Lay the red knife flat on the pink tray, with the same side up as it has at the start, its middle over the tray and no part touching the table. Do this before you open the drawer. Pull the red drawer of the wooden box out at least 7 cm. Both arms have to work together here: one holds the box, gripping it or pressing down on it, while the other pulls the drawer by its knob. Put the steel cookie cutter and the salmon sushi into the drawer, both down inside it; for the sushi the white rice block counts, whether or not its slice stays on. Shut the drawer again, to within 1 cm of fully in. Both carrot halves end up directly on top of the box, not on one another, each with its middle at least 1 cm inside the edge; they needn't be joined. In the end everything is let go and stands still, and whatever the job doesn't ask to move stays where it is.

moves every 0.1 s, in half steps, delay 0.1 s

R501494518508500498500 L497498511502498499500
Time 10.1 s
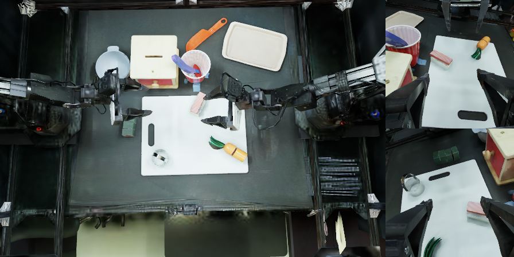C579 R511722309411546498509523597069 L473717315594535507513484402069

R504488535515498494500 L495498524503496498500
R505476560523498491500 L495494535504494495493
R504466577528498488500 L493494546506490494493
R502462581530496487493 L491494552506490494490
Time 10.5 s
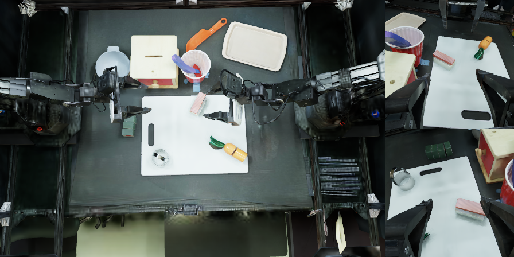C579 R513722315415552501509512599069 L472717317594534508514486402065

R501462583531496486493 L491494555507490496494
R503466582530494484494 L491494559507490496491
R503470582528494481500 L490494557508492498494
R503472582526492477500 L490496557508492498491
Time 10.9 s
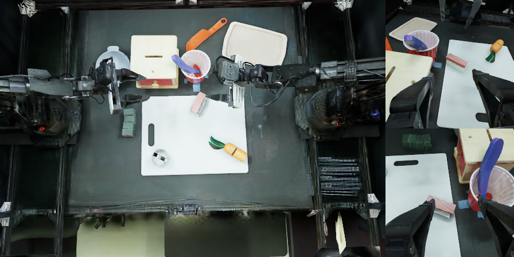C579 R515719329421561509505492600061 L471716326594531514518489402054

R503476582525492476500 L490498557506492499494
R503484582521490473494 L489498556504492500491
R503490582520488472495 L488500558505490501494
R504496584518488471495 L490498557505492501492
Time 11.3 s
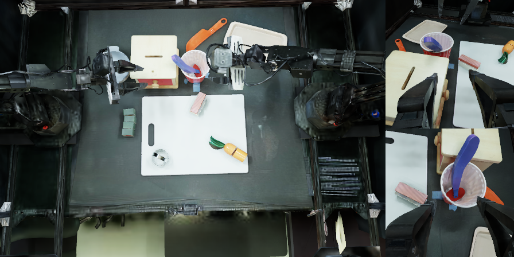C579 R516718342432572514495477597056 L469716334593530519522493403044

R505502583517488469500 L493496558504492500494
R505508583514486466495 L495492561504492500491
R505510583512484465500 L495492561505494501494
R506516585507482465500 L495494561504494502491
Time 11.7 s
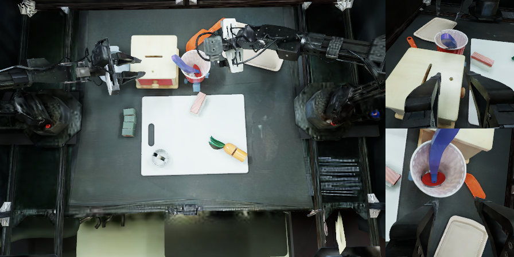C579 R518721356448584516480470593051 L467717343592532523525496403033

R505520583505482465500 L493496562504494502494
R506524580503480466495 L492498561502494503492
R507526578501480467495 L492496561502496503494
R503512556499488479500 L496492544
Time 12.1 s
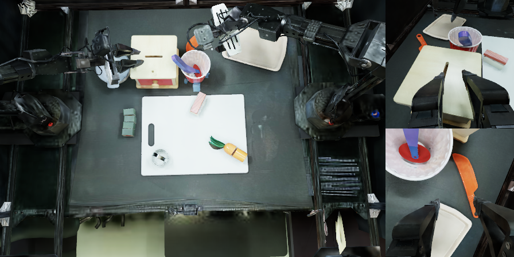C579 R520728369468594513461475589046 L465718352590535525527498404023

R502512555498488480500 L496494544501496502495
R502518562497482479500 L495496547502496503500
R502512550497486483500 L495496543
R504512554498488485500 L495494543501496502500
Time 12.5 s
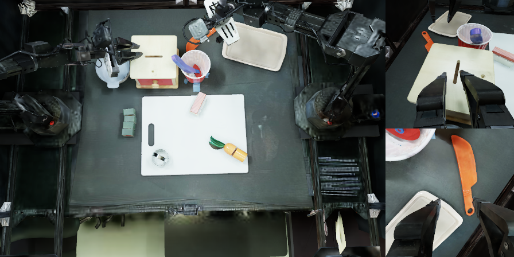C579 R521734378482598508450484585045 L464719357589537525527499404018

R500512551498486485500 L496496537
R502514550495486484500 L495494538501498502500
R501504541497490490500 L496492533
R500500535499492494500 L498490532
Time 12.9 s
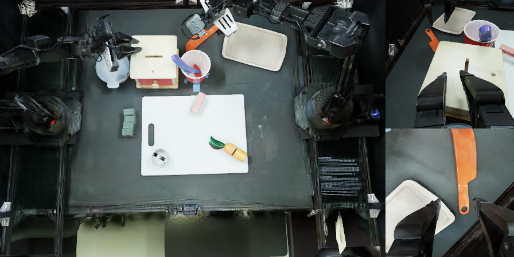C579 R522740386493600503441493581045 L464720362588540525527500404018

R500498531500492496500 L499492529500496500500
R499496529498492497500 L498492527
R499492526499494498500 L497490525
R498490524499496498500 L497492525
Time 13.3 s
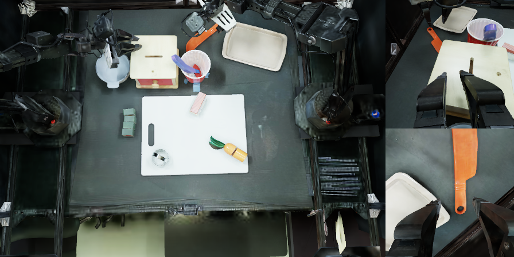C579 R523743389498600501437498578045 L463721364588541524527500404018

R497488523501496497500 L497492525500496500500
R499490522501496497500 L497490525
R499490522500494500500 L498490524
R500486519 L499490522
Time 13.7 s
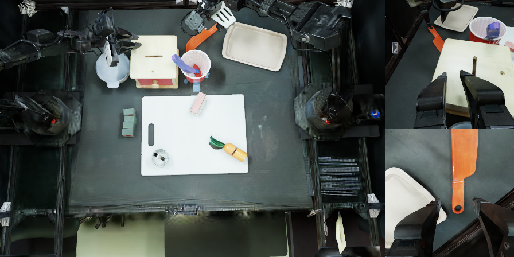C579 R523745392502600499435502576045 L463721365587542524526500404018

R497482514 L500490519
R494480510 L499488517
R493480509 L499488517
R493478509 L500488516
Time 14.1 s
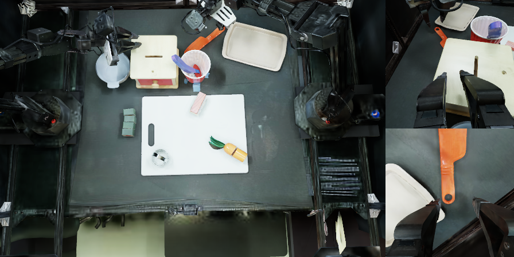C579 R524745393503600499434503575045 L463721366587542524527501404018

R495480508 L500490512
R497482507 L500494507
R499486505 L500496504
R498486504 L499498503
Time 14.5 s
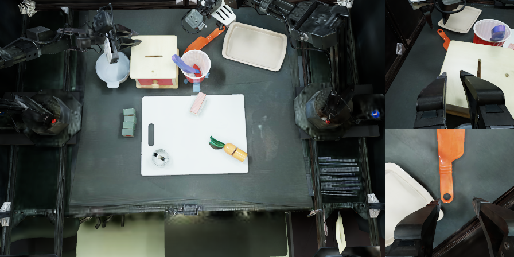C579 R523744393502600499434502575045 L463720368587541526528501404018

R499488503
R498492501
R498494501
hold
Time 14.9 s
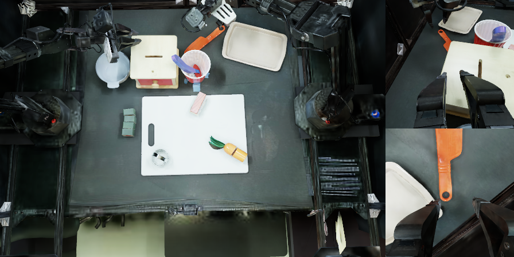C579 R523743394501600499434501575045 L463720368587541526528500404018

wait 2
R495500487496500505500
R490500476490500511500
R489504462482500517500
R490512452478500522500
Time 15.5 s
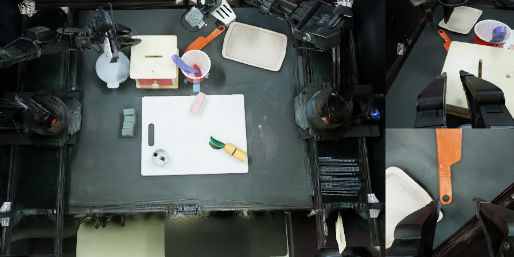C579 R521742391496600496434500575045 L463720368587541526528500404018

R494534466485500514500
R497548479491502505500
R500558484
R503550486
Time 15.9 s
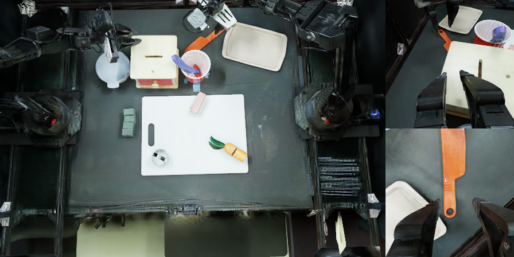C579 R519744388487599490434499575045 L463720368587541526528500404018

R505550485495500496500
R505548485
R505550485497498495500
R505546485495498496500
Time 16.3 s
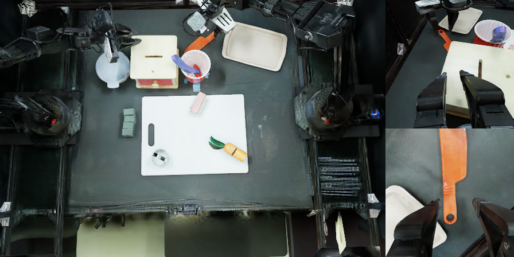C579 R519749388486598490434498575045 L463720368587541526528500404018

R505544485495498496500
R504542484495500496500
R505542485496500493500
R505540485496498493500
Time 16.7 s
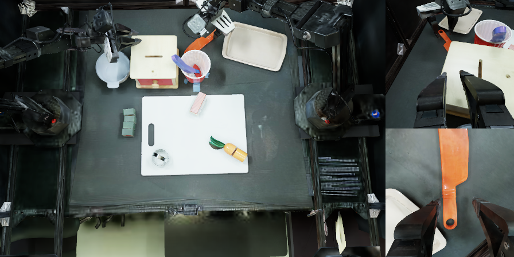C579 R519752388486598490434498575045 L463720368587541526528500404018

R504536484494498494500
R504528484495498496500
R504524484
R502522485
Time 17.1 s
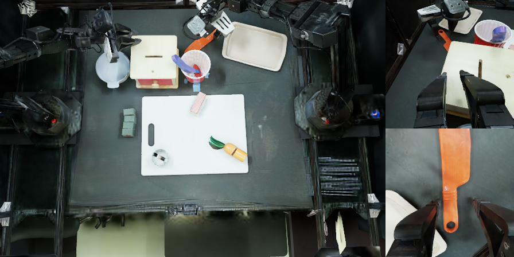C579 R519754388486598490434499575045 L463720368587541526528500404018

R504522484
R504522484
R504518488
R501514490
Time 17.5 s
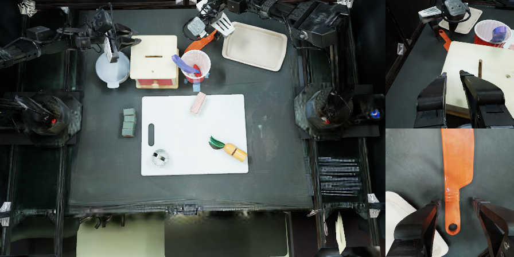C579 R520755387487599488434500575045 L463720368587541526528500404018

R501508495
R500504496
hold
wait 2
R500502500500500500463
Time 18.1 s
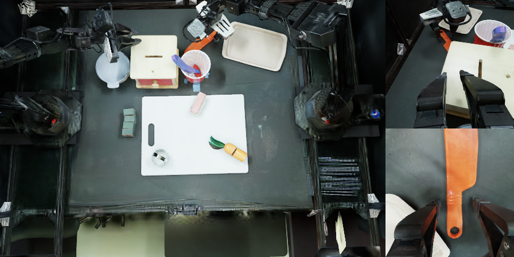C579 R520757386488599488434501575045 L463720368587541526528500404018

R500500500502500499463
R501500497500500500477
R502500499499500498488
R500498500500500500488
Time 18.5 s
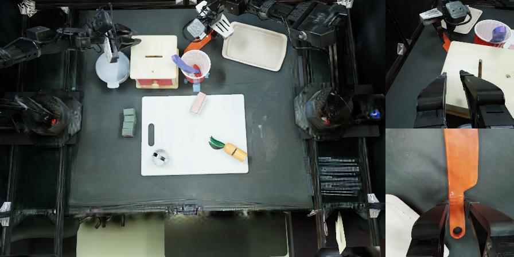C579 R519757386487599488434500575020 L463720368587541526528500404018

R502500499499500498488
R504470500
R505440501
R524422505501510502490
R540410509506520506490
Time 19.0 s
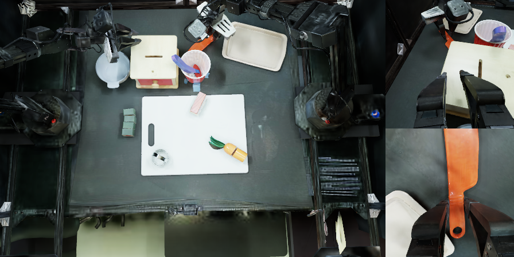C579 R522754384491599486433505574020 L463720368587541526528500404018

R562436507506528506490
R579468507505532504490
R582488505504536502490
R581492503504536502490
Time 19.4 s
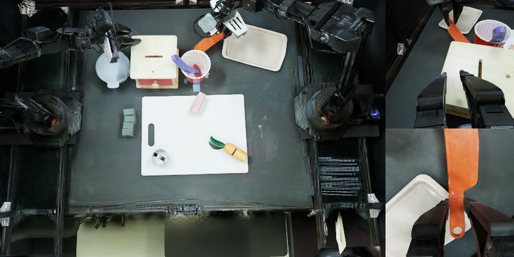C579 R532746382488599488444503583020 L463720368587541526528500404018

R582494500502534503490
R582496500503534505490
R580496501505536504490
R581498498504536502490
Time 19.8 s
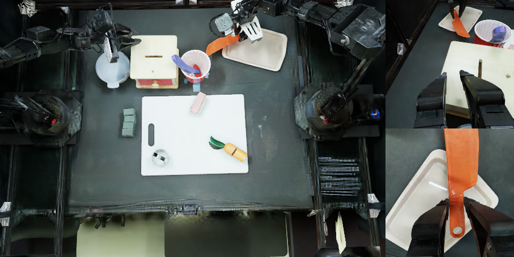C579 R546746380486599491461503592020 L463720368587541526528500404018

R581498498504534502490
R577500501502534503490
R554498505502524503490
R543508505501520502490
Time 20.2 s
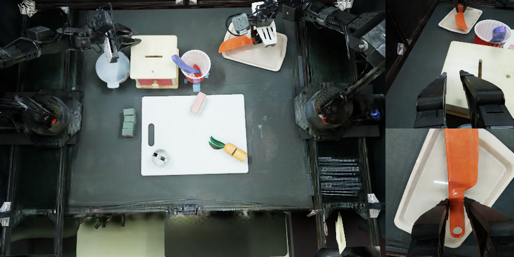C579 R559747378485599494478502597020 L463720368587541526528500404018

R535516505501520502490
R534520503503520501490
R526512508504514502490
R515512510504508502490
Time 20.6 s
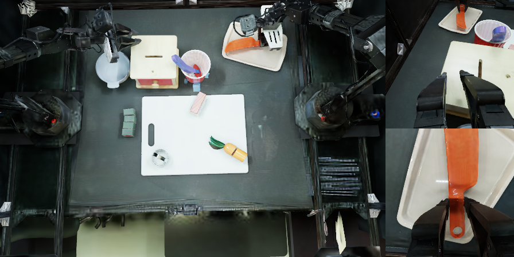C579 R565750377484599496486502599020 L463720368587541526528500404018

R509514511501506502490
R506516510
R508520509
R508522509
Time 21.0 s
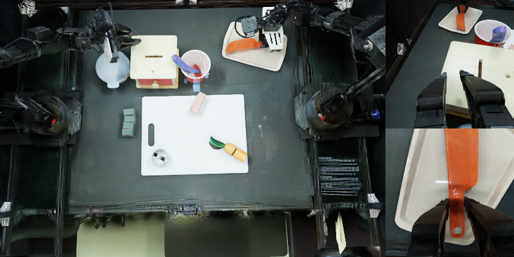C579 R565752377483599497488501599020 L463720368587541526528500404018

R508520509
R508520509
R508514509
R507510508
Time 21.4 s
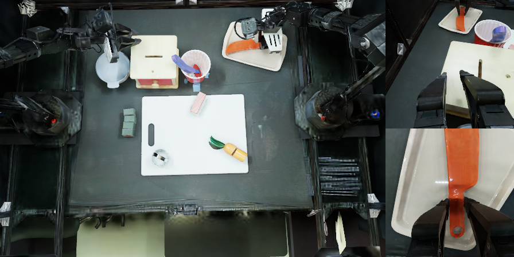C579 R566755377483599497488501599020 L463720368587541526528500404018

R507508508
R507506508
R508506509
R507504508
R507504508
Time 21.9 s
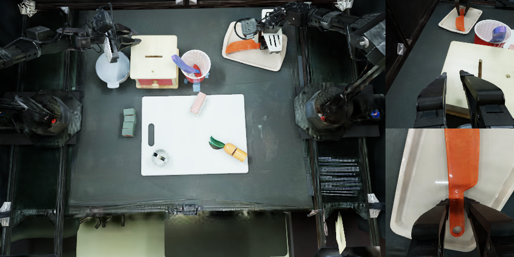C579 R566755377483599497489501599020 L463720368587541526528500404018

R504502507
R506502506
R506502506
R506502506
R503502505
R503502505
R503502505
R503502505
R502502503
R502502503
R502502503
R502502503
R502502503
R502502503
R502500503
R502500503502500499516
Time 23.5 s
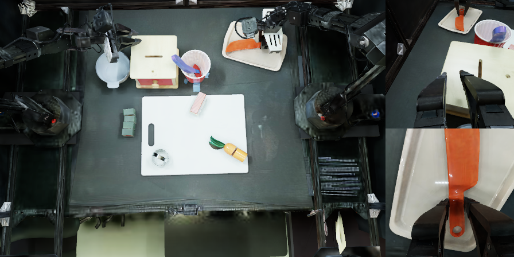C579 R566755378483598497490501599020 L463720368587541526528500404018

R502500503502500499516
R504472502500500500512
R501440497
R484428481503510505500
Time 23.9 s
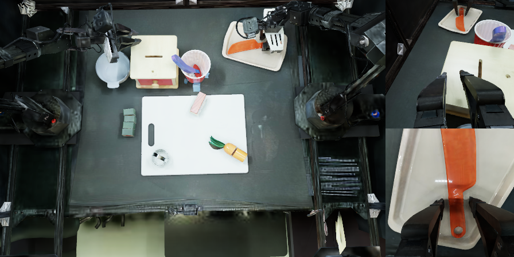C579 R568754378484599496489502599035 L463720368587541526528500404018

R467430464505522509500
R454452446506526510500
R449474430506526510500
R447486427506526510500
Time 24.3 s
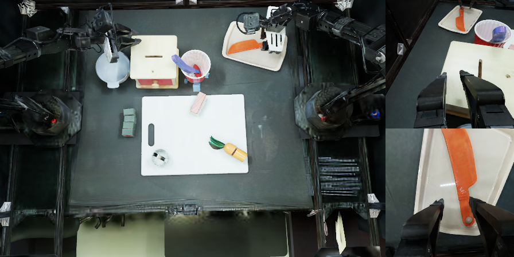C579 R564745372480598501506500600035 L463720368587541526528500404018

R448488429506526510500
R446490430504526511505
R445490431504526511505
R442490434506526510500
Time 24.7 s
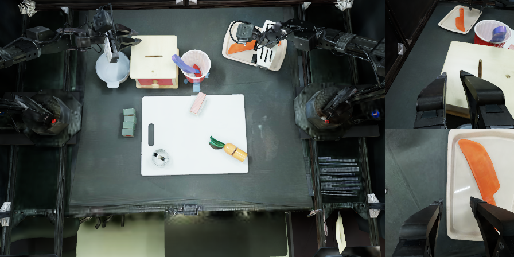C579 R556743361475597508526499597039 L463720368587541526528500404018

R440490435506526510500
R438488439507526512500
R437488442507524512500
R434488444507524512500
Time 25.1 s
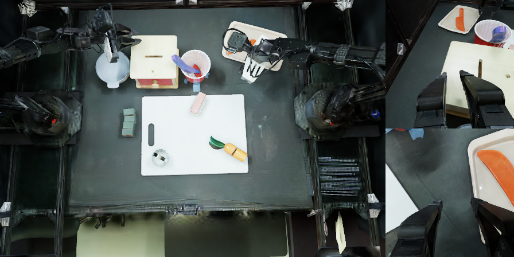C579 R546742351472595516547499588040 L463720368587541526528500404018

R429488447506524510500
R420484452507524512505
R418484456509524511505
R417484459509524511500
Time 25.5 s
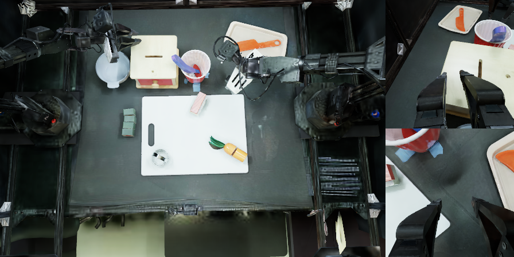C579 R535742342471593524564500577043 L463720368587541526528500404018

R417484459507524512500
R419484458507524512500
R417482459507524512500
R415480462507526512505
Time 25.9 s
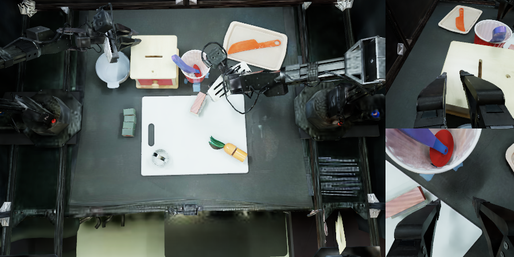C579 R523741337471590532578502563045 L463720368587541526528500404018

R414480465507526512505
R413480468507526512500
R413480471507528512500
R413480475505528513500
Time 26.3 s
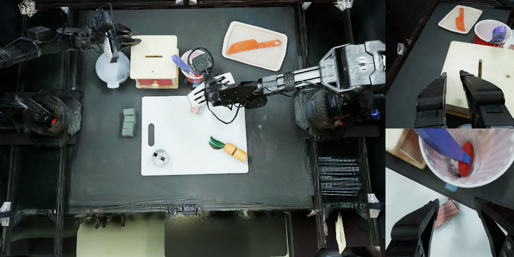C579 R510740332474588540588505547049 L463720368587541526528500404018

R412478478505528513500
R411476483506528515500 L500516500
R412474485506528515500 L504532500
R412474485506528515500 L503542498
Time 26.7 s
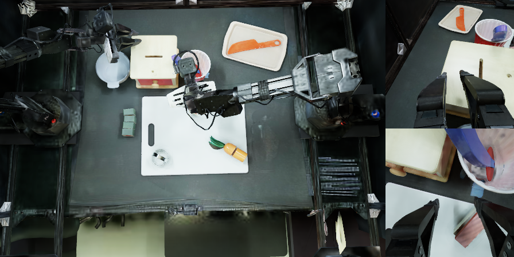C579 R496740331478585548596509528049 L463721368587541526528501404018

R412472485505528513500 L504542495
R413474487506530515500 L503538493
R416474487506530515500 L501530490
R441472486505518513500 L501518490
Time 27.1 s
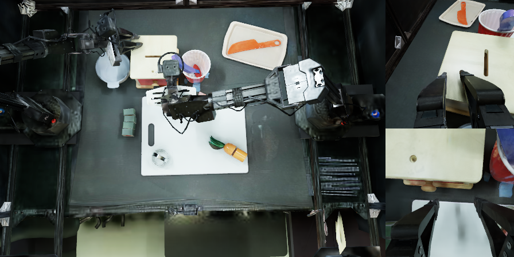C579 R482740332484583554599514508049 L463728369587541527529501404018

R456484493503510510500 L501516490
R462492499503506510500 L498522489
R464496505502506508500 L497526488
R475484505502504508500 L496524489
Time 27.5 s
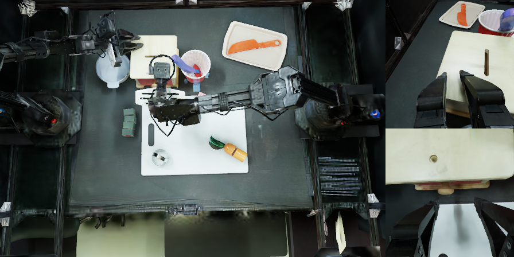C579 R475743332486582556599516501049 L463728369588539527529501404018

R484482508502502508500 L497522488496504505500
R485484509502500508500 L496524489497504507500
R485486509501500509500 L496522489497504507500
R486484508502500508500 L496522489497502507500
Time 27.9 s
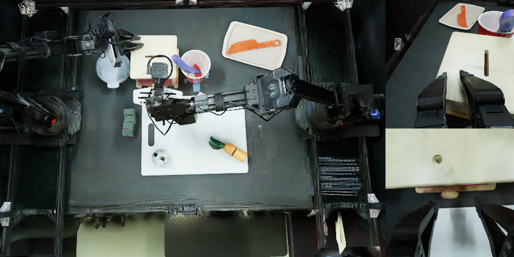C579 R474746334487582556599516500049 L463728369589537527529501404017

R487482505502500508500 L496522489497502507500
R487484505501500506500 L496524489497502507500
R486484504501500506500 L496522489497502507500
R489482504501500506500 L496524489497502507500
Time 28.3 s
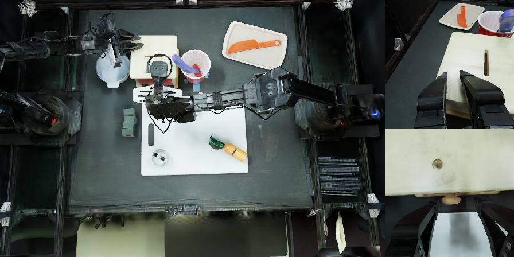C579 R473748336487582556599516500049 L463728369589537527529501404017

R487476498502498508500 L496524489497502507500
R488472496502498508500 L495524487497502507500
R491472496501500506500 L496524489497502507500
R492472495 L494524490497502507500
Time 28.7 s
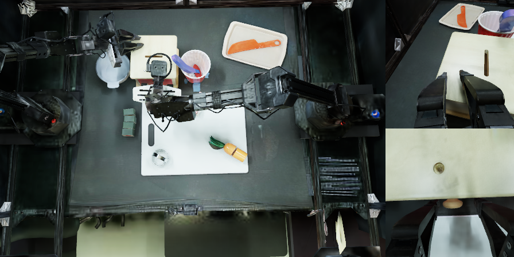C579 R473749337487581556599516500049 L463728369589537527529501404017

R491470493501500506500 L494524490497502507500
R492472498501500506500 L495524487497502507500
R493476497 L495524487495504508500
R493478497 L496524489495502508500
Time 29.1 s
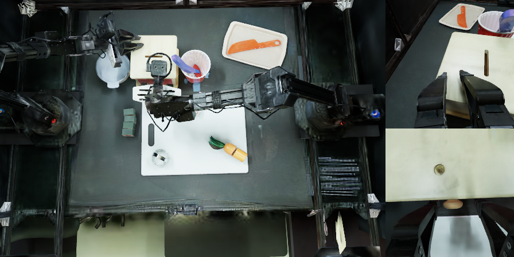C579 R472748337486581557599517499049 L463728369589537527529501404017

R494482494 L496524489497502507500
R497490495 L496522489497502507500
R499494494 L496524489497502507500
R500498496 L496524489497502507500
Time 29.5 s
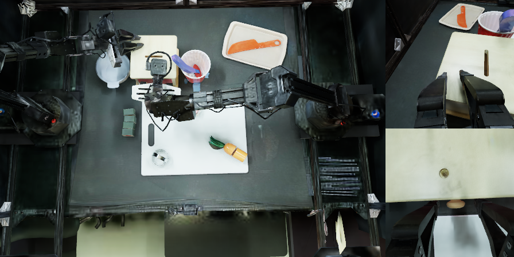C579 R472746337485581557598519499049 L463728369589537527529501404017

L496524489497502507500
L496524489497502507500
L496524489495502508500
L496522489497502507500
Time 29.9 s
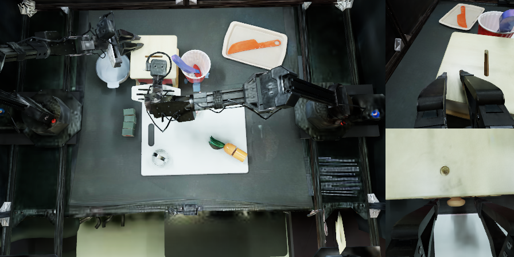C579 R472746336485581557598519500049 L463728369589537527529501404017

L496522489497502507500
L496522489497502507500
R498498501500500500460 L496522489497502507500
R498498501500500500460 L496524489495502508500
R501500502500500500473 L496522489497502507500
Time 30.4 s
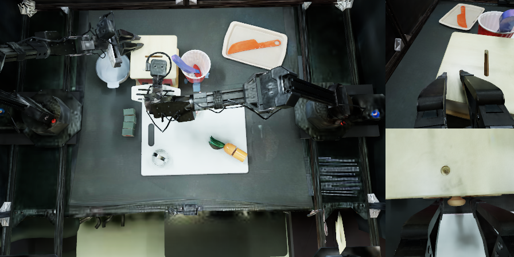C579 R472745336485581557598519500030 L463728369589537527529501404017

R501502502500500500485 L496522489497502507500
R501504502500500500485 L496522489497502507500
R501504502500500500485 L496524489497502507500
R502504485 L496522489497502507500
R503502466 L494522490497502507500
R501502443 L496522489497502507500
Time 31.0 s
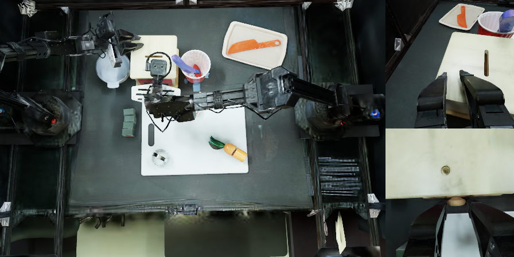C579 R472745336485581557598519500024 L463728369589537527529501404017

R501502427 L496522489497502507500
R500502426 L496522489497502507500
R498502431 L496524489497504507500
R498504454 L494524490497502507500
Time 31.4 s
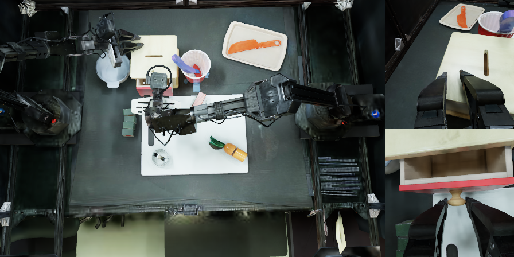C579 R472745324484581557598519500024 L463728369589537528529501404017

R498502462 L496522489497504507500
R498504462 L496522489498504508500
R497504460 L496522489498502508500
R498504469 L496522489497502507500
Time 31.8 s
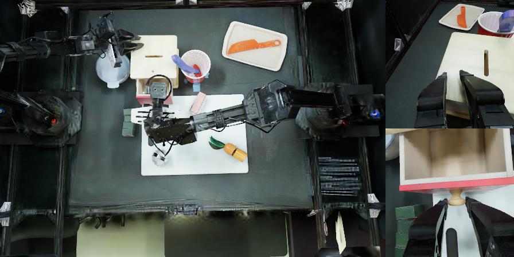C579 R472745317484581557598519500024 L463728369589537527529501404017

R498504473 L494522490497502507500
R498504478 L496522489497502507500
R498504478 L496522489497502507500
R498506478 L496522489497502507500
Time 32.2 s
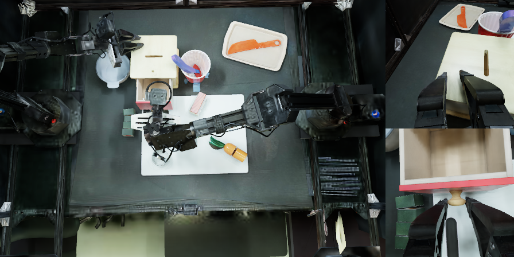C579 R472745313484581556598519500024 L463728369589537527529501404017

R498504478 L496522489497502507500
R499506479 L496522489497502507500
R499506482 L496522489497502507500
R499506487 L496522489497502507500
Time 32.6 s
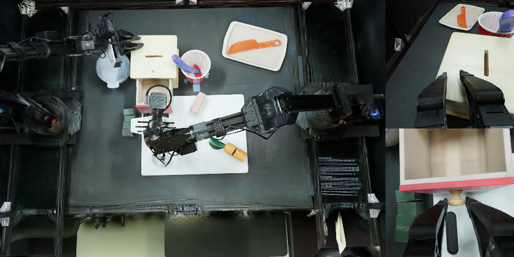C579 R472745310484581556598519500024 L463728369589537528529501404017

R498506489 L496522489497502507500
R498506492 L496522489497502507500
R499506494 L496522489497502507500
R499504494 L496522489497502507500
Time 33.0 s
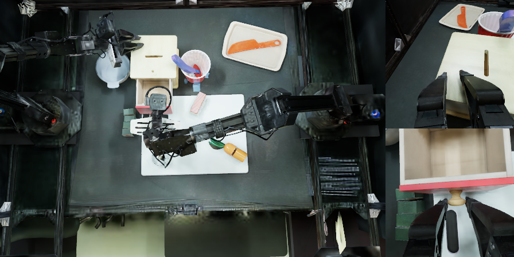C579 R472745310485581557598519499024 L463728369589537527529501404017

R499502494 L494522490497502507500
R501504495 L494522490497502507500
R500502493 L494522490497502507500
R500502493 L496522489497502507500
R500502496 L496522489497502507500
R500502496 L494522490497502507500
R500502496 L494522490497502507500
R500500496 L494522490497502507500
R500500496 L494522490497502507500
R500502496 L494522490497502507500
R502502496 L494522490497502507500
R501500497 L496522489497502507500
R502502496 L496522489497502507500
R501502495500498500522 L494522490497502507500
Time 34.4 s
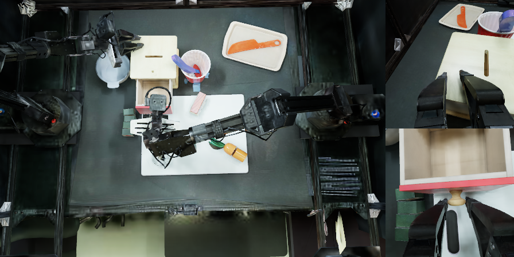C579 R472745310485581557598519499024 L463728369589537527529501404017

R501500497500500500522 L494522490497502507500
R506478483501498497516 L494522490497502507500
R511454487 L494522490497502507500
R530436492492510498500 L494522490497502507500
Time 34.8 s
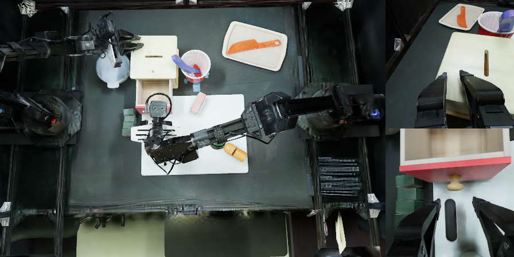C579 R472744304484581557598519501045 L463728369589537527529501404017

R548426490481516500500 L496522489497502507500
R563424500473520502506 L496522489497502507500
R574438512471524499506 L494522490497502507500
R577454524469524500506 L494522490497502507500
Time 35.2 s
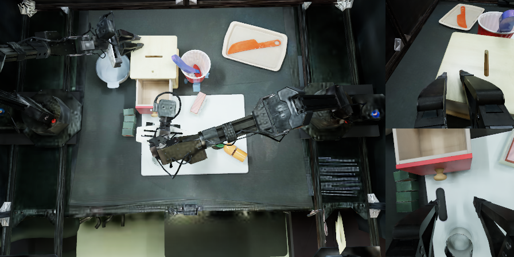C579 R481733299488587548598518492049 L463728369589537527529501404017

R576466538469526500500 L494522490497502507500
R572482555471526499500 L496522489497502507500
R570494563473524498500 L496522489497502507500
R564510569470524497500 L494522490497502507500
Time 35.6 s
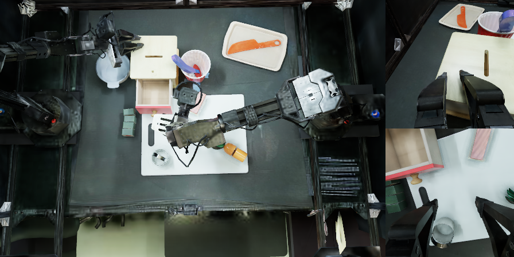C579 R494728300493594532596515478053 L463728369589537527529501404017

R561520575468526498500 L494522490497502507500
R550530575470524497500 L494522490497502507500
R540530571477520497500 L496522489497502507500
R531530560482518497500 L494522490497502507500
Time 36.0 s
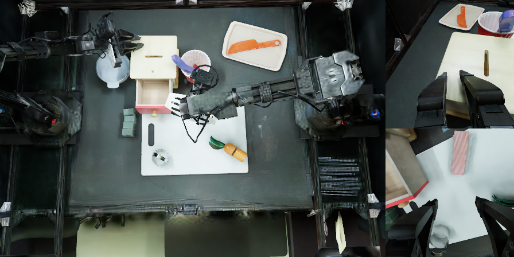C579 R503731309496599516593510464053 L463728369589537527529501404017

R523522547486512497500 L494522490497502507500
R518520543489510497500 L494522490497502507500
R517518541489510497500 L496522489497502507500
R515518540490510499500 L496522489497502507500
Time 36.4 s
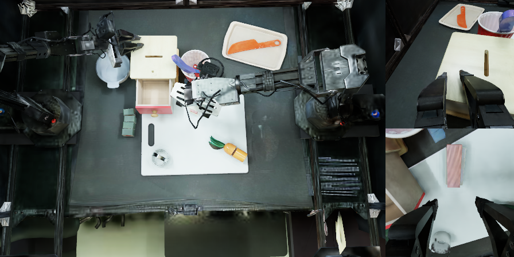C579 R506734314497600508591506459053 L463728369589537527529501404017

R515518540492510498500 L494522490497502507500
R514516536493508497500 L494522490497502507500
R514514536493508497500 L494522490497502507500
R514514536493508497500 L494522490497502507500
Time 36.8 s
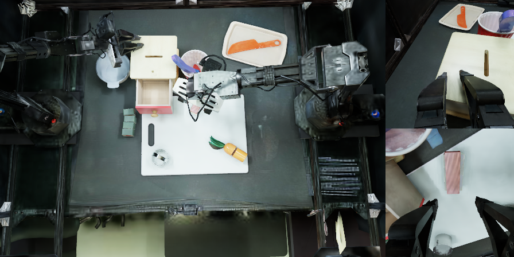C579 R507736316497600503590504456053 L463728369589537527529501404017

R513512537495508499500 L494522490497502507500
R511510531496506498500 L496522489497502507500
R508508525498504497500 L496522489497502507500
R507506524 L494522490497502507500
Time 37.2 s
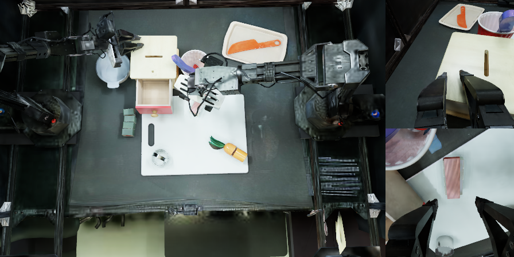C579 R508737318497600501589503454053 L463728369589537527529501404017

R509506523 L494522490497502507500
R509506523 L494522490497502507500
R506506522 L494522490497502507500
R507506519 L494522490497502507500
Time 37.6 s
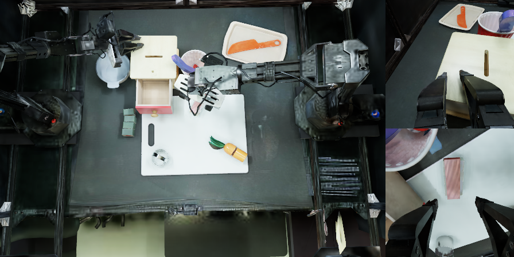C579 R508737319498600501589502454053 L463728369589537527529501404017

R504506511 L496522489497502507500
R503504505 L496522489497502507500
L494522490497502507500
L494522490497502507500
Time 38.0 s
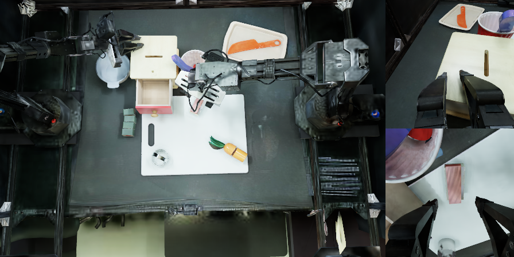C579 R509737321498600500588502453053 L463728369589537527529501404017

L494522490497502507500
L494522490497502507500
R500526500 L494522490497502507500
R500544500 L496522489497502507500
R500548500 L496522489497502507500
R502542499 L494522490497502507500
R502536499 L494522490497502507500
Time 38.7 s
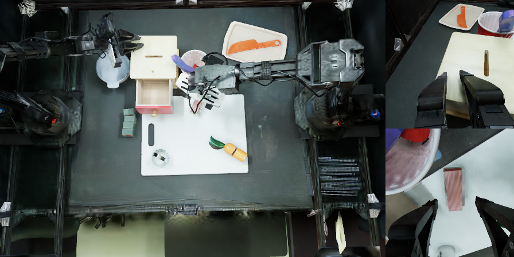C579 R509743321499600500588501453053 L463728369589537527529501404017

R500532500 L494522490497502507500
R500526500 L494522490497502507500
R500524500500498500500 L494522490497502507500
R500522500 L496522489497502507500
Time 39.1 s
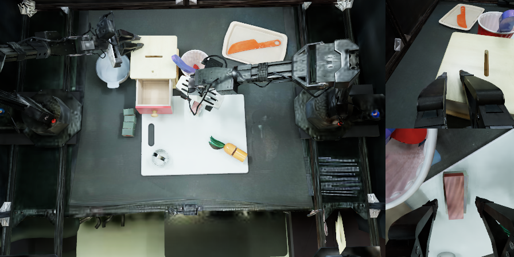C579 R509748321498600500588502453053 L463728369589537527529501404017

R500520500 L496522489497502507500
R503520501 L494522490497502507500
R500516500 L494522490497502507500
R500510500 L494522490497502507500
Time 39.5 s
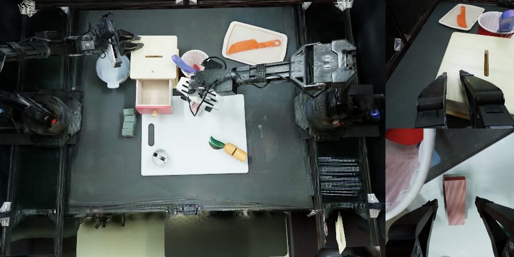C579 R509751321498600500588502453053 L463728369589537527529501404017

R500506500 L494522490497502507500
R500504500 L494522490497502507500
R501504502 L496522489497502507500
R501504502 L496522489497502507500
L494522490497502507500
L494522490497502507500
L494522490497502507500
L496522489497502507500
L494522490497502507500
L494522490497502507500
L494522490497502507500
L496522489497502507500
R500500500500500500468 L496522489497502507500
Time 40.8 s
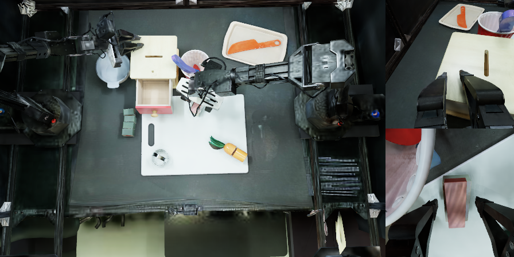C579 R509752321498600500589502454053 L463728369589537527529501404017

R500500500500500500468 L494522490497502507500
R500500500500500500481 L494522490497502507500
R500500500500500500487 L494522490497502507500
R500500500500500500487 L494522490497502507500
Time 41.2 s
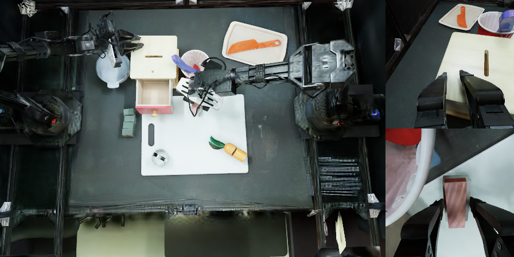C579 R509752321498600500589502454035 L463728369589537527529501404017

R499500498500500500487 L494522490497502507500
R500470500 L496522489497502507500
R502440499 L496522489497502507500
R487398501499498503490 L494522490497502507500
R472370503500494507490 L494522490497502507500
R448378506503482512490 L494522490497502507500
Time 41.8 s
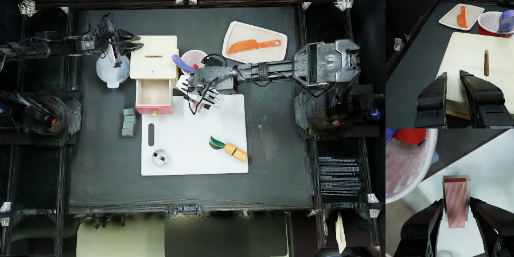C579 R509743321501600500589499455035 L463728369589537527529501404017

R429392510503472517490 L496522489497502507500
R420418510503470517490 L494522490497502507500
R419440513504470514490 L494522490497502507500
R442464509502482511490 L494522490497502507500
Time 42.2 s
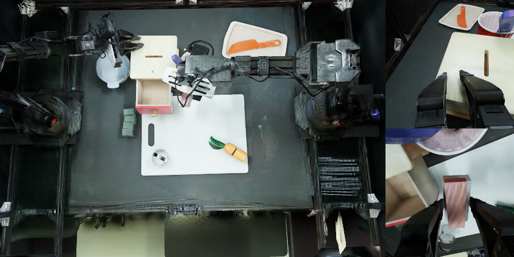C579 R498727322493600501595507470035 L463728369589537527529501404017

R441472510502482511490 L496522489497502507500
R432476510502480511490 L496522489497502507500
R447480508501484509490 L494522490497502507500
R450484506501486509490 L494522490497502507500
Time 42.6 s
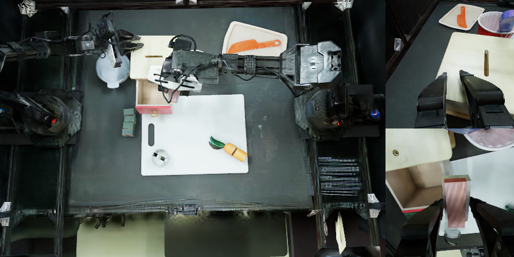C579 R488724324489599501598511483035 L463728369589537527529501404017

R449486507501486509490 L494522490497502507500
R450486506501486509490 L494522490497502507500
R462486506502490508490 L494522490497502507500
R466484506502492508490 L496522489497502507500
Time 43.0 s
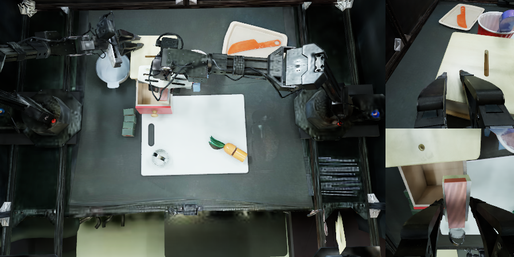C579 R481724325486599500599513491035 L463728369589537527529501404017

R470484504501494509490 L496522489497502507500
R473484505500494507490 L494522490497502507500
R475484505501494506490 L494522490497502507500
R475482505501494506490 L494522490497502507500
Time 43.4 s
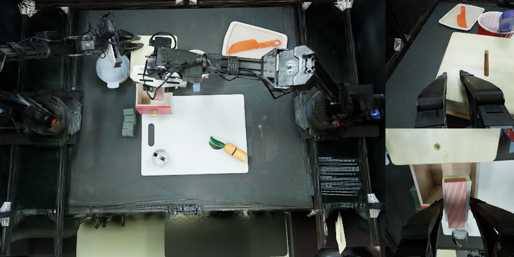C579 R477724325485599500599515495035 L463728369589537527529501404017

R476482503501494506490 L496522489497502507500
R476482503500494507490 L494522490497502507500
R483482503500496507490 L494522490497502507500
R489482502501498506490 L494522490497502507500
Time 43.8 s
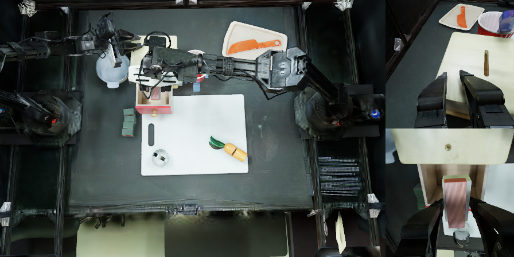C579 R474725326484599499599516499035 L463728369589537527529501404017

R492480502501500506490 L496522489497502507500
R491480501501500506490 L496522489497502507500
R492480502501500506490 L494522490497502507500
R493482500 L494522490497502507500
R494486501 L494522490497502507500
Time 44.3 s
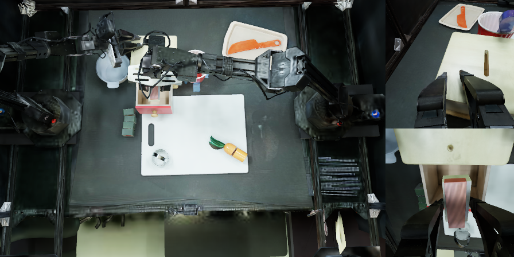C579 R474724326483599500599517499035 L463728369589537527529501404017

R496486500 L494522490497502507500
R498490501 L494522490497502507500
R500492500 L496522489497502507500
R500492500 L496522489497502507500
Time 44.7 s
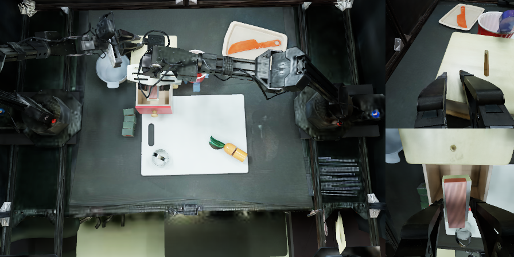C579 R473723326482598500598518499035 L463728369589537527529501404017

R500492500 L494522490497502507500
R500494500 L494522490497502507500
R500496500 L494522490497502507500
R500496500 L494522490497502507500
L494522490497502507500
L496522489497502507500
L496522489497502507500
R498518501499500498490 L494522490497502507500
R495536503499500494490 L494522490497502507500
R497558502499500491490 L494522490497502507500
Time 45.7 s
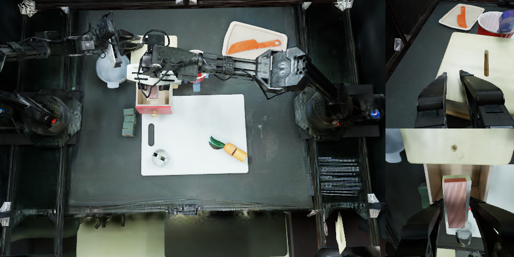C579 R473723326481598500598519499035 L463728369589537527529501404017

R500584500498500489490 L494522490497502507500
R500588500498500489490 L494522490497502507500
R503592501500500488490 L496522489497502507500
R504594500500500488490 L496522489497502507500
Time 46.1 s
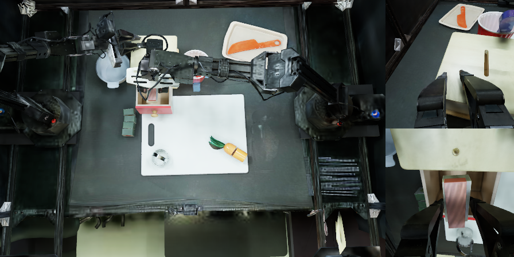C579 R471731326484599500599516499035 L463728369589537527529501404017

R503594501498500489490 L494522490497502507500
R503596501499500491490 L494522490497502507500
R503596501499500491490 L494522490497502507500
R502572499500500493490 L494522490497502507500
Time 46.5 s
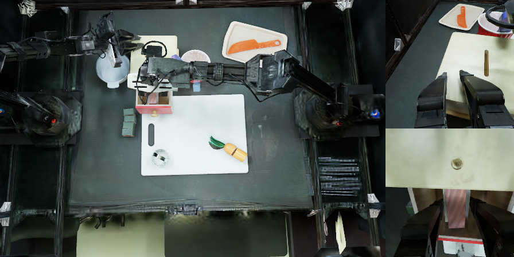C579 R470742326486599500599514500035 L463728369589537527529501404017

R500548500 L494522490497502507500
R502536499 L496522489497502507500
R501530502 L496522489497502507500
R503526501498502497514 L494522490497502507500
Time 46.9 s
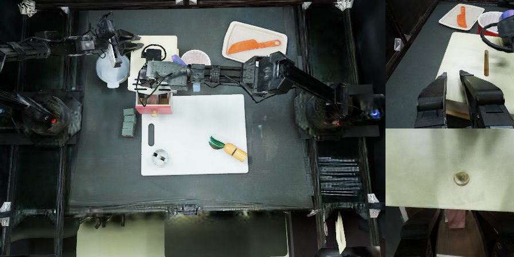C579 R470747327487599500599513500035 L463728369589537527529501404017

R503524501498502497508 L494522490497502507500
R506528499 L494522490497502507500
R510530497499500494500 L494522490497502507500
R507502496500500496500 L494522490497502507500
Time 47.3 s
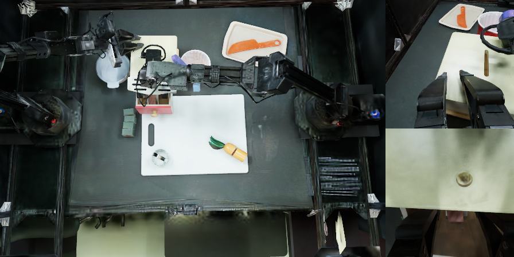C579 R469748327486599500599514500043 L463728369589537527529501404017

R504472495499500498500 L496522489497502507500
R507466496500500496500 L496522489497502507500
R508468498499502494500 L494522490497502507500
R513478499500500488500 L494522490497502507500
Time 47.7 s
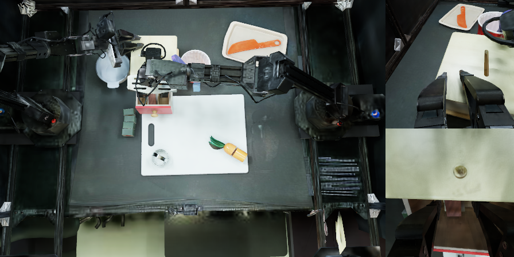C579 R470744327488599500599512500043 L463728369589537527529501404017

R520492498500500484500 L494522490497502507500
R528512497499502479479 L496522489497502507500
R533524497498502478479 L494522490497502507500
R533526497498500478474 L495522491497502507500
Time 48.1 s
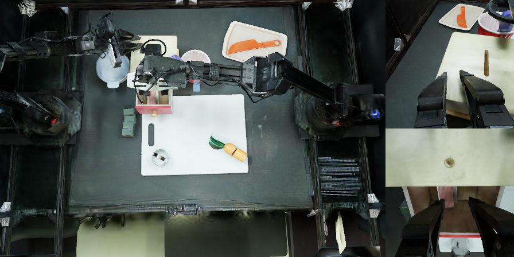C579 R474739327496600500600504500029 L463728369589537527529501404017

R534528498501500478484 L494522490497502507500
R524542497500502481485 L496522489497502507500
R514554496499502487493 L496522489497502507500
R509564495498500489500 L494522490497502507500
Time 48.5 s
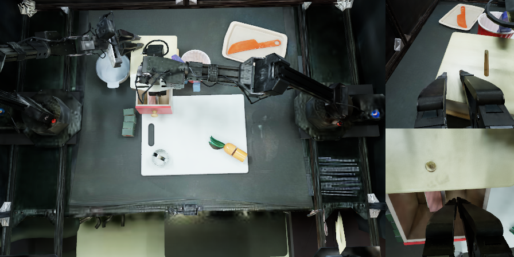C579 R478741327505600500600495500000 L463728369589537527529501404017

R510570497499500491500 L494522490497502507500
R507560496500502493500 L494522490497502507500
R500544496500502496500 L496522489497502507500
R491528496499500503500 L494522490497502507500
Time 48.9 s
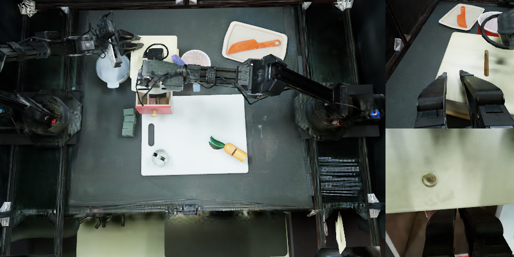C579 R478747327506600500600494500000 L463728369589537527529501404017

R483518494498500508500 L494522490497502507500
R478516494500502512500 L494522490497502507500
R478512494500502512500 L496522489497502507500
R481512495500500512500 L496522489497502507500
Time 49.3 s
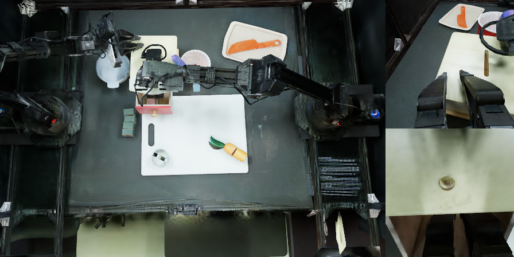C579 R474748327499600500600501500000 L463728369589537527529501404017

R485512495499500510500 L494522490497502507500
R489518493 L494522490497502507500
R494524494 L495522491497502507500
R499522494 L495522491497502507500
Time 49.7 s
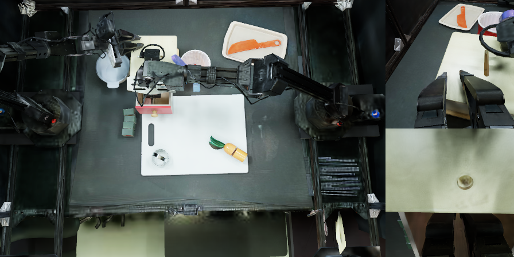C579 R470748327492600500600508500000 L463728369589537527529501404017

R501520495 L494522490497502507500
R508504493 L496522489497502507500
R513488495499502498500 L496522489497502507500
R515468494498502501500 L494522490497502507500
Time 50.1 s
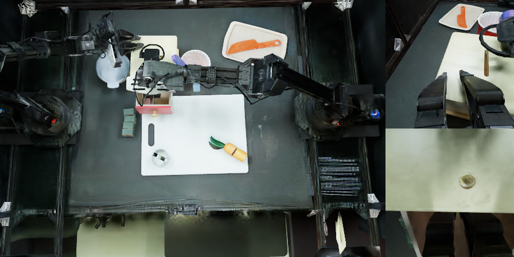C579 R470747327492600500600508500000 L463728369589537527529501404017

R515452494499500503500 L494522490497502507500
R516436495499500505500 L494522490497502507500
R519424496 L495522491497502507500
R517424497499502503500 L494522490497502507500
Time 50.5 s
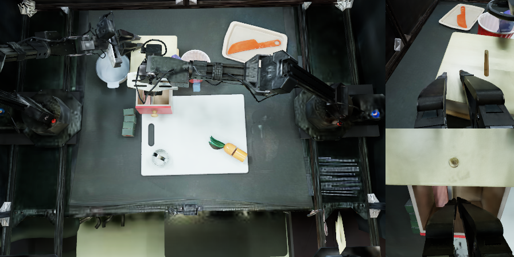C579 R472737327488599500599512500000 L463728369589537527529501404017

R515432498499502503500 L496522489497502507500
R506456499 L496522489497502507500
R503480498 L494522490497502507500
L495522491497502507500
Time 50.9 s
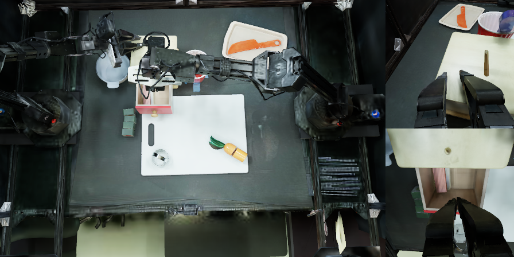C579 R474726326486599500599514500000 L463728369589537527529501404017

L494522490497502507500
L496522489497502507500
L496522489497502507500
L494522490497502507500
L494522490497502507500
L494522490497502507500
L494522490497502507500
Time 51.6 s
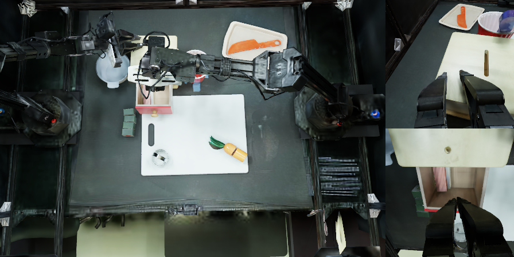C579 R474726326486599500599514499000 L463728369589537527529501404017

L495522491497502507500
L496522489497502507500
L496522489497502507500
L495522491497502507500
L494522490497502507500
R501502486503490501514 L494522490497502507500
R503504470505482501507 L496522489497502507500
R503502450511470503507 L494522490497502507500
R503500426514460503500 L495522491497502507500
R503502415515456502511 L494522490497502507500
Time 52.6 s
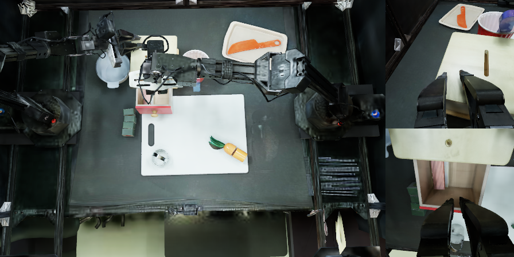C579 R475727323486599502599514509008 L463728369589537527529501404017

R504500414515456502508 L496522489497502507500
R506502420515458502511 L496522489497502507500
R505500422515458505508 L494522490497502507500
R503502424515456505512 L495522491497502507500
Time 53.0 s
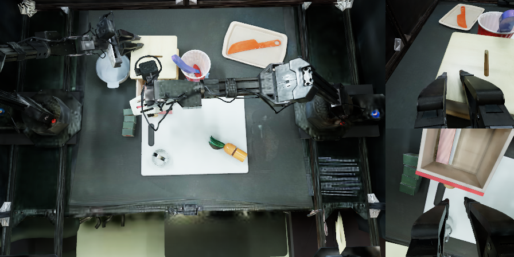C579 R476728309484598507593513534022 L463728369589537527529501404017

R505504422516456504508 L494522490497502507500
R505502422516458504511 L496522489497502507500
R504502421516458504508 L496522489497502507500
R504502421514456503506 L494522490497502507500
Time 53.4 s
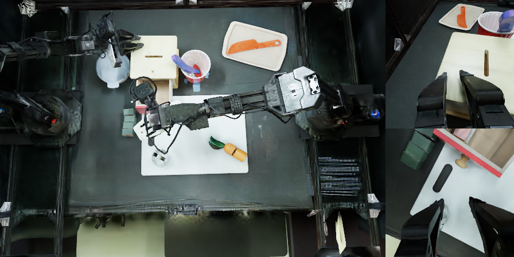C579 R477729297479597511581511557037 L463728369589537527529501404017

R505502422514458503500 L495522491497502507500
R503500447511472503500 L494522490497502507500
R504498451509474504500 L494522490497502507500
R502500457509474504500 L496522489497502507500
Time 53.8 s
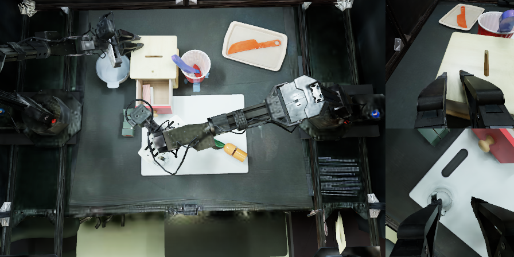C579 R477729286475596513568507573041 L463728369589537527529501404017

R501500455508474502500 L496522489497502507500
R503500459508480502500 L494522490497502507500
R502498464507482503500 L495522491497502507500
R500500469505484501500 L494522490497502507500
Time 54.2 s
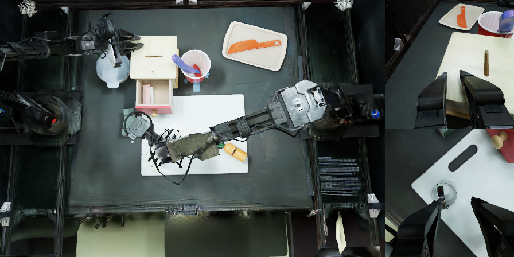C579 R478729280472595514559505581041 L463728369589537527529501404017

R501502474505486501500 L496522489497502507500
R501502474505486501500 L496522489497502507500
R501504471504486500500 L494522490497502507500
R501504471504486500500 L494522490497502507500
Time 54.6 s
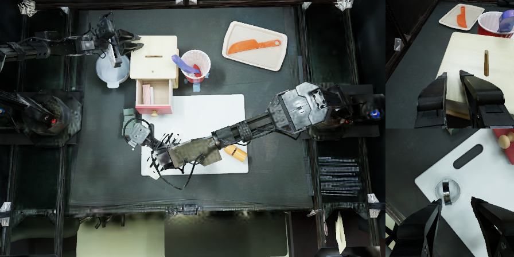C579 R478729277471594515554503584041 L463728369589537527529501404017

R499506475504488500500 L495522491497502507500
R498506480503492501500 L495522491497502507500
R498504485503494501500 L496522489497502507500
R497508488 L496522489497502507500
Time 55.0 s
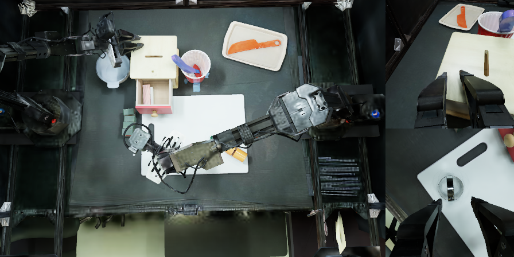C579 R479729275470594515550502586041 L463728369589537527529501404017

R497508490 L495522491497502507500
R497508488 L494522490497502507500
R497506490 L494522490497502507500
R499504494 L496522489497502507500
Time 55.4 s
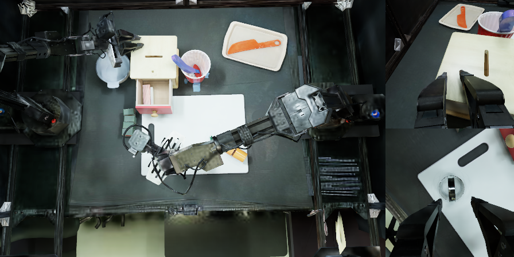C579 R478729274470594515549502587041 L463728369589537527529501404017

L495522491497502507500
L495522491497502507500
L494522490497502507500
L496522489497502507500
L496522489497502507500
L495522491497502507500
R497518502500498500500 L495522491497502507500
R495530503500496500500 L494522490497502507500
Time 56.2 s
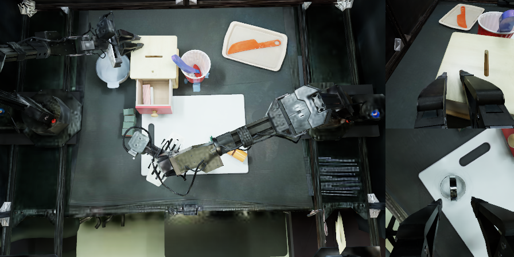C579 R478730274470594515548502587041 L463728369589537527529501404017

R496534505500496500500 L496522489497502507500
R500536507501496497500 L496522489497502507500
R499534510 L495522491497502507500
R500530512501498497500 L495522491497502507500
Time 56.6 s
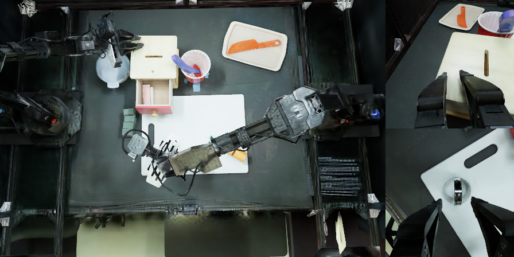C579 R477734273468594514545502589041 L463728369589537527529501404017

R501528513 L494522490497502507500
R501526513 L496522489497502507500
R502526515 L496522489497502507500
R502526515501500497500 L494522490497502507500
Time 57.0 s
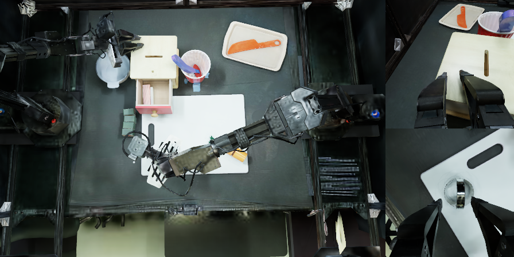C579 R476737272468594513543503590041 L463728369589537527529501404017

R502520515 L495522491497502507500
R503516517 L494522490497502507500
R502510515 L496522489497502507500
R504510514 L496522489497502507500
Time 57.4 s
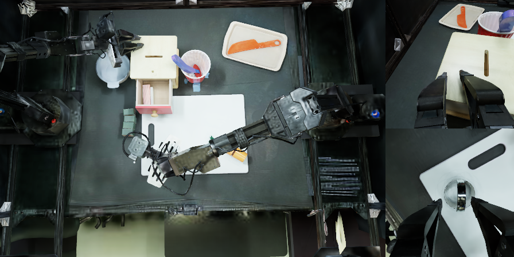C579 R476739272467594513543503590041 L463728369589537527529501404017

R504510514 L494522490497502507500
R504508514 L495522491497502507500
R502504511 L494522490497502507500
R501502506 L496522489497502507500
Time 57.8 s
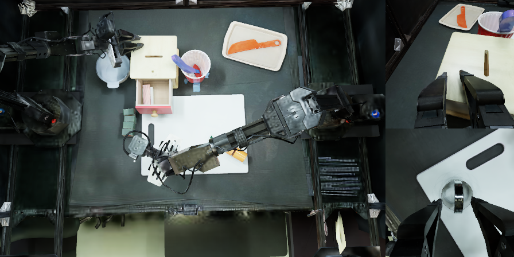C579 R476740274468594513543502590041 L463728369589537527529501404017

L496522489497502507500
L495522491497502507500
L495522491497502507500
L494522490497502507500
L496522489497502507500
L496522489497502507500
R498498501500500500460 L495522491497502507500
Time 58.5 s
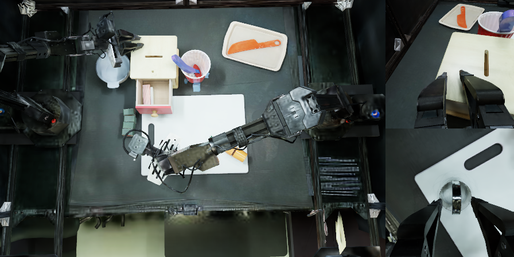C579 R476740274469594513544502590041 L463728369589537527529501404017

R498498501500500500460 L495522491497502507500
R500500500500500500474 L494522490497502507500
R500500500500500500489 L496522489497502507500
R500500500500500500489 L496522489497502507500
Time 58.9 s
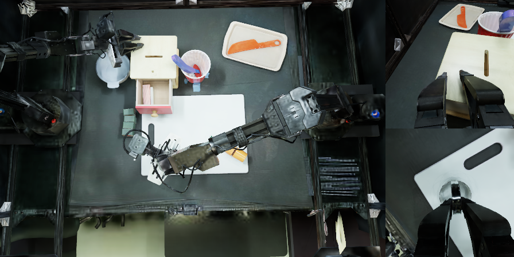C579 R476740274469594514544502590011 L463728369589537527529501404017

R500500500500500500489 L495522491497502507500
R502462496 L495522491497502507500
R506426494499500503490 L494522490497502507500
R506394506497508507490 L496522489497502507500
R506376518494514510490 L496522489497502507500
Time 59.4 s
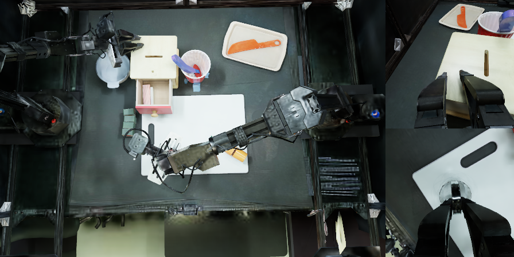C579 R478736275471595515545500589011 L463728369589537527529501404017

R503386540496528512490 L495522491497502507500
R497404562494540513490 L495522491497502507500
R493418579494546513490 L494522490497502507500
R495424585495548515490 L496522489497502507500
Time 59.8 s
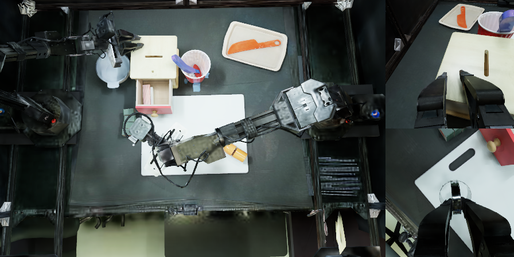C579 R479721282470594518559504581011 L463728369589537527529501404017

R496434584495546515490 L496522489497502507500
R497444581496544512490 L495522491497502507500
R497458553496528509490 L495522491497502507500
R498468555498528508490 L494522490497502507500
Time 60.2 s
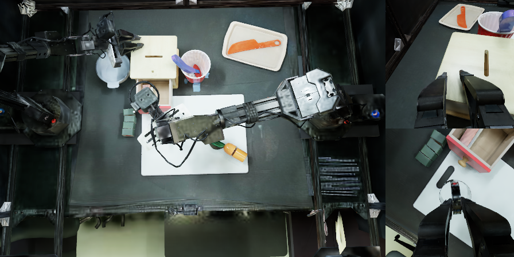C579 R479714296471593523578509562011 L463728369589537527529501404017

R499472566497534511490 L496522489497502507500
R500474579497540511490 L496522489497502507500
R499476589497540511490 L495522491497502507500
R499488589496540509490 L495522491497502507500
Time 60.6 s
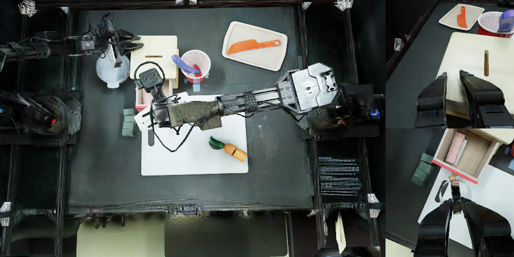C579 R478711307472592527589514544011 L463728369589537527529501404017

R497496585496540509490 L494522490497502507500
R499496580498538508490 L496522489497502507500
R498496575500536507490 L496522489497502507500
R497522546499522498490 L495522491497502507500
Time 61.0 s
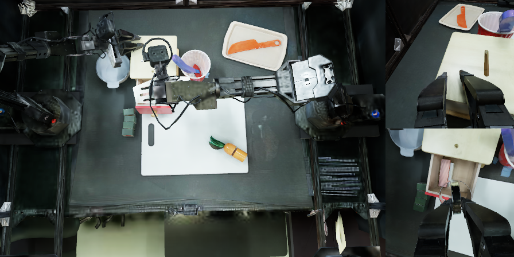C579 R478711322475592532596519521011 L463728369589537527529501404017

R493548520499508491490 L495522491497502507500
R494566501501502486490 L495522491497502507500
R493568497501500486490 L496522489497502507500
R495566499500500484490 L496522489497502507500
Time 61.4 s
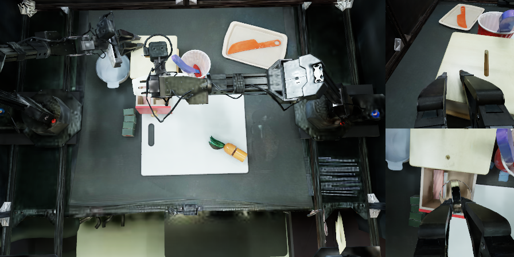C579 R478720327483593533598513514011 L463728369589537527529501404017

R493560497500500484490 L495522491497502507500
R496540498501500490490 L494522490497502507500
R497532499500500493490 L494522490497502507500
R498528501 L496522489497502507500
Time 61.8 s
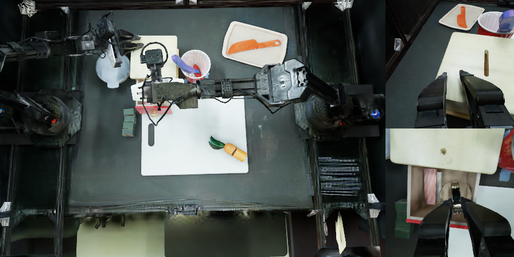C579 R478730327491594533599504514011 L463728369589537527529501404017

R499528498501500497490 L495522491497502507500
R500526500 L495522491497502507500
R502522499 L494522490497502507500
R502522499 L496522489497502507500
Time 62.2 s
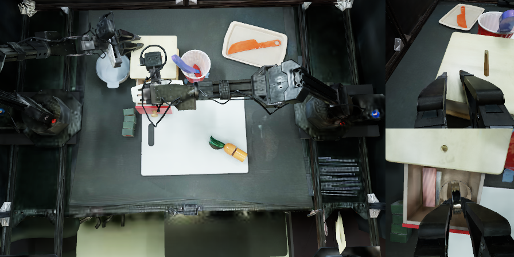C579 R477733326492594533599503515011 L463728369589537527529501404017

R500520500501500497490 L496522489497502507500
R500522500 L495522491497502507500
R497522499 L495522491497502507500
R497518499 L494522490497502507500
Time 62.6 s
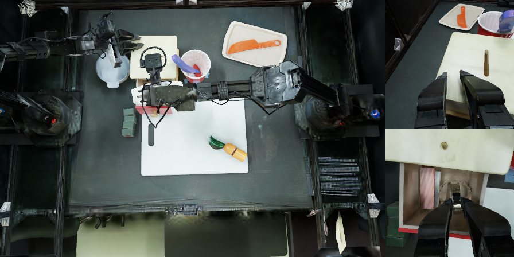C579 R477736326493594533599502515011 L463728369589537527529501404017

R497512499 L496522489497502507500
R498508501 L496522489497502507500
R500506500 L495522491497502507500
L495522491497502507500
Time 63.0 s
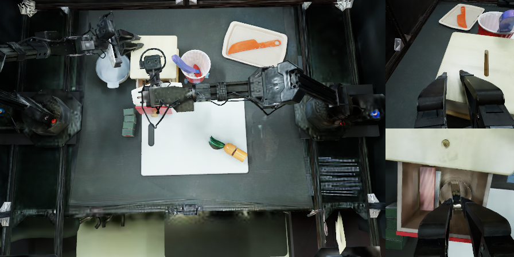C579 R477738326493594533599502515011 L463728369589537527529501404017

L494522490497502507500
L496522489497502507500
L496522489497502507500
L495522491497502507500
L495522491497502507500
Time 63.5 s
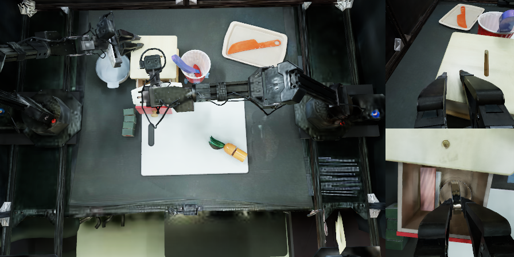C579 R477738326493594533599502515011 L463728369589537527529501404017

L494522490497502507500
L496522489497502507500
L496522489497502507500
L495522491497502507500
R499498498500500500515 L495522491497502507500
R500498500500502500515 L494522490497502507500
R501468497499502505512 L496522489497502507500
R501436497501502513500 L496522489497502507500
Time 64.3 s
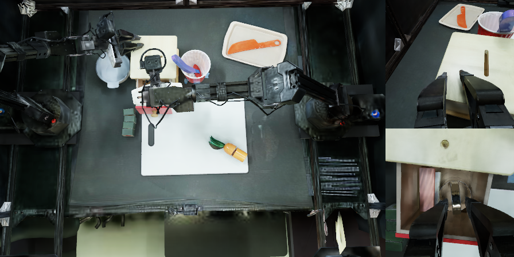C579 R477739327493594533599502514024 L463728369589537527529501404017

R493424469497506518495 L494522490497502507500
R488422442496508521494 L495522491497502507500
R483450417494508517490 L495522491497502507500
R478464404493508516493 L496522489497502507500
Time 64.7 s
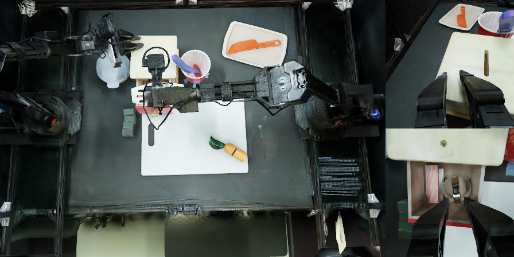C579 R476731322488594533599509508018 L463728369589537527529501404017

R476480405492510514490 L496522489497502507500
R478502408491512512493 L494522490497502507500
R486506438493506509500 L495522491497502507500
R491528461504504507500 L495522491497502507500
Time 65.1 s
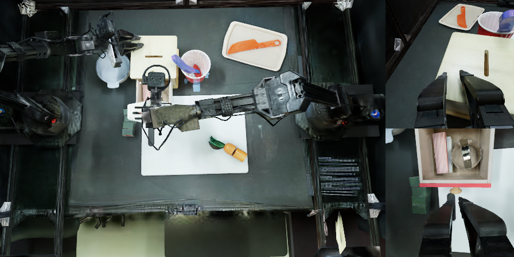C579 R473729308483594530599517500005 L463728369589537527529501404017

R491552473513504506500 L496522489497502507500
R494574471519502505500 L496522489497502507500
R498554473513498502500 L495522491497502507500
R500546500511498503500 L495522491497502507500
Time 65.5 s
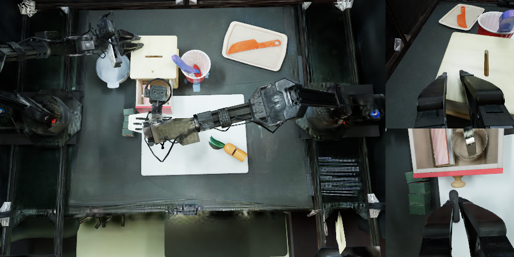C579 R472737303481591537598521498004 L463728369589537527529501404017

R501546530511500503500 L494522490497502507500
R501532556508500502500 L496522489497502507500
R500514574 L496522489497502507500
R500498586 L495522491497502507500
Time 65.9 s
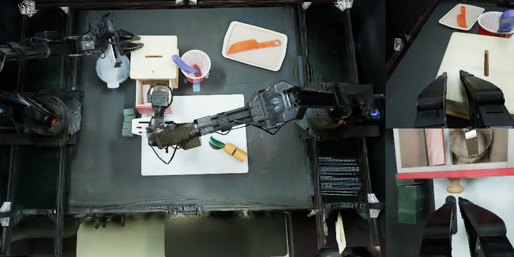C579 R472746307480589541598522500004 L463728369589537527529501404017

R497484593 L495522491497502507500
R497480565 L494522490497502507500
R498480555 L496522489497502507500
R497480550 L496522489497502507500
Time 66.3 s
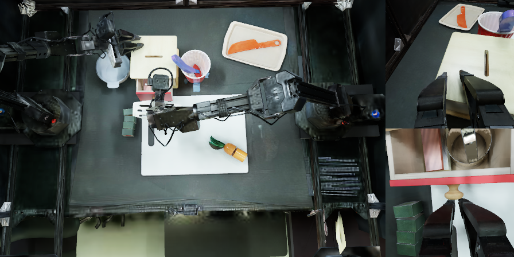C579 R472747319481589542598521499004 L463728369589537527529501404017

R498480548 L494522490497502507500
R500480542 L495522491497502507500
R497480539 L495522491497502507500
R499480533 L496522489497502507500
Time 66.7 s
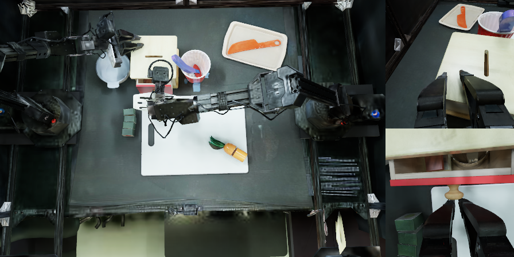C579 R472747325481589542598521500004 L463728369589537527529501404017

R499478529 L496522489497502507500
R500480528 L495522491497502507500
R499480526 L495522491497502507500
R499480529 L494522490497502507500
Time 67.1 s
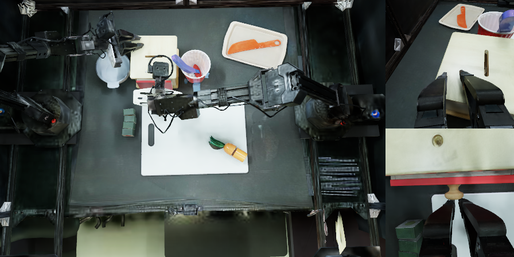C579 R472747329481589542598521500004 L463728369589537527529501404017

R498480527 L496522489495502508500
R497480523 L496522489497502507500
R498480515 L496522489498502508500
R499480510 L495522491498502508500
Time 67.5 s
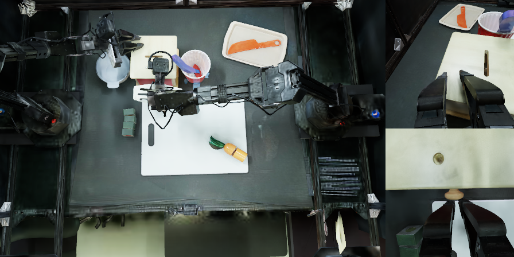C579 R472747332481589542598521500004 L463728369589537527529501404017

R498480508 L494522490498502508500
R499480510 L494522490497502507500
R498484508 L495522491497502507500
R500486507 L495522491497502507500
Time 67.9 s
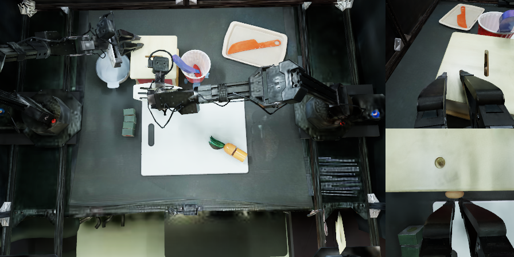C579 R472746332480589542598522500004 L463728369589537527529501404017

R500494504 L496522489497502507500
L496522489497502507500
L494522490498502508500
L494522490498502508500
L494522490497502507500
L494522490497502507500
L495522491497502507500
L496522489497502507500
R500482484500500500505 L494512490497502507500
R498462466500500500505 L491504489498502508500
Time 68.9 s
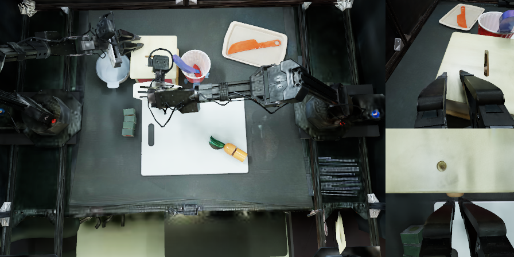C579 R472745333480589542597522500005 L463728369589537527529501404017

R514458445502492499511 L489496490498502508500
R527462424502482499508 L493486492499502505500
R544482413502472496510 L492478495
R556500418501466495507 L491470496
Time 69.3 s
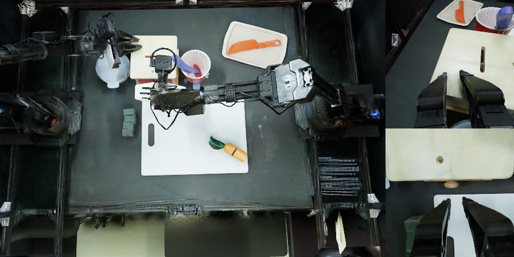C579 R476737328479588543597522503017 L462728367587542526528500404017

R564510427503464493510 L486458499
R565514433503466493507 L479456501
R567514432503466493510 L478454502
R566516431503464493507 L478454499
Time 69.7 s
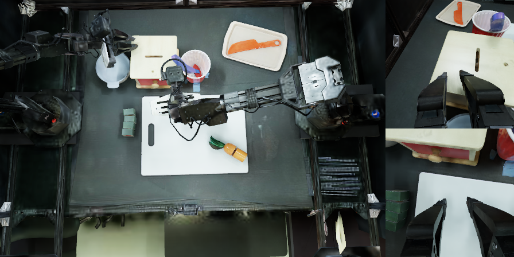C579 R486736319473587540595520522029 L459723366587542525528499404017

R567514432503464493510 L477460497
R568516431505464492507 L476466498
R569518433504466491510 L475472497
R568520431504464491507 L474478495
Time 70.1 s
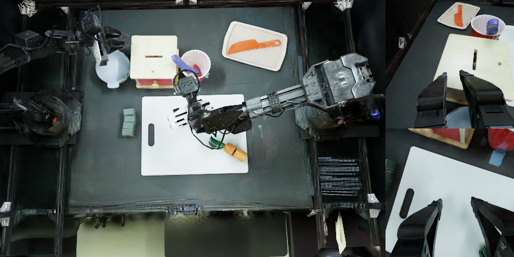C579 R498735311467587537590517541042 L455718365587542526528500404017

R570520435504466491510 L474478492
R570520435504466491507 L473478493
R572520434504464491509 L474480495
R572522434504464491506 L474482495
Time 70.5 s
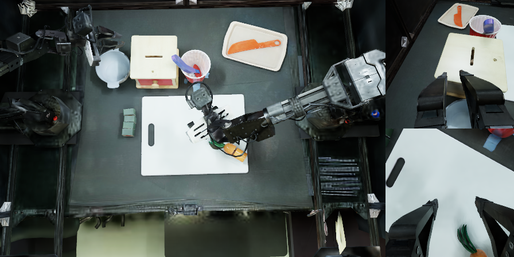C579 R509735303462587533580513558054 L450715364587542526528501404017

R573522435504466491506 L475482494
R574522437504466491500 L474482495
R575522439506466490500 L474482495
R571522439506466490500 L475486494
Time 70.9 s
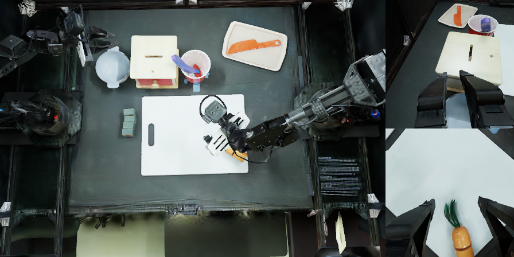C579 R520735294458587527568510573061 L446713362587542526528501404017

R551524456504476491500 L485488495
R546524461504480491500 L488490496
R546524463504480491500 L489490497
R548524460505480492500 L487490498
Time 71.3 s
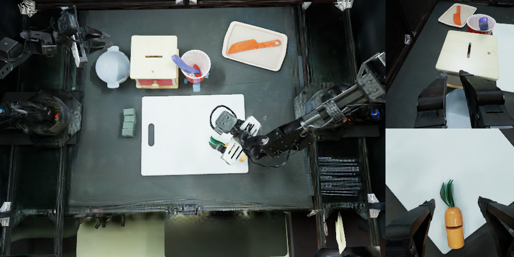C579 R528735289456587523557507582061 L443712361587542526528501404017

R541524466505484492500 L490492499
R534524471504486491500 L493492500
R530524475504488491500 L493492500
R530524475502488492500 L493492500
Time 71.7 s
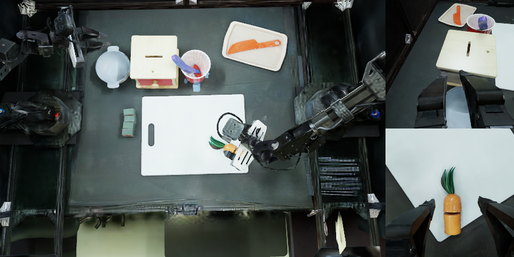C579 R533734285455587520550506586061 L441711361587542526528501404017

R530524475504490491500 L494494501
R528524476504490491500 L496494500
R528524476504490491500 L496492500
R529526478502490492500 L494492501
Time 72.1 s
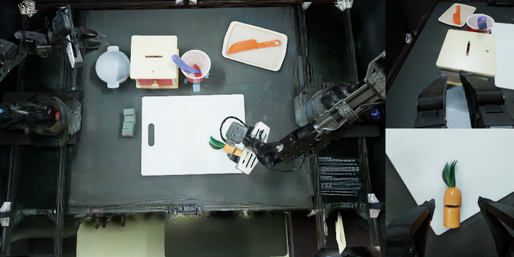C579 R536734283455587519546505589061 L440710360587542526528501404017

R524524481503494493500 L497494502
R520524486503496493500 L498494504
R513524487503496493500 L499494503
R513524487503498493500 L499494503
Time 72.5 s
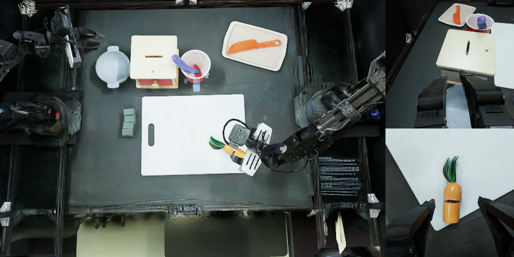C579 R537735282454587518543504590061 L439710360587542526528501404017

R513524487502498492500 L501494502
R512524488502498492500 L499496503
R511522491503498493500 L501496502
R506512494 L499496503
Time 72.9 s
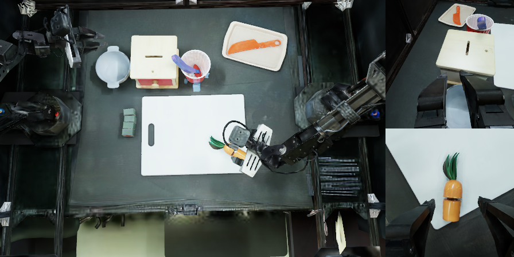C579 R538736281456588518543503590061 L439710360587541526528501404017

R503506498
hold
hold
hold
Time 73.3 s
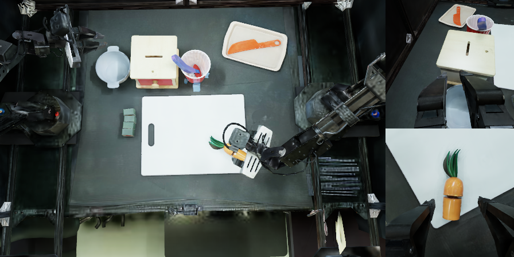C579 R539737280457588518542502591061 L439710360587541526528500404017

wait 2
R497524502
R493540504
R491546505
R491540508
R492534510
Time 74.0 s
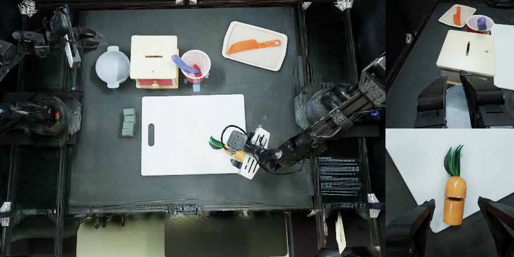C579 R538744280457588518542502591061 L439710360587541526528500404017

R493528511
R492522510
R494518510
R494518510
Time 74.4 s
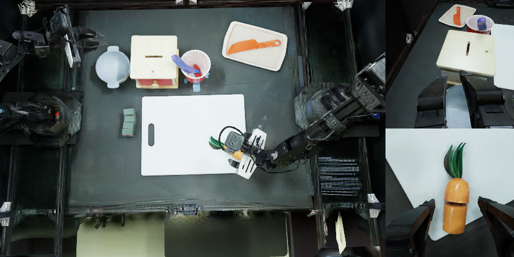C579 R537748280457588518541502591061 L439710360587541526528500404017

R494518510
R494518510
R495512508
R497506507
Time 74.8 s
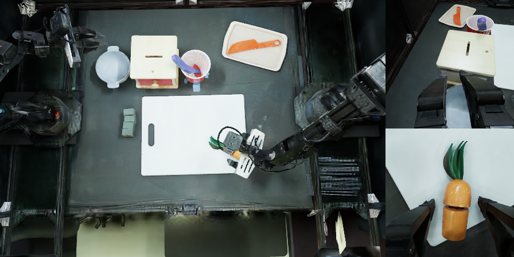C579 R537751280457588518541502591061 L439710360587541526528500404017

R499502505
R500500507
R498500508
R498500508
R499500505
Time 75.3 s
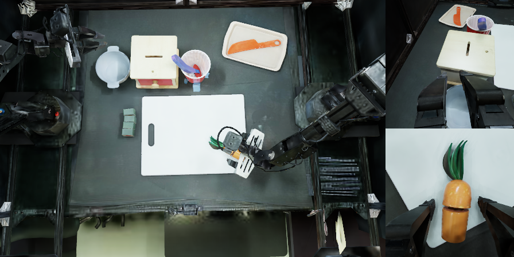C579 R537752281457588518542502591061 L439710360587541526528500404017

hold
hold
hold
R500498500498500501462
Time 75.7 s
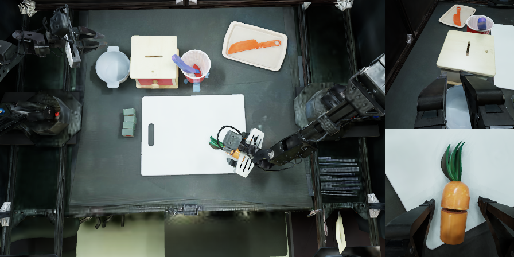C579 R536752281457588518542501591061 L439710360587541526528500404017

R500498500498500501462
R499498498500500500476
R500498500500500500485
R499498498500500500485
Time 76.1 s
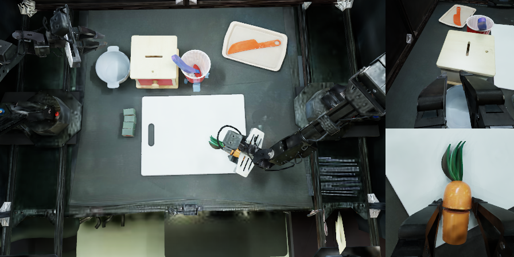C579 R537752281457588518542502591039 L439710360587541526528500404017

R499498498500500500486
R506466494
R512436493
R499404494
R484388493
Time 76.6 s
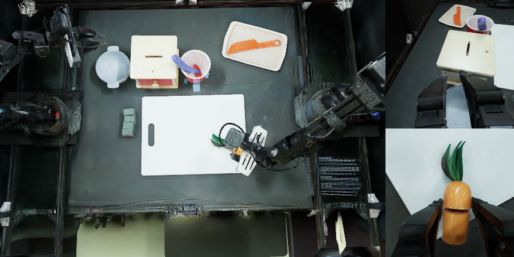C579 R538746282458589519543501590039 L439710360587541526528500404017

R459410506
R439440518497504502490
R449468519
R446474518
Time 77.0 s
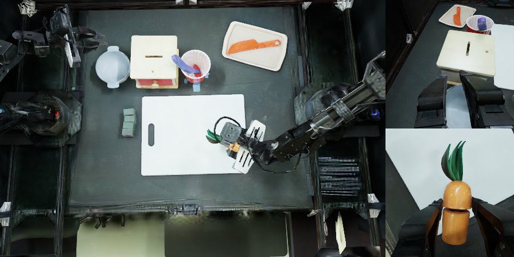C579 R532732284458589519543502590039 L439710360587541526528500404017

R436472517
R448480515
R444478519
R437474519500502500490
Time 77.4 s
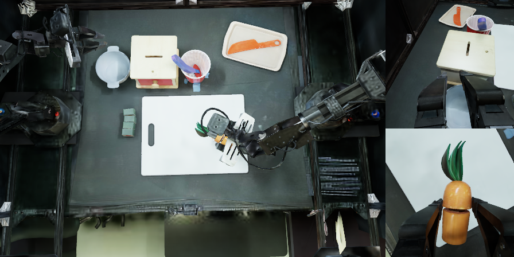C579 R523728288458589519544502590039 L439710360587541526528500404017

R446476516
R442476520
R434472523
R447478517
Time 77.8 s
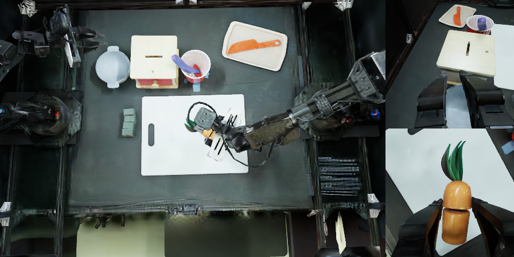C579 R515724292458589520545501590039 L439710360587541526528500404017

R445478526
R438476528
R450478521
R447480532499504503490
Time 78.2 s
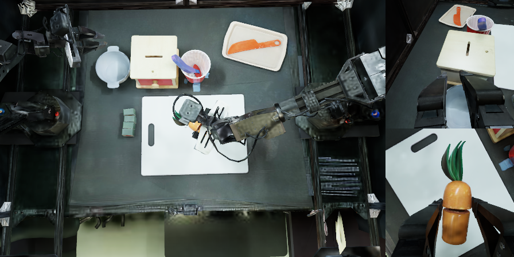C579 R506721297459589520545501589039 L439710360587541526528500404017

R441480538
R435482548
R434482558
R437486563
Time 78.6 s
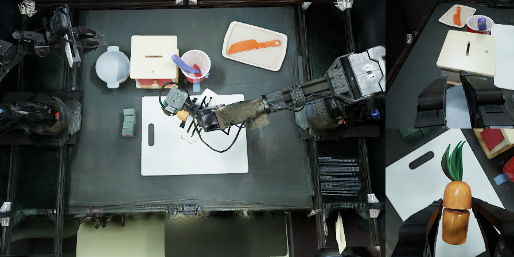C579 R497719304459589520546501589039 L439710360587541526528500404017

R442488563499502503490
R446488565
R447488567
R445490568500502504490
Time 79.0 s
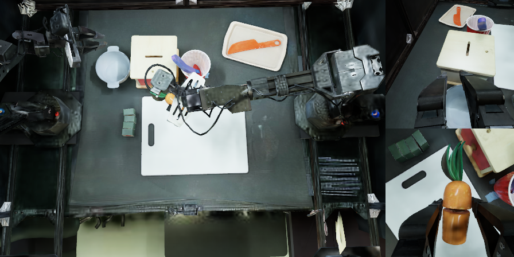C579 R488719316460589521547501588038 L439710360587541526528500404017

R447490567
R447490567
R447488567
R446488569499502505490
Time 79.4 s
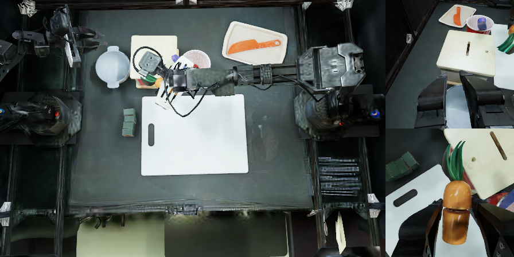C579 R480719328460589521548500588038 L439710360587541526528500404017

R446488569
R448486568
R448486568500502504490
R452484573
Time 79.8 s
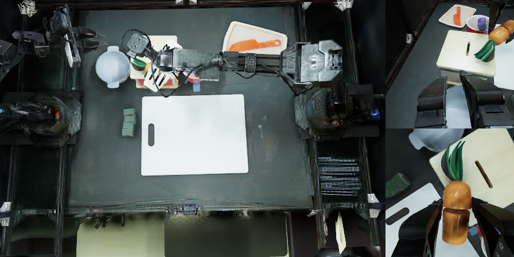C579 R472719340460589521549501587038 L439710360587541526528500404017

R459484568
R470482548
R488490538
R497496530
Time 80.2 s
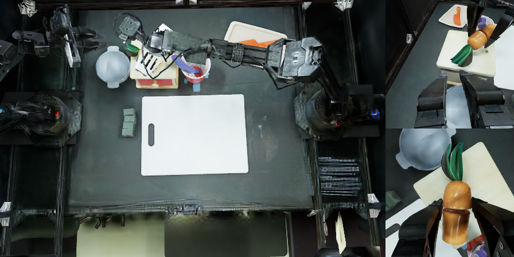C579 R467720351461589522550501586038 L439710360587541526528500404017

R499498526
R500504516
R498506508
R497504502
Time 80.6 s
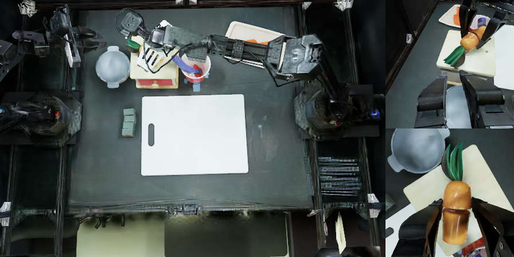C579 R468723355461589522550501586038 L439710360587541526528500404017

R497502499
R496502500
R496500500
R497500502
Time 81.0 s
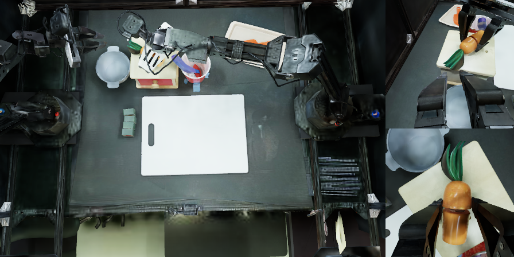C579 R468726355460589522550501587038 L439710360587541526528500404017

R497496502
R496492500
R496492500
R497492499
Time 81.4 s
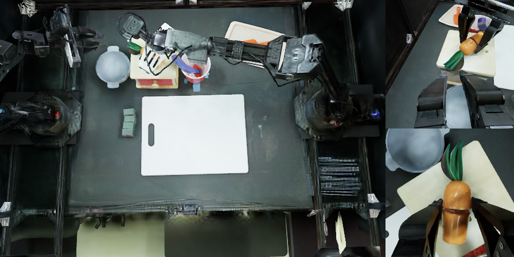C579 R468727355460589522550501587038 L439710360587541526528500404017

R497492499
R497492499
R497490499
R497492499
R497492499
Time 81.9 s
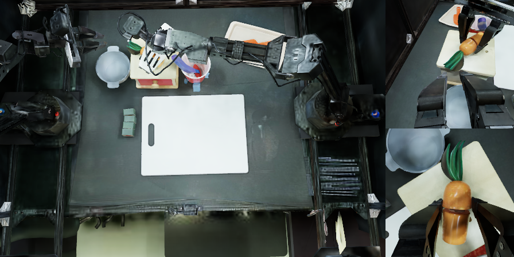C579 R468727355459589522549501587038 L439710360587541526528500404017

R497492499
R498492501
R498494501
R500496500
R500496500
R500494500
R500494500
R500494500
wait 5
R500500500500502500518
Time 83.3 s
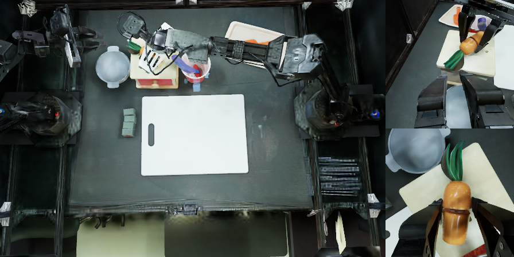C579 R468726355459588522549502587038 L439710360587541526528500404017

R500502500500502500518
R501502502500502500513
R500502500
R505482497
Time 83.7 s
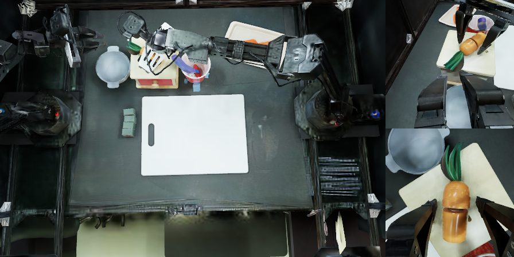C579 R468726356459588522550502587055 L439710360587541526528500404017

R509462495
R520432486
R525414476
R529412466
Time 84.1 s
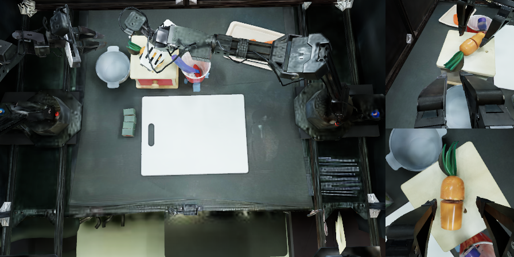C579 R471719355460589523551501586056 L439710360587541526528500404017

R531426458
R519460465
R507490477
R502506487
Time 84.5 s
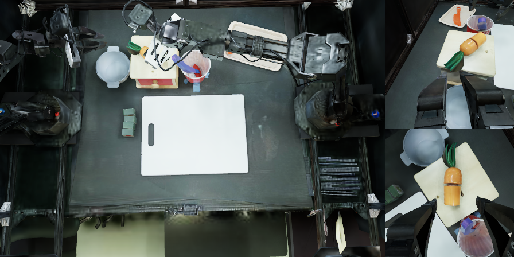C579 R475707351458588523551502586056 L439710360587541526528500404017

R498508489
R498508489
R497506490
R499506494
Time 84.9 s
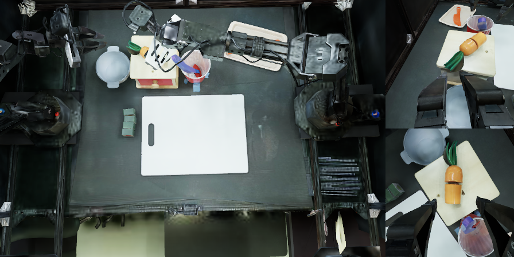C579 R476707350458588523551502586056 L439710360587541526528500404017

R499504498
R499504498
R499504498
R498504501
R500504500
R498504501
R500504500
R498504501
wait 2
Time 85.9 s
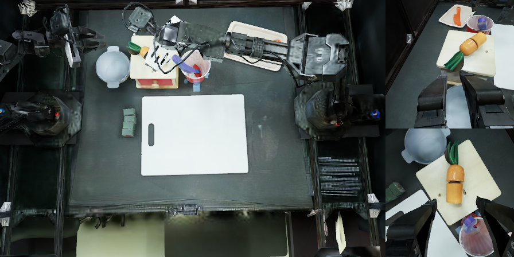C579 R475707350459588522551502586056 L439710360587541526528500404017

hold
hold
hold
hold
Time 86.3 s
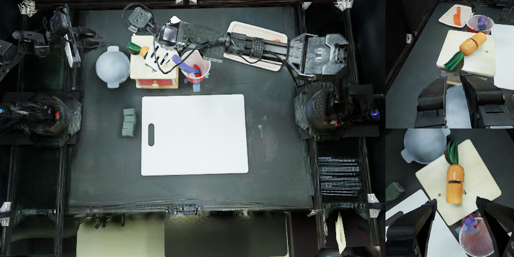C579 R475708350459588522551502586056 L439710360587541526528500404017

hold
hold
hold
hold
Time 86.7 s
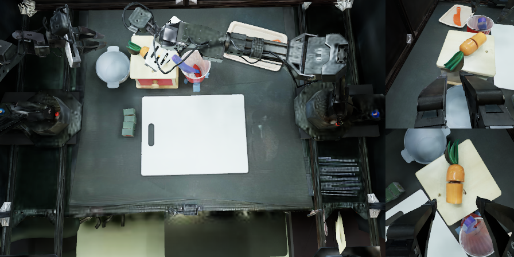C579 R475708350459588522551502586056 L439710360587541526528500404017

hold
hold
hold
hold
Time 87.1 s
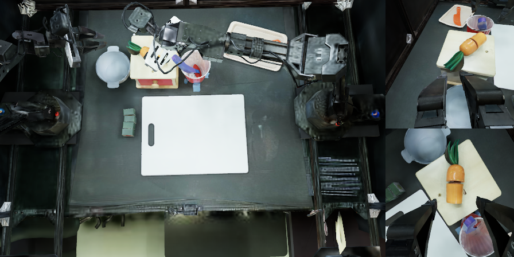C579 R475707350459588522551502586056 L439710360587541526528500404017

done
